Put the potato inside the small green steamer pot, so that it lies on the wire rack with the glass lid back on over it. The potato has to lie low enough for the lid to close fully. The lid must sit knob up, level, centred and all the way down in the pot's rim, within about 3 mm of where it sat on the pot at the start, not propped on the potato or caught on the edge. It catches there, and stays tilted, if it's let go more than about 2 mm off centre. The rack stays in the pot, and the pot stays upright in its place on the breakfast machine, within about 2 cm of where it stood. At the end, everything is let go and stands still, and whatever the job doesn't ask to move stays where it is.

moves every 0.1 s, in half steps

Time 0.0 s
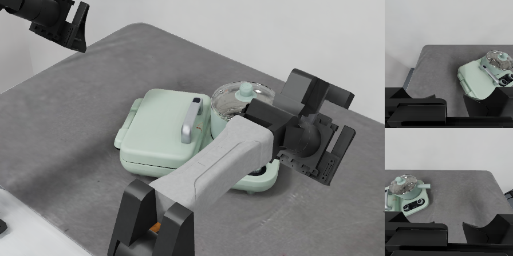C538 R553687460548565559576502435073 L435681557548562562578502438075

R477508503500504500500 L523502499502504499500
R454516510500506500500 L546506499502510496500
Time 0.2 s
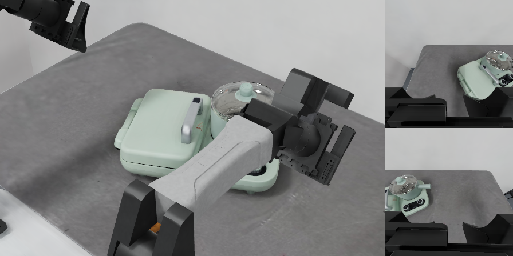C538 R552687461549565559576502435073 L436680557549562562578501437075

R429526512500510500500 L571510498502514496500
R418540508497514503500 L584516501502516496500
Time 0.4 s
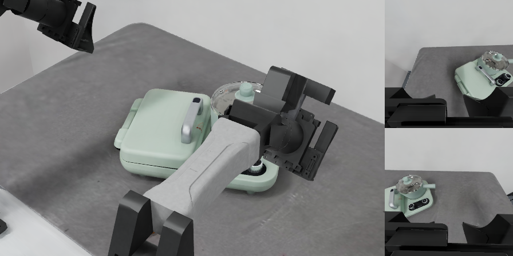C538 R547687463548563561577502437073 L440680557551561561576501435075

R423550504495520504500 L589520504502516496500
R455542496495520504500 L562512506502510496500
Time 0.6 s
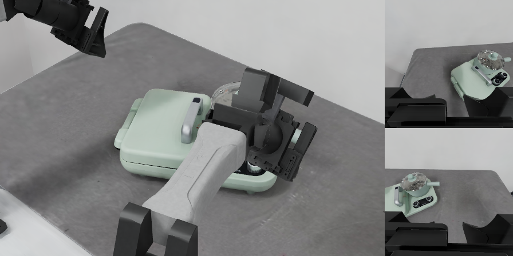C538 R537689465548564560577502436073 L448683556555561557571501430075

R458544493494522502500 L563504507503510495494
R452544493496524501500 L570502507504512492494
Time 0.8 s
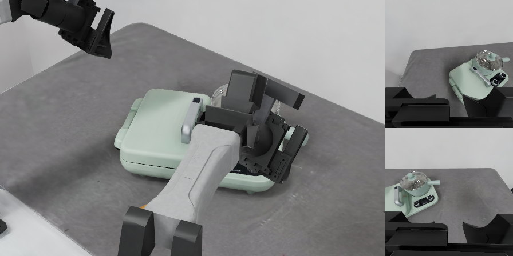C538 R534691466551564558574502433073 L451683557557560556570501428068

R432550499494522502500 L588506503504516492500
R449544495494518502500 L569510502502512493500
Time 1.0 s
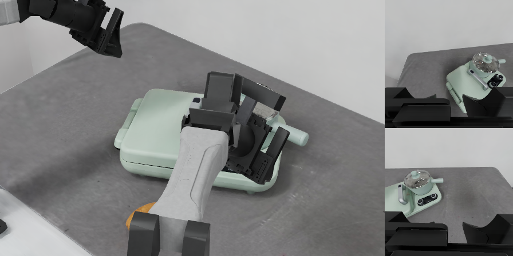C538 R527693468551563559574503433073 L457684557560558555567501425069

R457546489494522502500 L568512501501512494500
R454556488490524500500 L572510503502512493500
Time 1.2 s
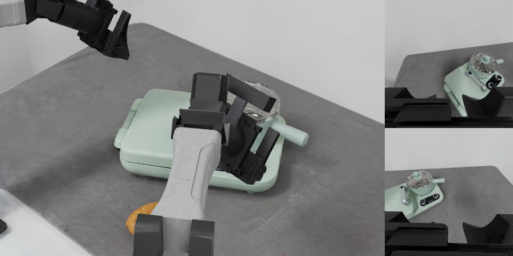C538 R524693468553562558571504430073 L461684557562557553565501424069

R436566491487522500500 L587510501502516493500
R451562488486518501500 L571510498501514494500
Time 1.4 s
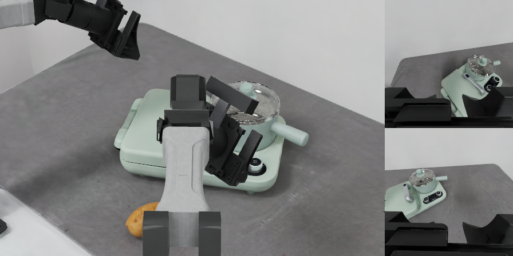C538 R516696470553563557571504430073 L468685557565556551562500421069

R459562485487522500500 L570512497501514494495
R459560485489524499500 L572512500503514495495
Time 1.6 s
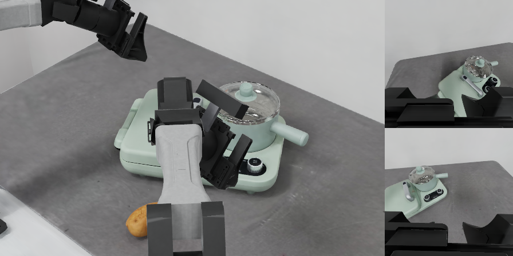C538 R513699470555563554568504427073 L472686557567555550560500420063

R440564490489522496500 L587512498503518495500
R454554488490516498500 L570514497502514496500
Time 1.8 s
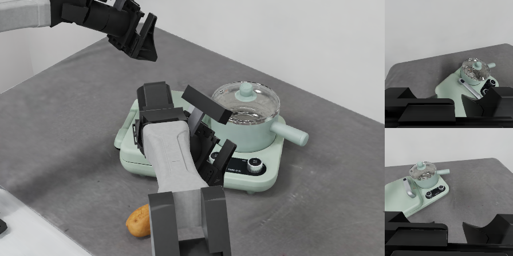C538 R506703471556565552567502426073 L478686557570554548557499418064

R460548489492520496500 L570516497502516496500
R458540493495522497500 L573514497502516496500
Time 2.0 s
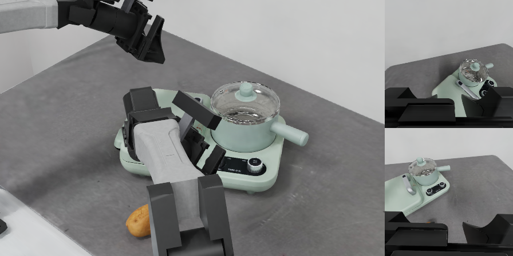C538 R503706471557565550564502423073 L482687557572553546554499416064

R445546499495520497500 L588514497503520495500
R455536498496514498500 L569516495503516497500
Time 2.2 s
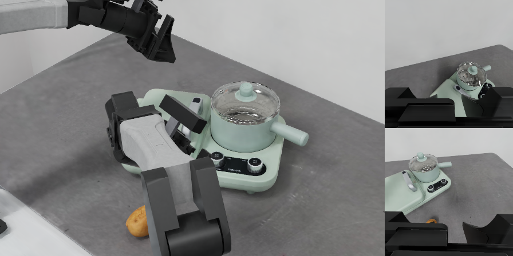C538 R498708472558566548563500422073 L487687557574551544552499414064

R461534496497516497500 L568520491503516497495
R456534500499518496500 L571522488503516497495
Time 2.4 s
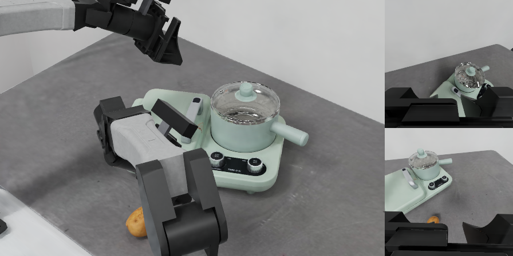C538 R494711472559566546561501421073 L491688556576551541549499413060

R441542504499518496500 L586520488503518495500
R453536500497514497500 L568522488502516499500
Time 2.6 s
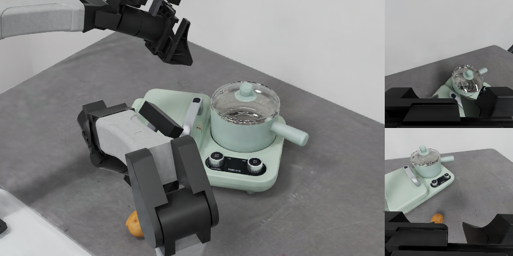C538 R487715474560566545559500419073 L498688556579549539544499410059

R459536497497514497500 L564526481502514499500
R457534499499516496500 L566528477502512499500
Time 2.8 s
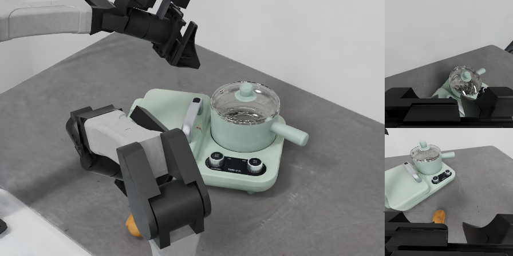C538 R483717475561566543557501417073 L502689555580548536542499409059

R449540504498516494500 L575528472502512499500
R455538498498512494500 L563528476500510500500
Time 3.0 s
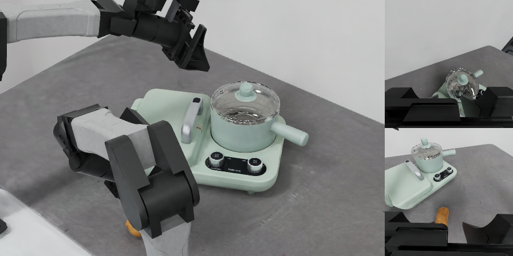C538 R477720476563566541555501416073 L508690552582547534539499408059

R468534495498510494500 L551532476501506502491
R478526495498510494500 L537530479500502503491
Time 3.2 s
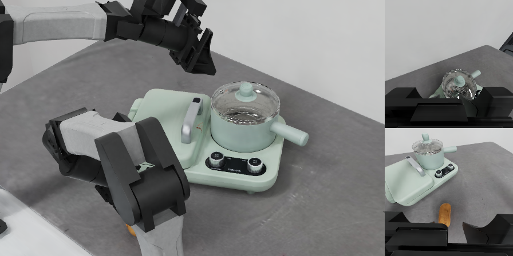C538 R474722476563566540553501415073 L511691550582547532537499407050

R477524498498510494500 L536528481
R479524499498508494500 L536526481
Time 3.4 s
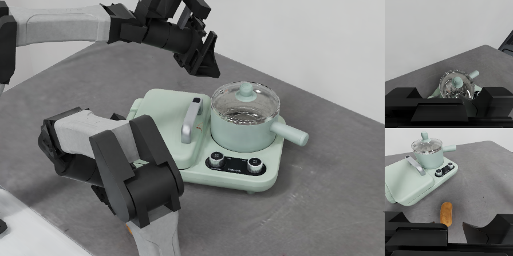C538 R472723477564566539551502414073 L514692548583546531536500407051

R482524494496506495500 L530526486
R491520492495504494500 L525528490
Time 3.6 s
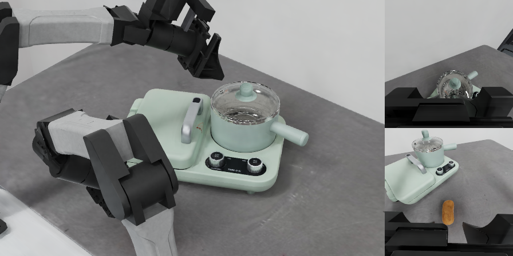C538 R470724478564566539550502414073 L516692547583546531535500406050

R492518494495504494500 L521528493
R492518494495504494500 L521528493498498501500
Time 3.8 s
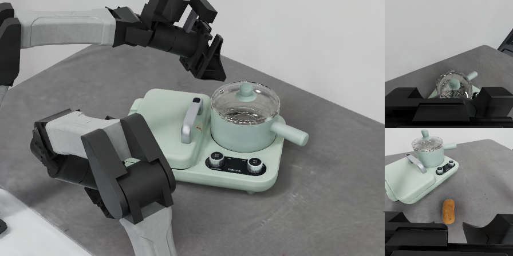C538 R469725478565566539550502413073 L516693547583546531535500406050

R489520493495504494500 L521528491
R491520492495504494500 L522528489
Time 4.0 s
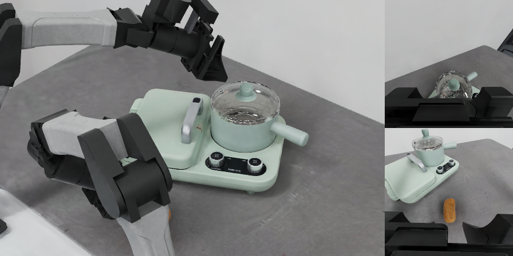C538 R467726478565566538549502413073 L517693546583546531535500406050

R495518491493502495500 L518528490
R500514490493502495500 L513528494
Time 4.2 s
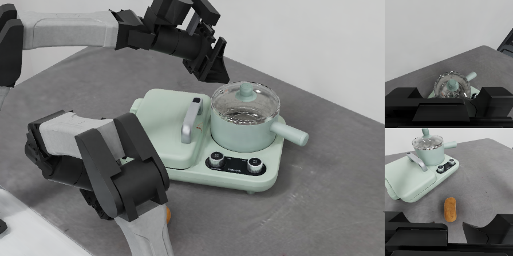C538 R467726478565565538549502413073 L518693545583546531535500406050

R504512489493502495500 L512524498
R504512489493500495500 L508522501
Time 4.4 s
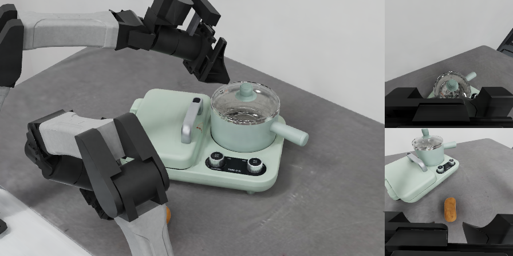C538 R467726478565565538548503413073 L518693545583546531535500406050

R504514489493500495500 L508524501
R504514489493500495500 L508524501
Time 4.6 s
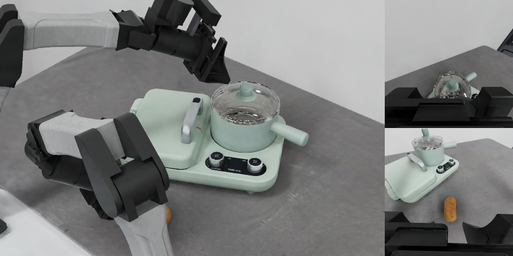C538 R467726478566565538548502412073 L519694545583546531535500406050

R504514489493500495500 L507522499
R504510492495500497500 L505516496
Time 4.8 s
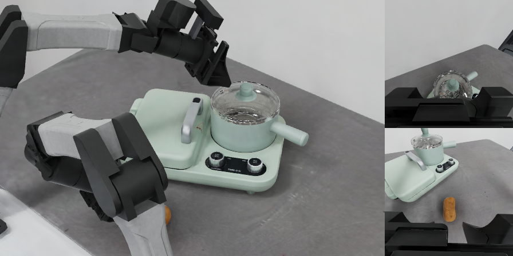C538 R467727478566565537548500413073 L519696545582547531536499407050

R503506495 L502504496
R502502496
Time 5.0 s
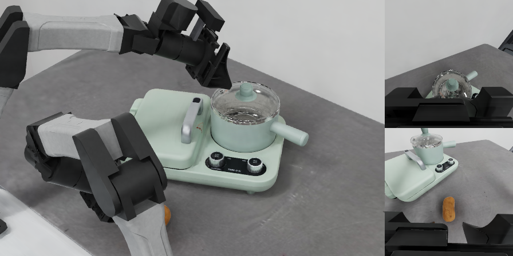C538 R467727477567565536548499413073 L519697545582547531536499407050

L498496501
L498496501
L498496501
L498496501
hold
L498496501
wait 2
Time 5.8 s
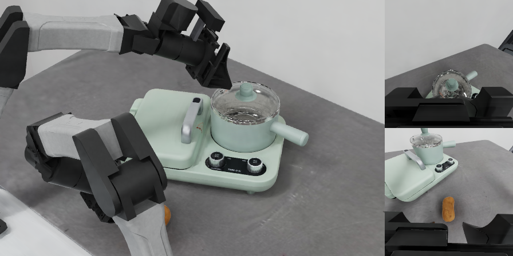C538 R467728477567565536548499412073 L519697545582547531536499407050

hold
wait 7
R512510508 L513502503
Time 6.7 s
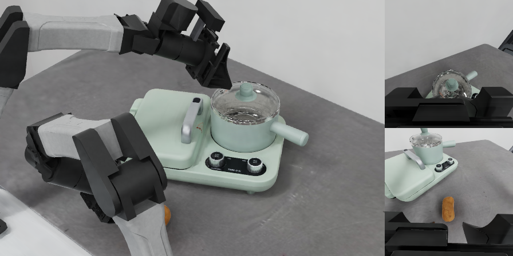C538 R467728477567565536548499412073 L519697545582547531536499407050

R523522515 L525508502
R536536525 L542518504
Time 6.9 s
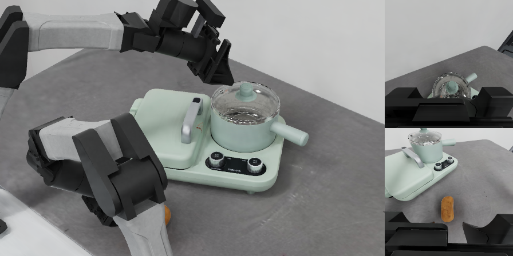C538 R468731477567565535548498413073 L521694546584544532536499407050

R542536532 L549540503
R539532538 L548560499496500508500
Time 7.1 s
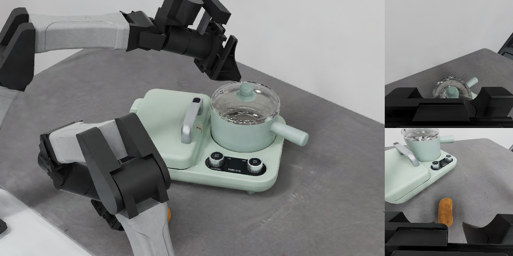C538 R473734478568565534547496412073 L525694547584543533536500407050

R521516535507496502500 L532560492496502511500
R514512533507494502500 L525554492496502511500
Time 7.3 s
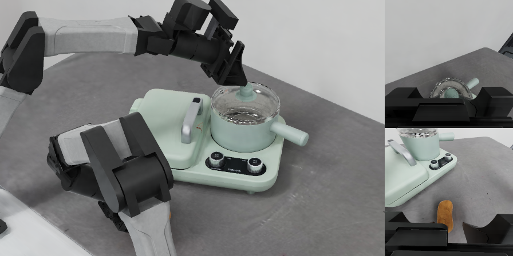C538 R474737479567566534547497412073 L528697547584544532536500407050

R513510528506494501500 L519544495496500508500
R519510526504496499500 L519540498496500508500
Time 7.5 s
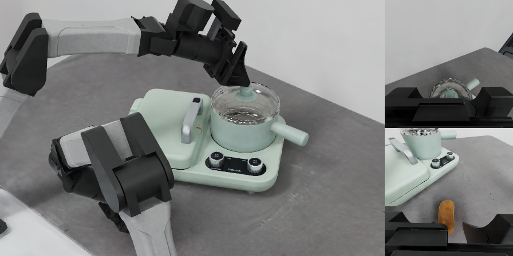C538 R475738480566566535549497413073 L530697547584543532536500407050

R520508525 L516546497496500508500
R519506523 L515550496496500511500
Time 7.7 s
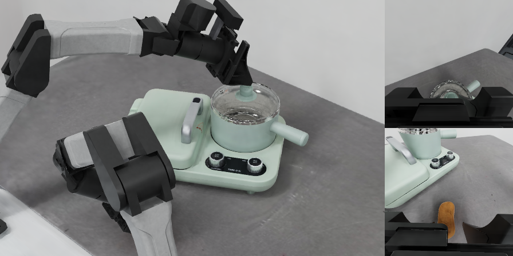C538 R476739481566566535549497413073 L531696548585542532536500407050

R517506520 L512552495496500511500
R518506519 L513552494496500511500
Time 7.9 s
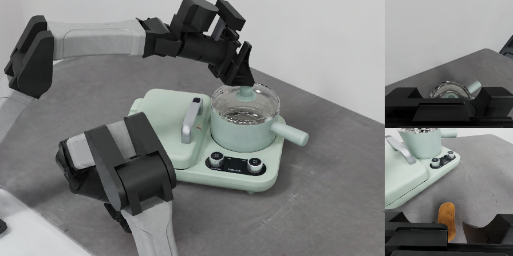C538 R477740482566566535549498413073 L532697549584542533536500407050

R518506519 L512552493496502511500
R518506516 L509550492496502511500
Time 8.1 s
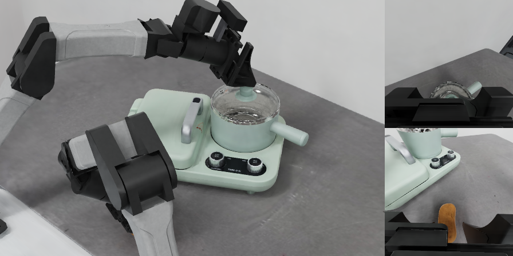C538 R477741482566566536549498413073 L533698549584542533536500407050

R514502514 L504548489495502512500
R512500511 L501544489495502512500
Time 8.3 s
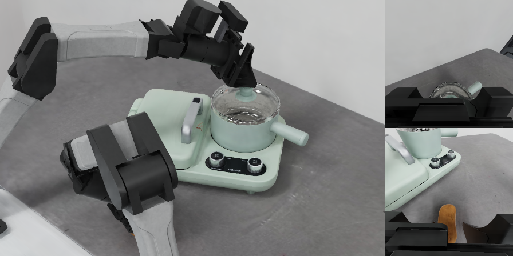C538 R478741483566566536549499413073 L534698549584542533536500407050

R509498511 L501542489496502511500
R509498508 L500544487496502511500
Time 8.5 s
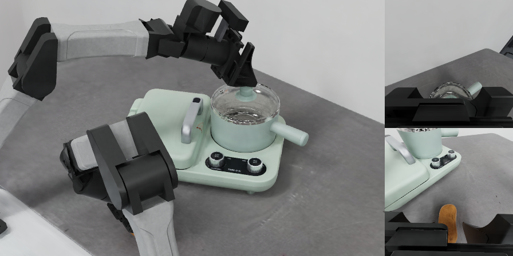C538 R478741483565566536549499413073 L534698549584542533536500407050

R511498507 L500546487496502511500
R511498507 L498544488496502511500
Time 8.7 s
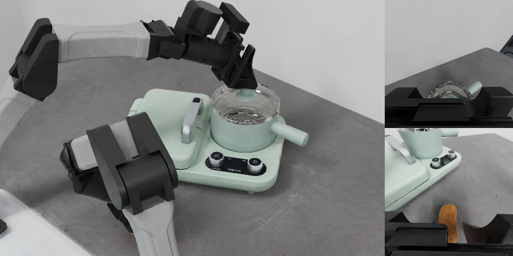C538 R478741483565566536549499413073 L534700548584544532536500407050

R511498507 L498536491495500509500
R509498505 L496522495497500505500
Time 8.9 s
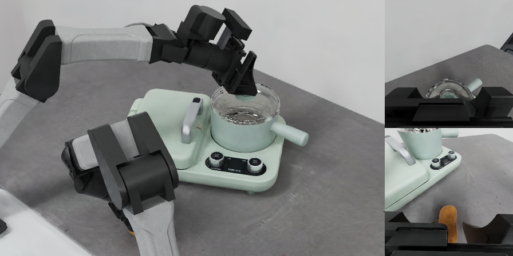C538 R479741483566566536549499413073 L534703548583546531535500406050

R505498503 L497506500
L498494501
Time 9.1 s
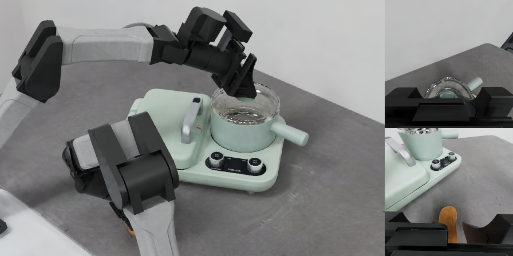C538 R479741484566565537549498413073 L534705547582548531535500406050

L500494503
L500494503
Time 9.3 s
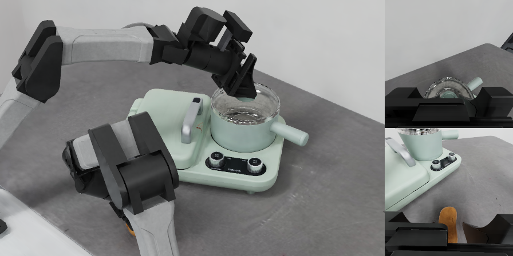C538 R479741484566565537550498413073 L534705547582548531535500406050

L500494503
L500494503
L500494503
L500494503
L498494501
L500494503
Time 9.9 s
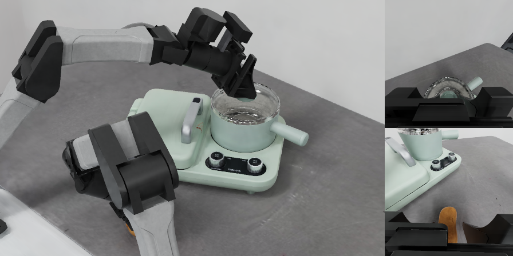C538 R479741484567565537550498413073 L533705547582548531536499407050

L501492502
L501486502
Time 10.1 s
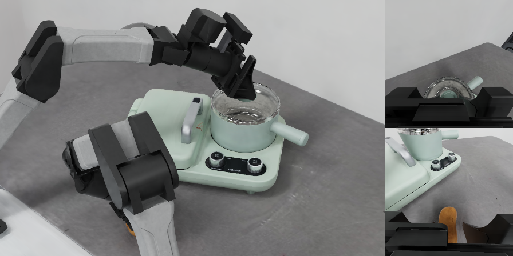C538 R479741484567565537550498413073 L533706547582548531536499407050

L501486502
L501488502
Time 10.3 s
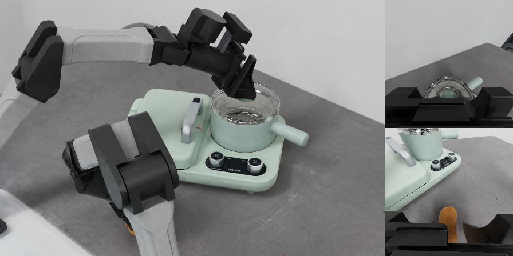C538 R479741484567565537550498413073 L534705547582548531536499407050

L500488500
L502490499
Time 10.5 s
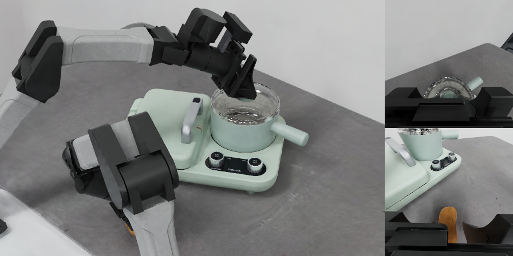C538 R479741484567565537550498413073 L534705547582548531536499407050

L500490500
L500488500502500499494
L500484500502500499494
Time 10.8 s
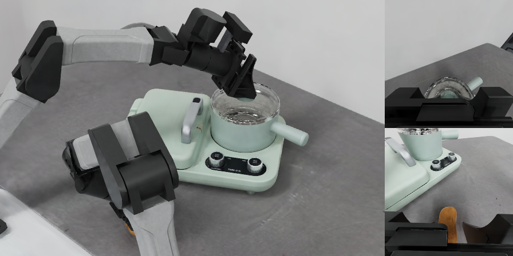C538 R479741484567565537550498413073 L534705547582548531536499407044

L500484500
L500484500
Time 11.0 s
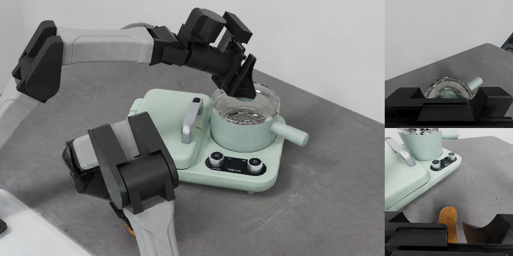C538 R479741484567565537550498413073 L534705547582548531536499407045

L498484501
L498484501
L498484501
L500484500
L500486500
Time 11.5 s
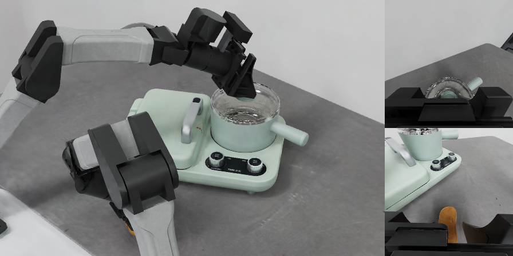C538 R479741484567565537550498413073 L534705547582548531536499407044

L498486501
L498492501
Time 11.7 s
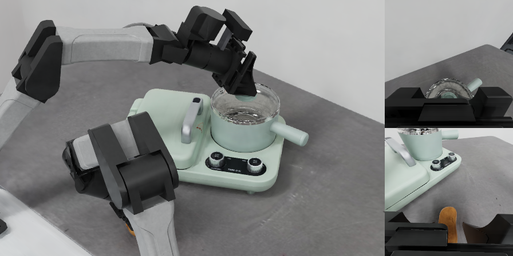C538 R479741484567565537550498413073 L534703547583547531536499407044

L497498500
hold
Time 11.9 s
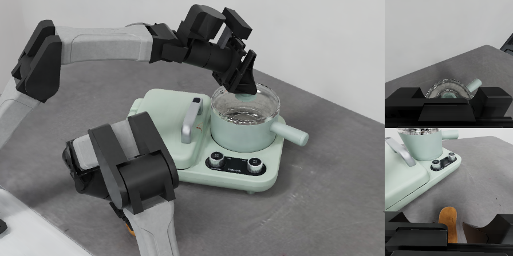C538 R479741484567565537550498413073 L534703547583546531536499407044

L497506500
L497506500
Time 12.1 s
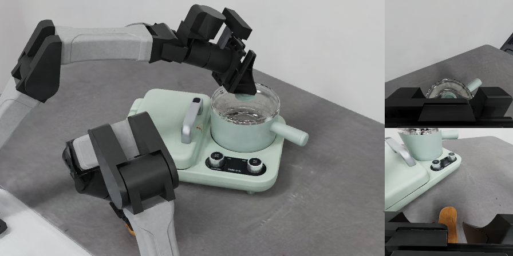C538 R479741484567565537550498413073 L534703547583547531536499407044

L498504501
hold
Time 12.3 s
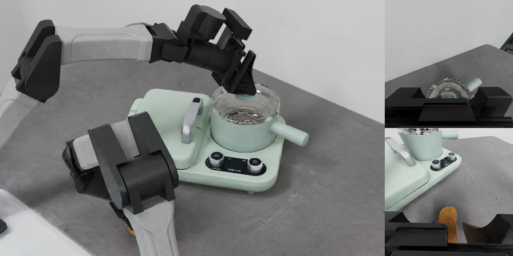C538 R479741484567565537550498413073 L534703547583547531536499407044

hold
R500500500500500500488 L500504500
R500500500500500500488 L500508500
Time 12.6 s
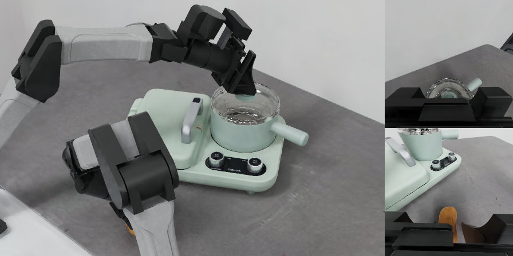C538 R479741484567565537550498413061 L534703547582547531536500407044

R500500500500500500483 L500508500500500500494
R500500500500500500495 L500508500500500500494
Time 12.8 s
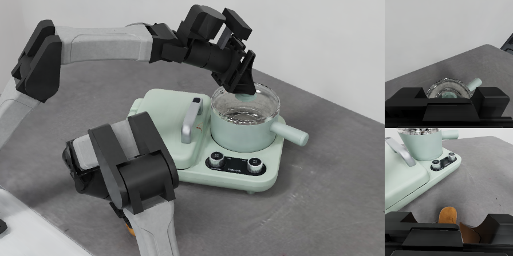C538 R479741484567565537550498413052 L534703547582547531536500407038

R500500500500500500492 L500508500
L500508500
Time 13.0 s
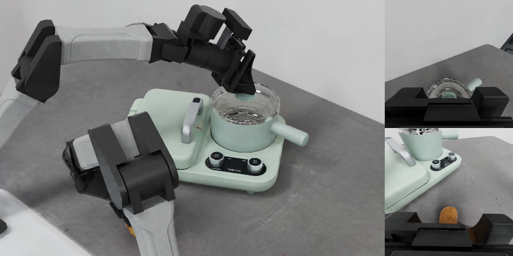C538 R479741484567565537550498413049 L534703547582547531536500407039

L500508500
L501506502
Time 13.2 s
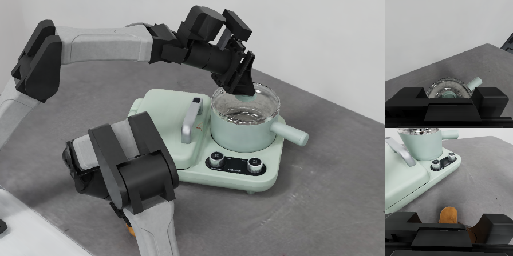C538 R479741484567565537550498413049 L533704547582548531536500407038

hold
R500500500500500500460 L503498500502500499462
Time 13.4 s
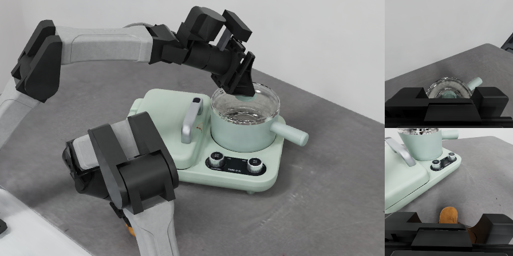C538 R479741484567565537550498413049 L533704547582548531536500407038

R498500501500500500460 L503498500500500500462
R500500500500500500460 L503500500500500500473
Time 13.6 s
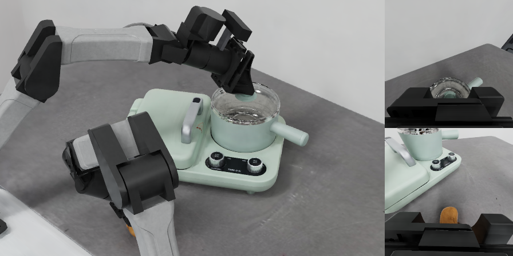C538 R479741484567565537550498413042 L533704548582548532536500407027

R498500501500500500460 L502500499500500500474
R498500501500500500460 L502500499500500500474
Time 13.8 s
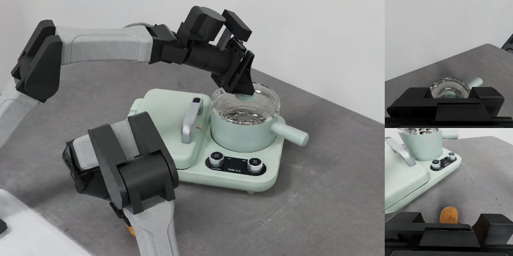C538 R479741484567565536550498413041 L533704548582548532536500407027

R498500501500500500460
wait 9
R504474505501498502490 L502492499
R506448508501494502490 L502484499
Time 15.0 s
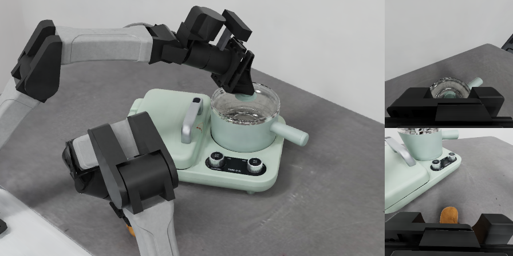C538 R479741484567565536550497413041 L533704548582548532536500407027

R518426522503488500490 L502476499
R525404536506482501490 L504468499
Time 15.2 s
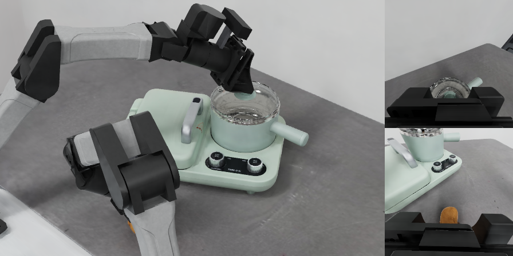C538 R481738484567565537552495414041 L533702548582548532536500407027

R533392546508478501490 L506466501
R523412541507480502490 L506474501
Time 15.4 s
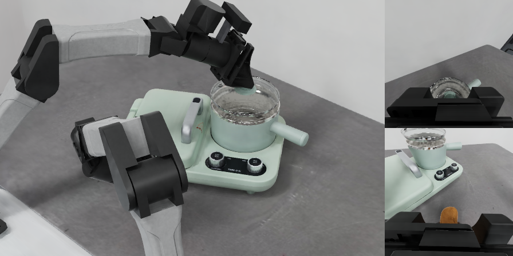C538 R483733487566565539554496416041 L533700548582548532536500407027

R521420545507476502490 L502478506
R524424548506472501490 L496484511
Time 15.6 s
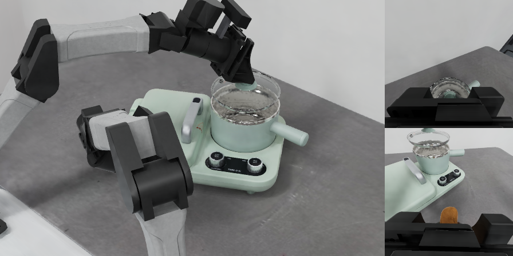C538 R486727490564564543558496419041 L533696548582547532536500407027

R530416555506470501490 L491478518498498501490
R524422548510476502490 L494484518
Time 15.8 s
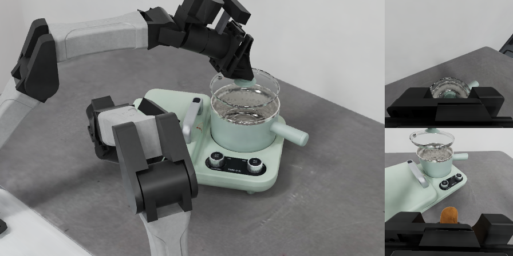C538 R488725492562565544562495421041 L532694547582547532536500407027

R523418556511474504490 L481494537500494500490
R527420558510470502490 L466506559498488501490
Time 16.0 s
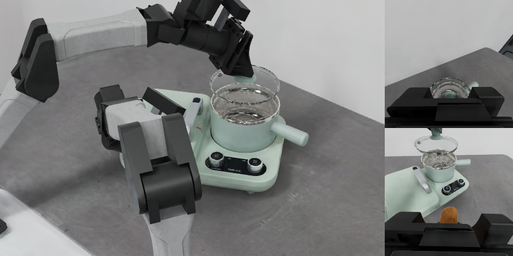C538 R491720496559565548566496425041 L532693548582547533537500407027

R533418566510466502490 L448506579498484501490
R529426554511472501490 L454500569500486500490
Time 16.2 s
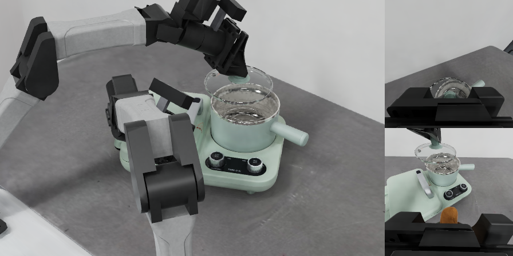C538 R495717501556565551570496429041 L528697554579550535541500409027

R529426557513472500490 L452482568502486496490
R529426564513468500490 L456458563504486492490
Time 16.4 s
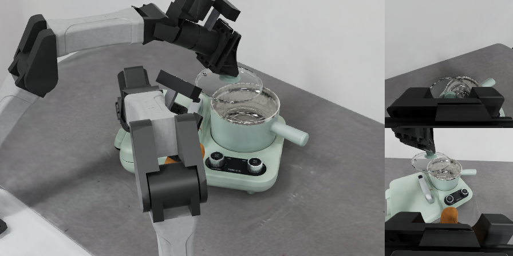C538 R498714504553565554574496432041 L524700560576553539545500411027

R537424573513466500490 L451446566505486488490
R532432561513472500490 L461444550505490488490
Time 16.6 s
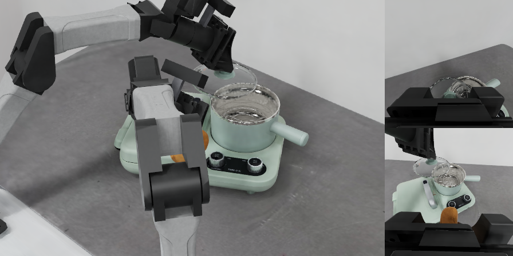C538 R500711507550564558577497436041 L522699563575553540547500412027

R535446564512472498490 L458448556505488488490
R533462566506468498490 L455452565505486488490
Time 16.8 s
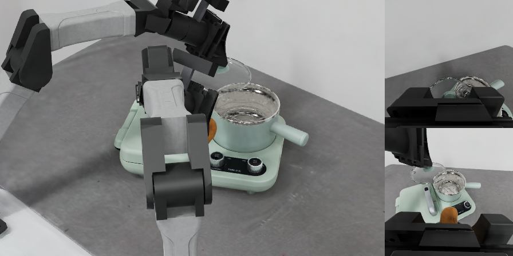C538 R504706511548563562579499439041 L518698567574552543550500413027

R540468576506466498490 L448458572507486489490
R534472563506472498490 L460458559507488489490
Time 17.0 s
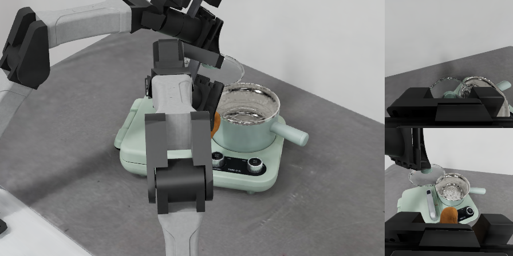C538 R507706517543563564583499445041 L515698571572553545553500415027

R537472563507472496490 L460456562507488489490
R536470566507470496490 L460452562507488486490
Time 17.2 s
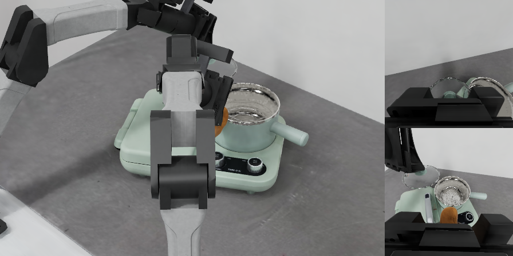C538 R512705521539563567586499450041 L510698578569553548557500418027

R542468579509468498490 L452450571508486488490
R537472563509474498490 L464450553508490488490
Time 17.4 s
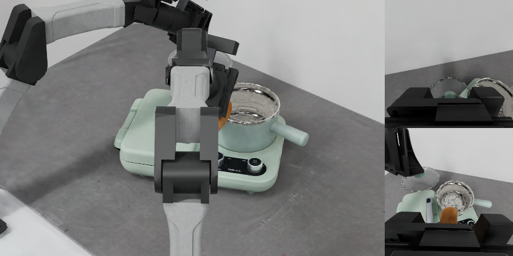C538 R514704526536563569589500454041 L508698581568553550559500419027

R540472561507474496490 L467450548508490488490
R538474562507472496490 L475450539508494488490
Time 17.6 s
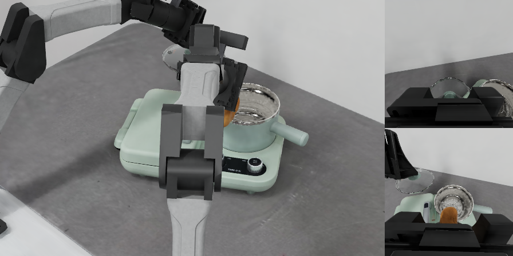C538 R519703532532562572591501459041 L504698586566553553562500422027

R543472574507468496490 L478450536508494488490
R535480552505474496490 L485450526508496488490
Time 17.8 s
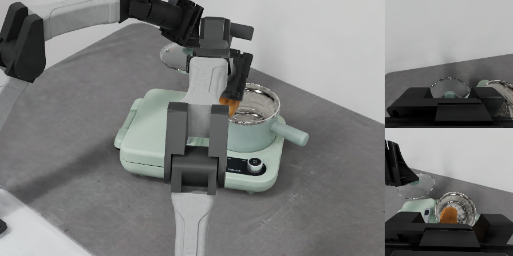C538 R521701537529560575593502463041 L503698587566553554563500423027

R537498545499476496490 L493450516508498488490
R535514546495474497490 L496450514508500488490
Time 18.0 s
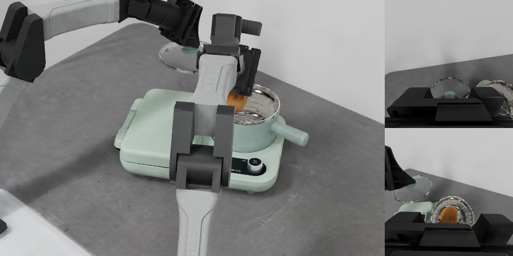C538 R526701542526559577595501468041 L502698588565553554564500423027

R536520556496472498490 L497450513508500488490
R528522537494478499490 L498450510508500488490
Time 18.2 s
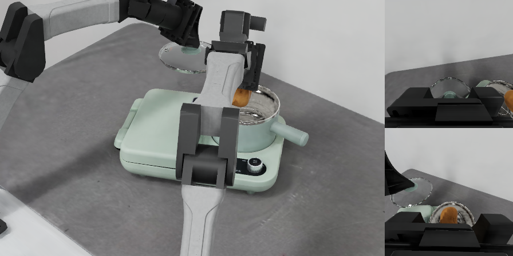C538 R530703548521559578596501473041 L502698588565553554564500423027

R517534512490486500490 L496450511508500488490
R504534499489490499490 L498452510508500488490
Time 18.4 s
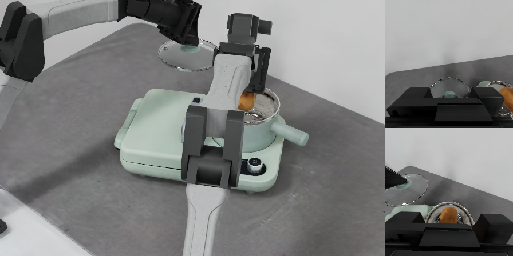C538 R532707548520562576597501474041 L501696589566552555564500423027

R498530501492492499490 L500460510508500491490
R499528506494492499490 L504476505505500493490
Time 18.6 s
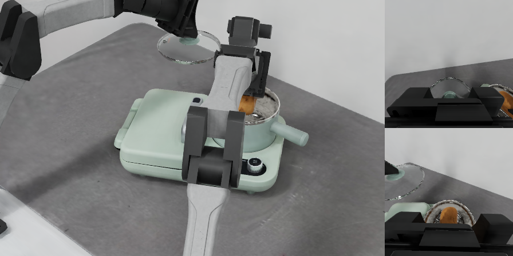C538 R532710548519564575597501475041 L501691590567548557565500424027

R501522507496494498490 L507498499
R501516507497494500490 L506510498
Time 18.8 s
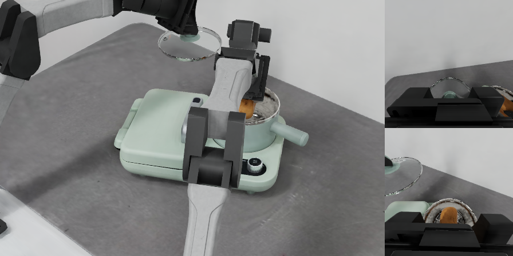C538 R532713549518565574597501476041 L501690590568546557565500424027

R501510507499494498490 L505514496
R499506506 L503512497
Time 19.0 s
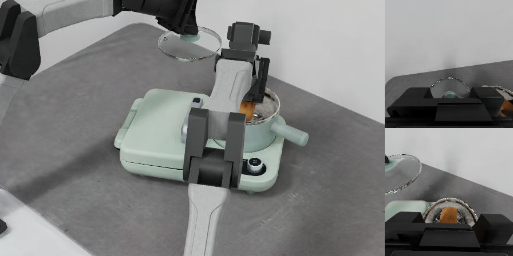C538 R532714549517566573597501476041 L501690590568546557565500424027

R502506506499496498490 L502512499
R502508506 L502512499
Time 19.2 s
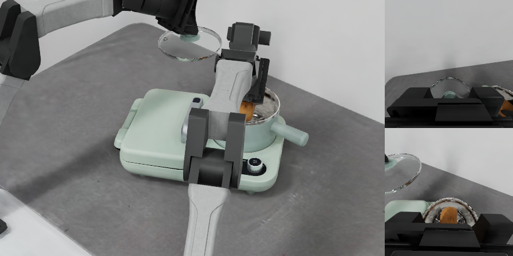C538 R532715549517566573597501477041 L501690590568546557565500424027

R502508506 L500512500
R501506502 L500512500
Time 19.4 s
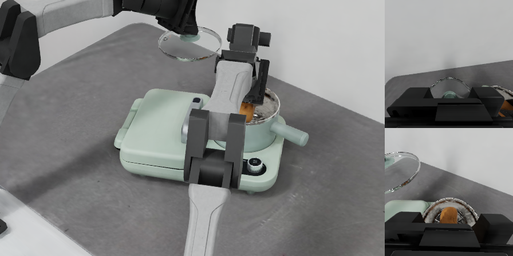C538 R532716550517566573597501477041 L501690590568546557565500424027

L500512500
L500512500
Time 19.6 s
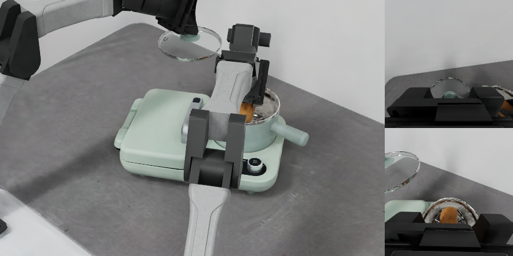C538 R532716550517567573597501477041 L501690590568546557565500424027

L500512500
L500512500
L500512500
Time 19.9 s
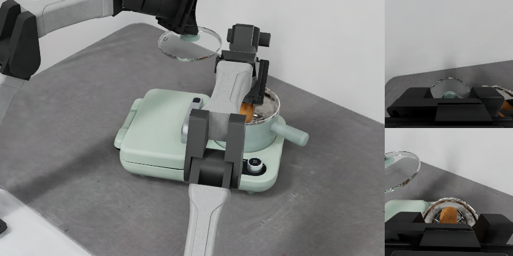C538 R532716550517567573597501477041 L501690590568546557565500424027

L500510500
L498510501
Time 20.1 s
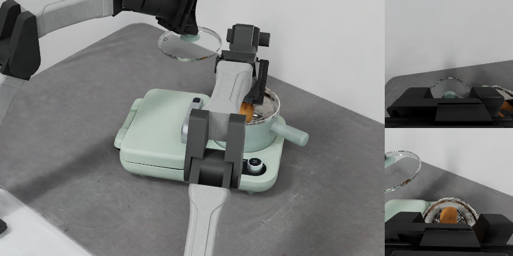C538 R532716550516567573598500478041 L501690590568546557565500424027

L500510500
L500510500
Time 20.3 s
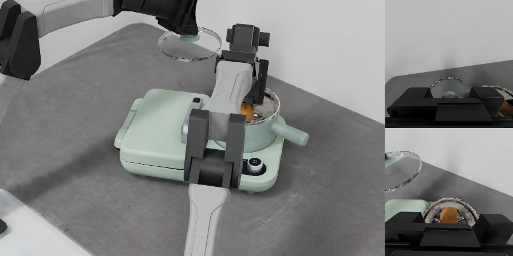C538 R531716550516567573598500478041 L501690590568547557565500424027

L500508500
L498506501
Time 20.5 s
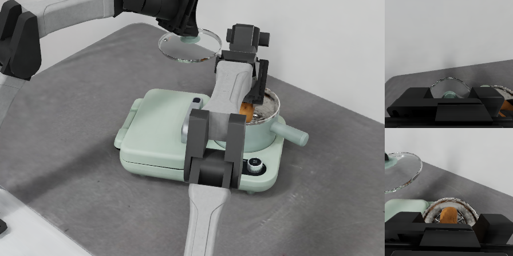C538 R531716550516567573598500478041 L501691590567547557565500424027

hold
hold
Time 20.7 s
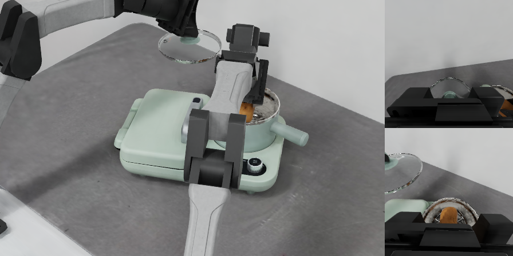C538 R531716550516567573598500478041 L501692590567548557565500424027

R503496500
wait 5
R498504501
R498510501
R499514498
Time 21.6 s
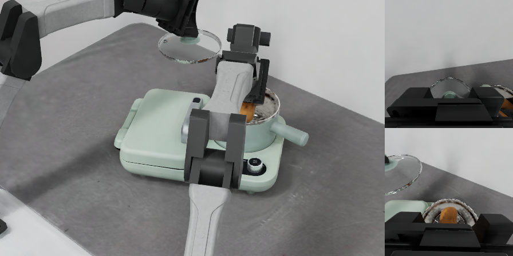C538 R532716550516566574598500478041 L501692590567548557565500424027

R497520497
R499518496
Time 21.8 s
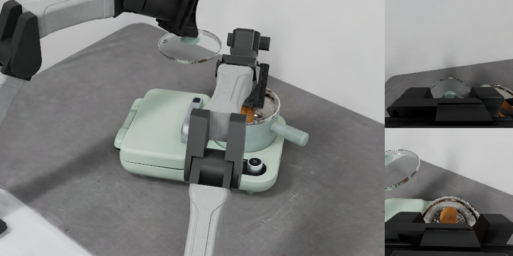C538 R532719550516567573598500478041 L501692590567548557565500424027

R499508498
R497508497
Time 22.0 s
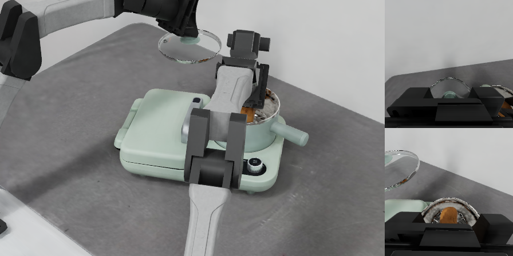C538 R532719551517565574598500478041 L501692590567548557565500424027

R496512493
R497518487493500501490
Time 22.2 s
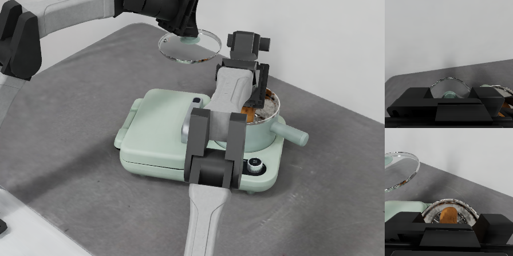C538 R532720552517564575598500478041 L501692590567548557565500424027

R494522484491500502490
R500500500500500500490
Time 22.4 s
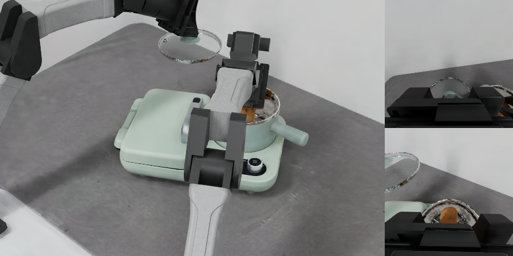C538 R532720552517563576598500478041 L501692590567548557565500424027

hold
hold
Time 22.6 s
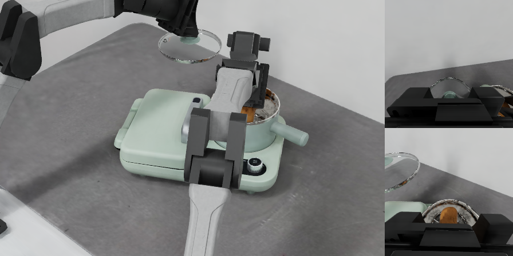C538 R532720552517563576598500478041 L501692590567548557565500424027

hold
R499500498500500500517
R499500498500500500517
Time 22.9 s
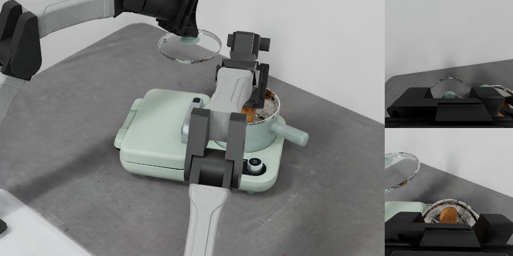C538 R532720552517563576598500478048 L501692590567548557565500424027

R499500498500500500516
hold
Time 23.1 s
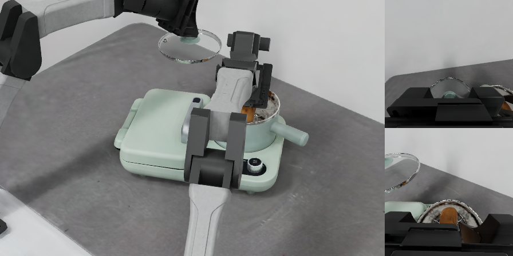C538 R532719552517563576598500478059 L501692590567548557565500424027

hold
hold
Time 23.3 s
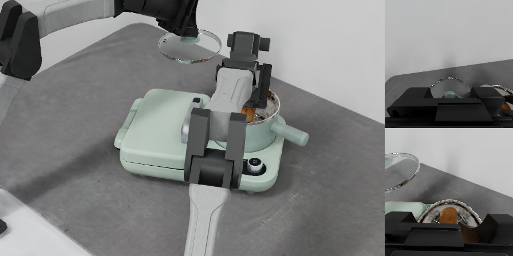C538 R532720552517563576598500478057 L501692590567548557565500424027

hold
hold
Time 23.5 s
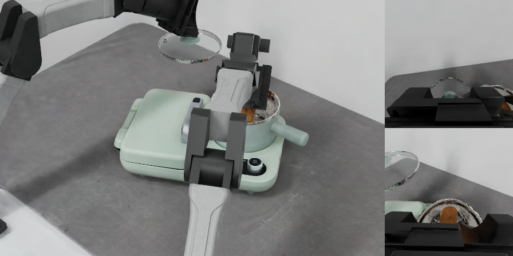C538 R532720552517564575598500478057 L501692590567548557565500424027

R499472493
R498448488504500499500
R496420480
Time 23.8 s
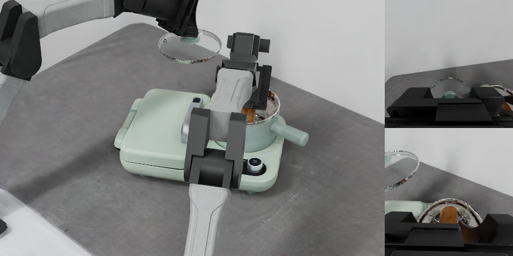C538 R532720552517564575598500478057 L501692590567548557565500424027

R496392473509500498500
R494374471510500497500
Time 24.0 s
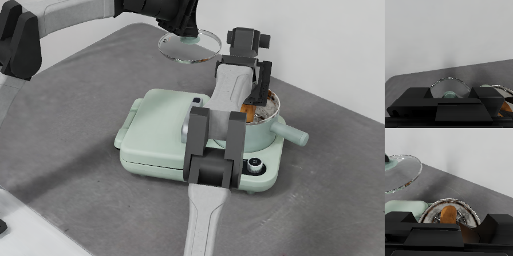C538 R532717550517564575598500478057 L501692590567548557565500424027

R502376455512504498500
R506394438509506498500
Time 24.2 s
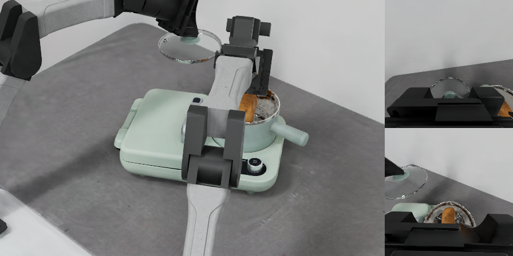C538 R532705547517560578598500478057 L501692590567548557565500424027

R511418426504508499500
R519446419500512500500
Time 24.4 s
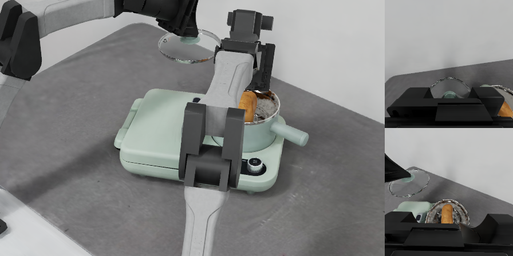C538 R532699541519560578597500477057 L501692590567548557565500424027

R525468417498516501500
R527482416498518501500
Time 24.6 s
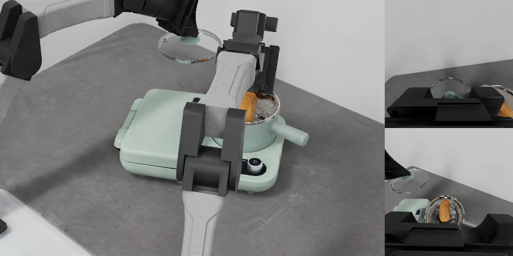C538 R533698534520561577597500474057 L501692590567548557565500424027

R528482415500518503506
R528472417504520502506
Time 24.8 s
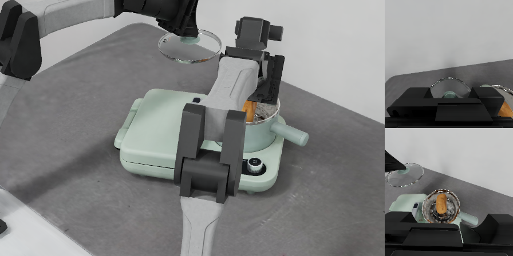C538 R535699526522563574596500471060 L501692590567548557565500424027

R529464419506520501505
R528462420507520499500
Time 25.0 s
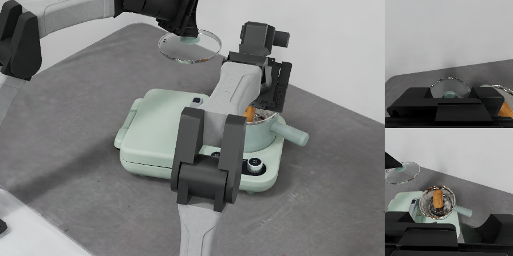C538 R537697519525564573594501467062 L501692590567548557565500424027

R528464420507520499500
R528472420506520501500
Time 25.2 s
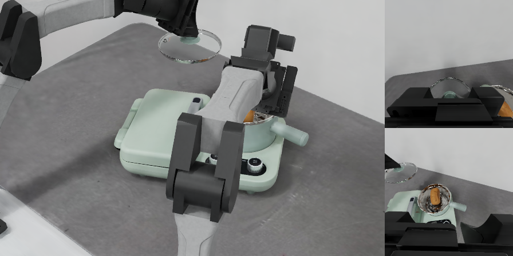C538 R538696514527563573593501464062 L501692590567548557565500424027

R528476417503520500500 L511500485500504500490
R528478417501520502500 L523500471500508500490
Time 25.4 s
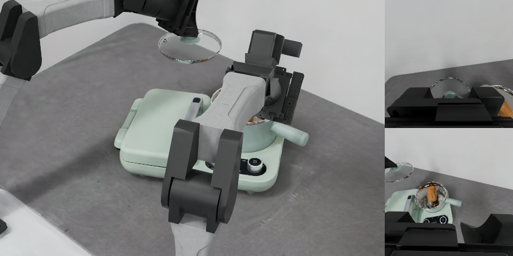C538 R541694506531563571591501459062 L501692590567548557565500424027

R527480416501518502500 L531500462500510500490
R525484414500518503506 L548502439500514500490
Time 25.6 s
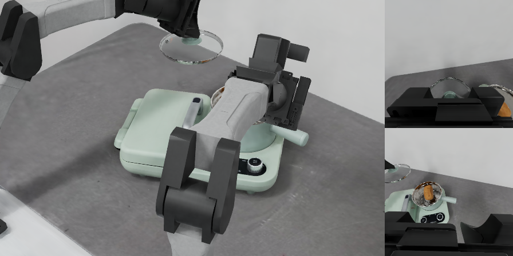C538 R543692500534562571590501456063 L503692588568548556563500423027

R521488413497518503506 L560502422500518500490
R518492412495518504505 L565504415500520500490
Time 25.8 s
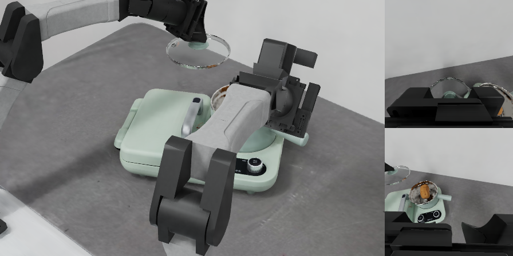C538 R546690493537561570588501452068 L508692582571548552559500420027

R509498433495514504500 L549504436500516500490
R511500431494514505500 L547504443500516500490
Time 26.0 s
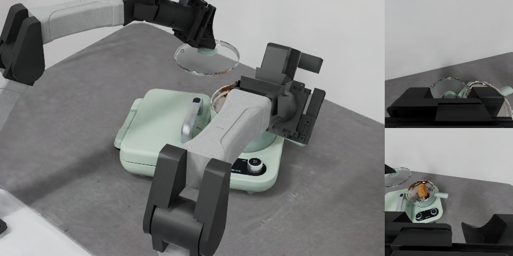C538 R547689488540561569586501449068 L512691575574548548555500416027

R511502426494514505500 L548506445500514500490
R516502412492516506500 L556508436500516500490
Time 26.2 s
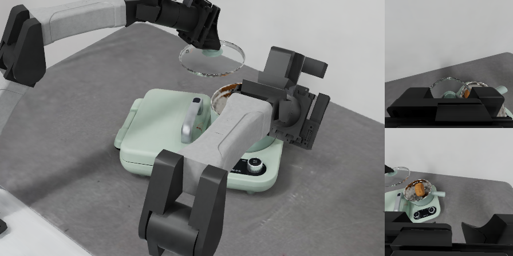C538 R549689483542562567584501446068 L515690572576546546553499415027

R510502427494512505500 L545516445500514503490
R507498430494510505505 L550526435498516504490
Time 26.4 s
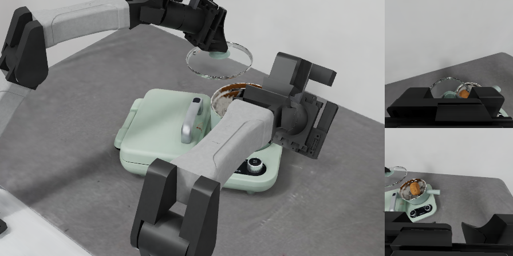C538 R551688477545562565582501442068 L519689567578545544549499413027

R505500428494510505505 L551530432499518506490
R509504420492510506500 L553530433499518506490
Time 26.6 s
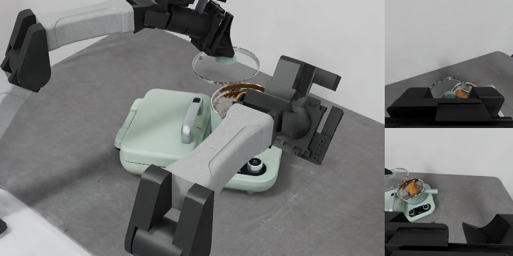C538 R552687472547562563580502439072 L523690563579545541546500411027

R507504430492508506500 L544526443499516506490
R501506450494504505500 L538532448498512504490
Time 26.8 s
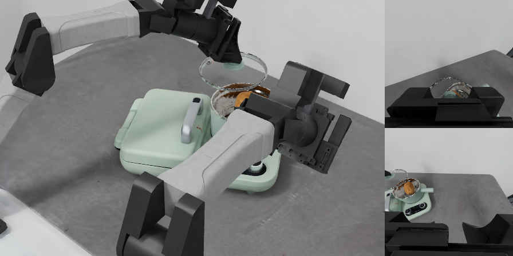C538 R553687467549562561577502437072 L526690559581545538543500410027

R493510467494500505500 L527538457498510504490
R491514474494500505500 L523542465498506504490
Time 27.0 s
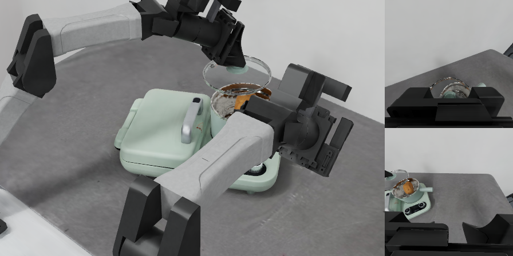C538 R554687465549563561577502436072 L528691555582546536540500408027

R494510477494500505500 L520546471498506504490
R493506479494500505500 L520550473498504504490
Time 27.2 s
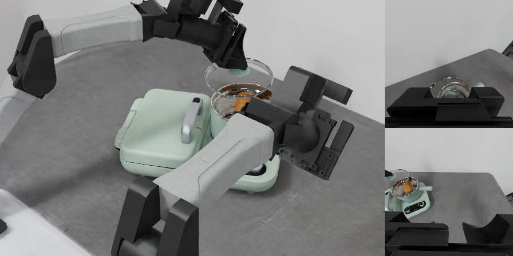C538 R554687463549563560577502436072 L529692553582546535539500408027

R495504481495500504500 L519550476498504504490
R494504484 L519544479
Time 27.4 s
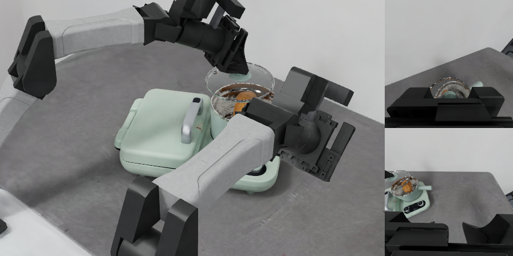C538 R554687463548564560577502436072 L530693552582547534538500408027

R494502484 L520540481
R494502484 L520540481500504503490
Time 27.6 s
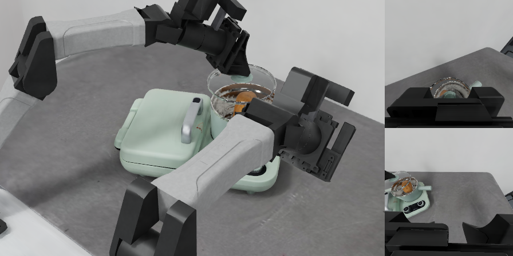C538 R554687462549563560576502436072 L531694550582546533537500407027

R494504484 L519544482
R493508485494500502500 L517542486
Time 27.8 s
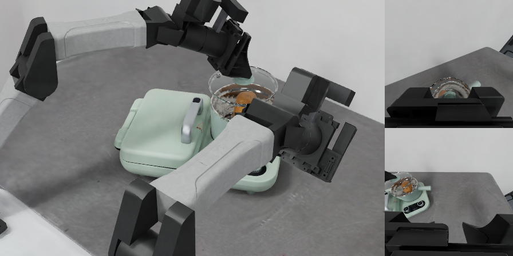C538 R554687461549563560576502435072 L532694549582547532536500407027

R493508488494500502500 L512538490
R493508488495500504500 L511534494
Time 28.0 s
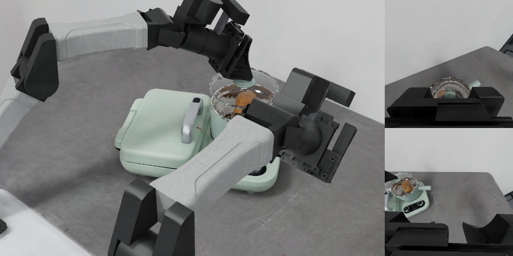C538 R554687461549563560576502435072 L532695549582547532536500407027

R494506489495500504500 L509530495
R494506489 L509530495
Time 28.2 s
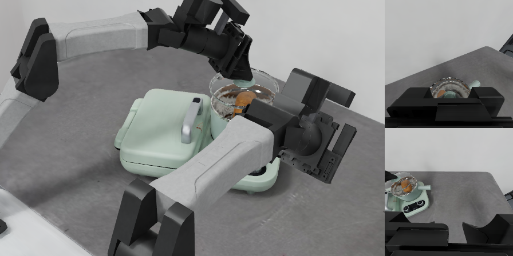C538 R554687461549564560576502435072 L532695549582547532536500407027

R494506492 L509530495
R496502495 L507528496
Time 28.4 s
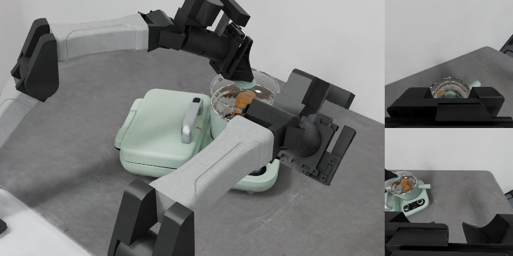C538 R553688460548565559576502435072 L533697549582547532536500407027

L505524496
L502512499
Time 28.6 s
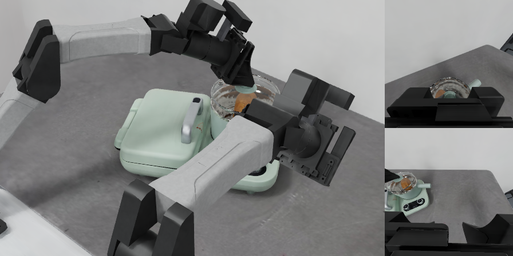C538 R553688460548566558576502435072 L533699548582548531536500407027

hold
L500492503
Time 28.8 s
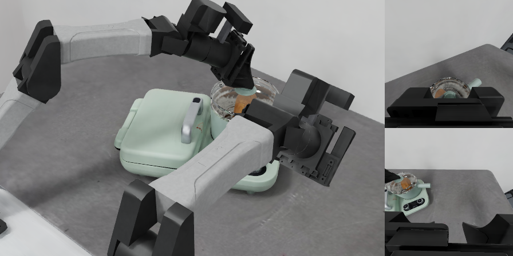C538 R553688460548566558576502435072 L533700548582549532536500407027

L501490502
R501496502 L498492501
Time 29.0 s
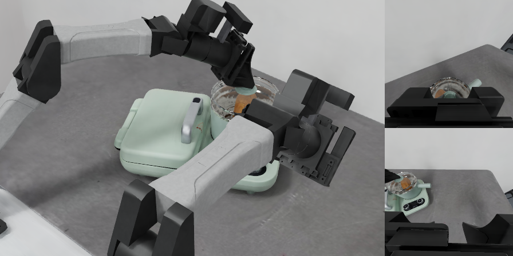C538 R553688460548566558576502435072 L533700548582548532536500407027

L498492501
R501496502 L498494501
L498494501
L498494501
L498494501
L498494501
L498494501
L498494501
L498494501
L500494500
L500494500
L498494501
L500494500
L500500497
L501504494
L501510494
L499516496
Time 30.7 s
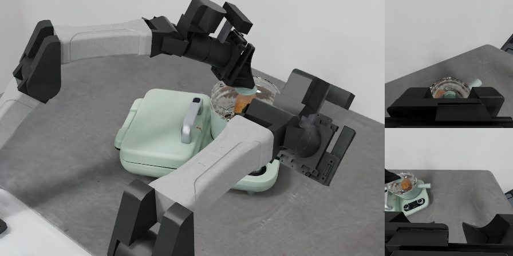C538 R553687460548565559576502435072 L533701548582548532536500407027

L499518496
L499514496
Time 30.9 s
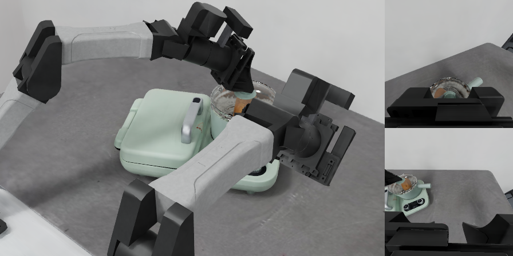C538 R553687460548565559576502435072 L533703548581549531536500407027

L502508496
L502506496
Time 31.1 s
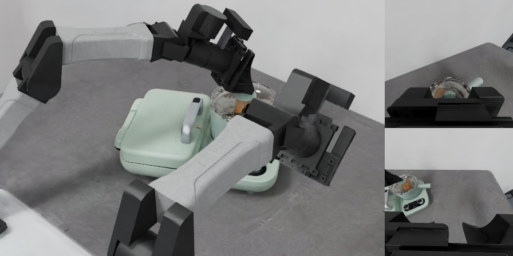C538 R553687460548565559576502435072 L533704548581549532536500407027

L501504494
L498502494
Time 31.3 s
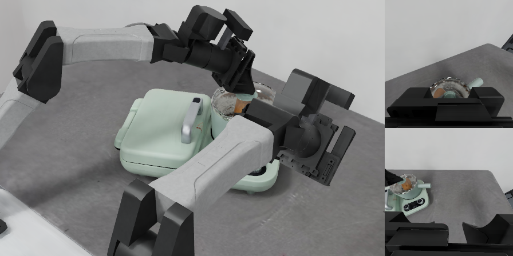C538 R553687460548565559576502435072 L534704548582548532536500407027

L495502494
L495502494
L495502494
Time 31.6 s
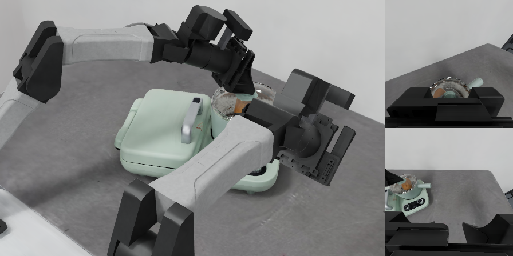C538 R553687460548565559576502435072 L534704548582548532536500407027

L495502494
L495502494
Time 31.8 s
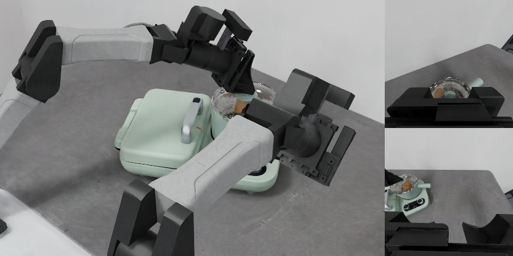C538 R553687460548565559576502435072 L534704548582547532536500407027

L496502495
L496502495
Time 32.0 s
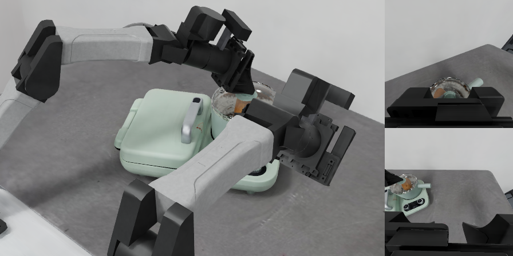C538 R553687460548565559576502435072 L534704548582547532537500407027

L496502495
L496502495
L496502495
L496502495
L497502497
L497502497
L497502497
L497502497
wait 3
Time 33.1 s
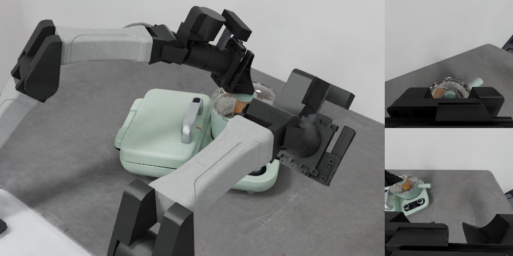C538 R553687460548565559576502435072 L533704548582547532537500407027

hold
hold
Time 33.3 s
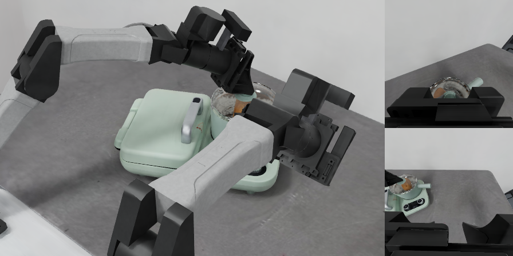C538 R553687460548565559576502435072 L533704548582548532537500407027

hold
L500502500500500500526
L500502500500500500526
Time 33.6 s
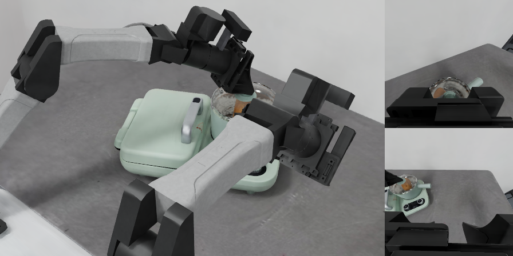C538 R553687460548565559576502435072 L533704548582548532537500407027

L500502500500500500525
L500504503500500500505
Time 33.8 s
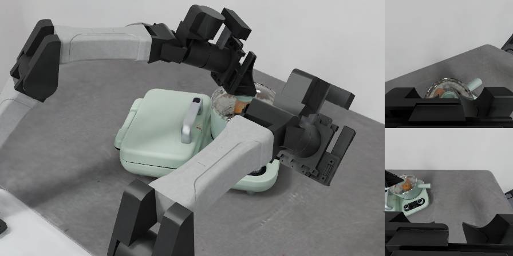C538 R553687460548565559576502435072 L533703547582547532536500407053

L500510503
L501514504
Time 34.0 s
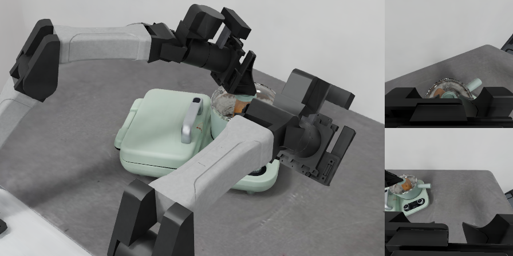C538 R553687460548565559576502435072 L533702547582547532536500407052

L501514504
L501514504
L484492500
L469472494
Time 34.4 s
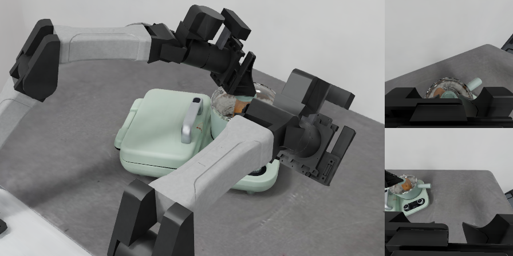C538 R553687460548565559576502435072 L532703547582548532536500407052

L434438495500500500511
L409402500500500497511
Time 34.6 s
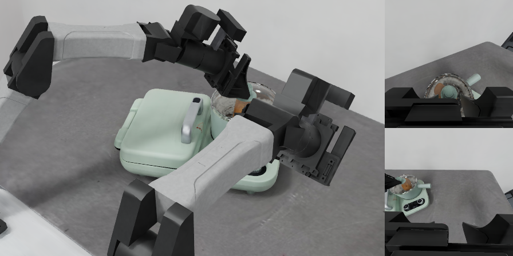C538 R553687460548565559576502435072 L529703546581550531536500407057

L388382509502500493517
L381382523502500493509
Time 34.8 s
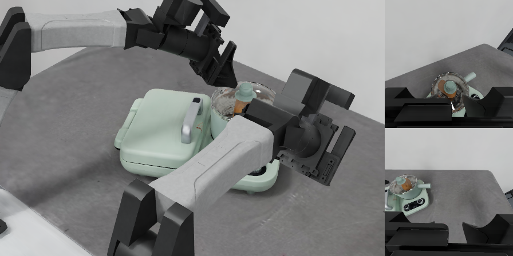C538 R553687460548565559576502435072 L519691545582547531535500407072

L415428526502498496506
L454478517
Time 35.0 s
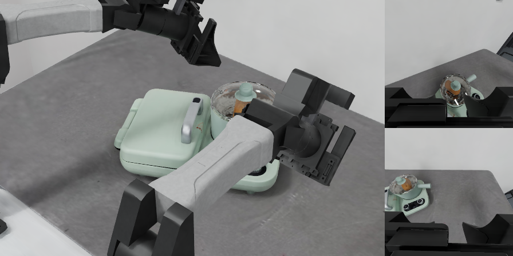C538 R553687460548565559576502435072 L511681548584543534538500407075

L487522503496502508500
L499544493495504512500
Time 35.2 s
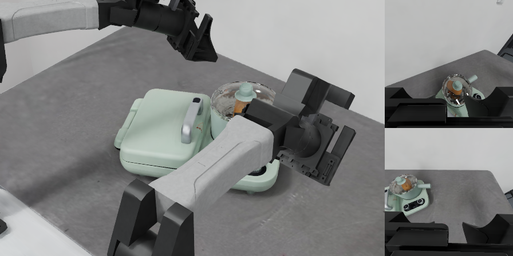C538 R553687460548565559576502435072 L510680549583543534538500407075

L501538494493504511500
L505532496496502508500
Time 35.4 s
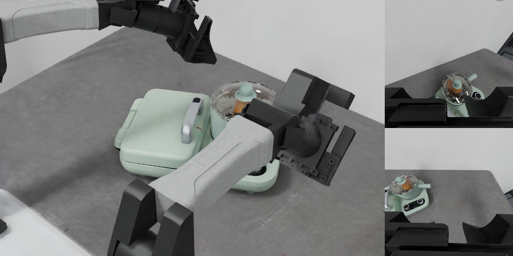C538 R553687460548565559576502435072 L510681548583544533537500407075

L504528499495502507500
L506524501497500505500
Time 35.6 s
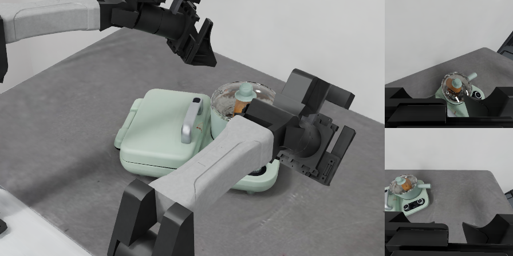C538 R553687460548565559576502435072 L510683548582546533537500407075

L503516500
L503504500
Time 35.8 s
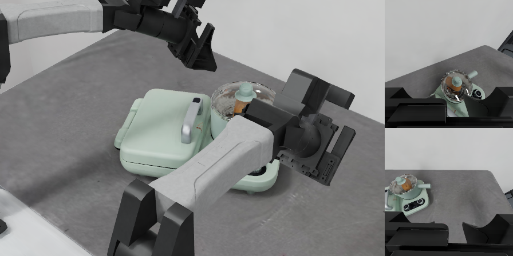C538 R553687460548565559576502435072 L510686548582548532537500407075

L503492500
L503490500
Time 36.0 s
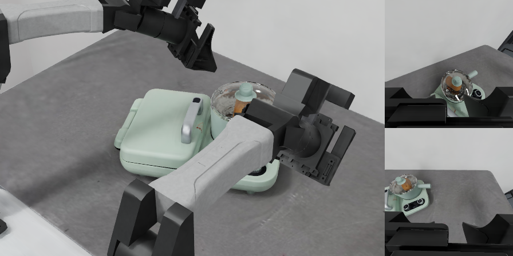C538 R553687460548565559576502435072 L510686548581548532537500407075

L503490500
L503490500
L503490500
L501490502
L501490502
L501490502
L501490502
L501492502
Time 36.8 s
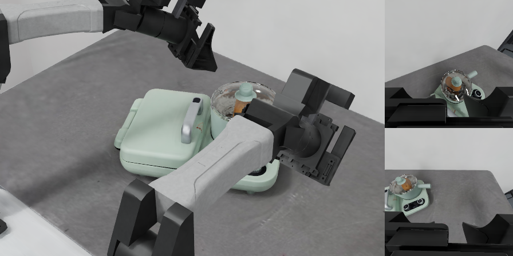C538 R553687460548565559576502435072 L510685548582548532536500407075

L501494502
L501494502
L501494502
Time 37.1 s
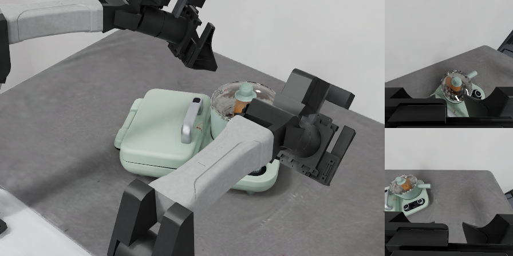C538 R553687460548565559576502435072 L510685548582548532536500407075

L501496502
hold
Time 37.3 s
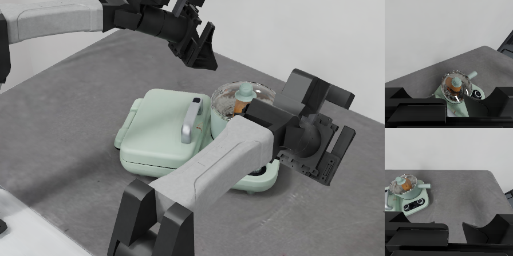C538 R553687460548565559576502435072 L510685548582548532536500407075

hold
hold
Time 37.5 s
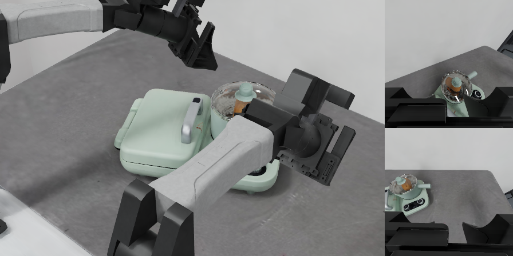C538 R553687460548565559576502435072 L510685548582548532536500407075

hold
hold
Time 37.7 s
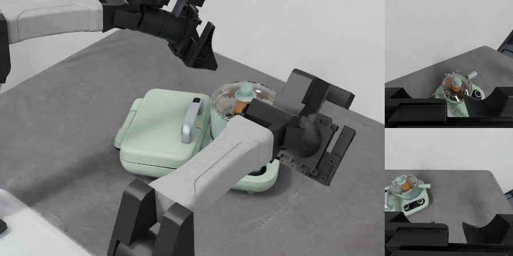C538 R553687460548565559576502435072 L510685548582548532536500407075

hold
hold
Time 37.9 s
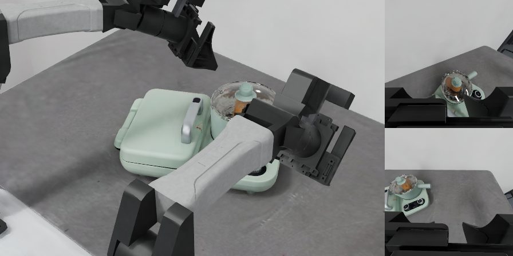C538 R553687460548565559576502435072 L510685548582548532536500407075

hold
hold
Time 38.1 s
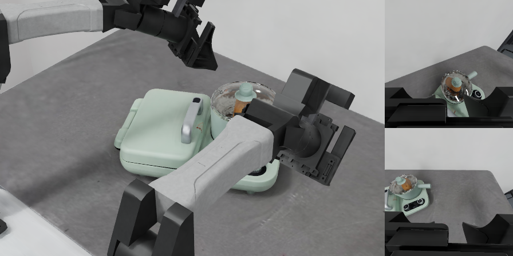C538 R553687460548565559576502435072 L510685548582548532536500407075

hold
hold
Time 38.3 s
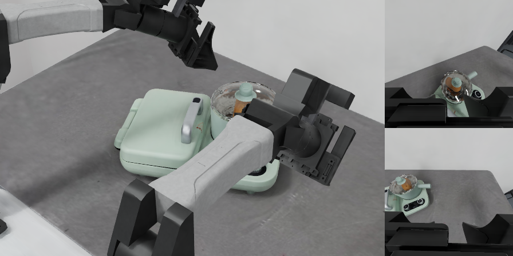C538 R553687460548565559576502435072 L510685548582547532536500407075

done
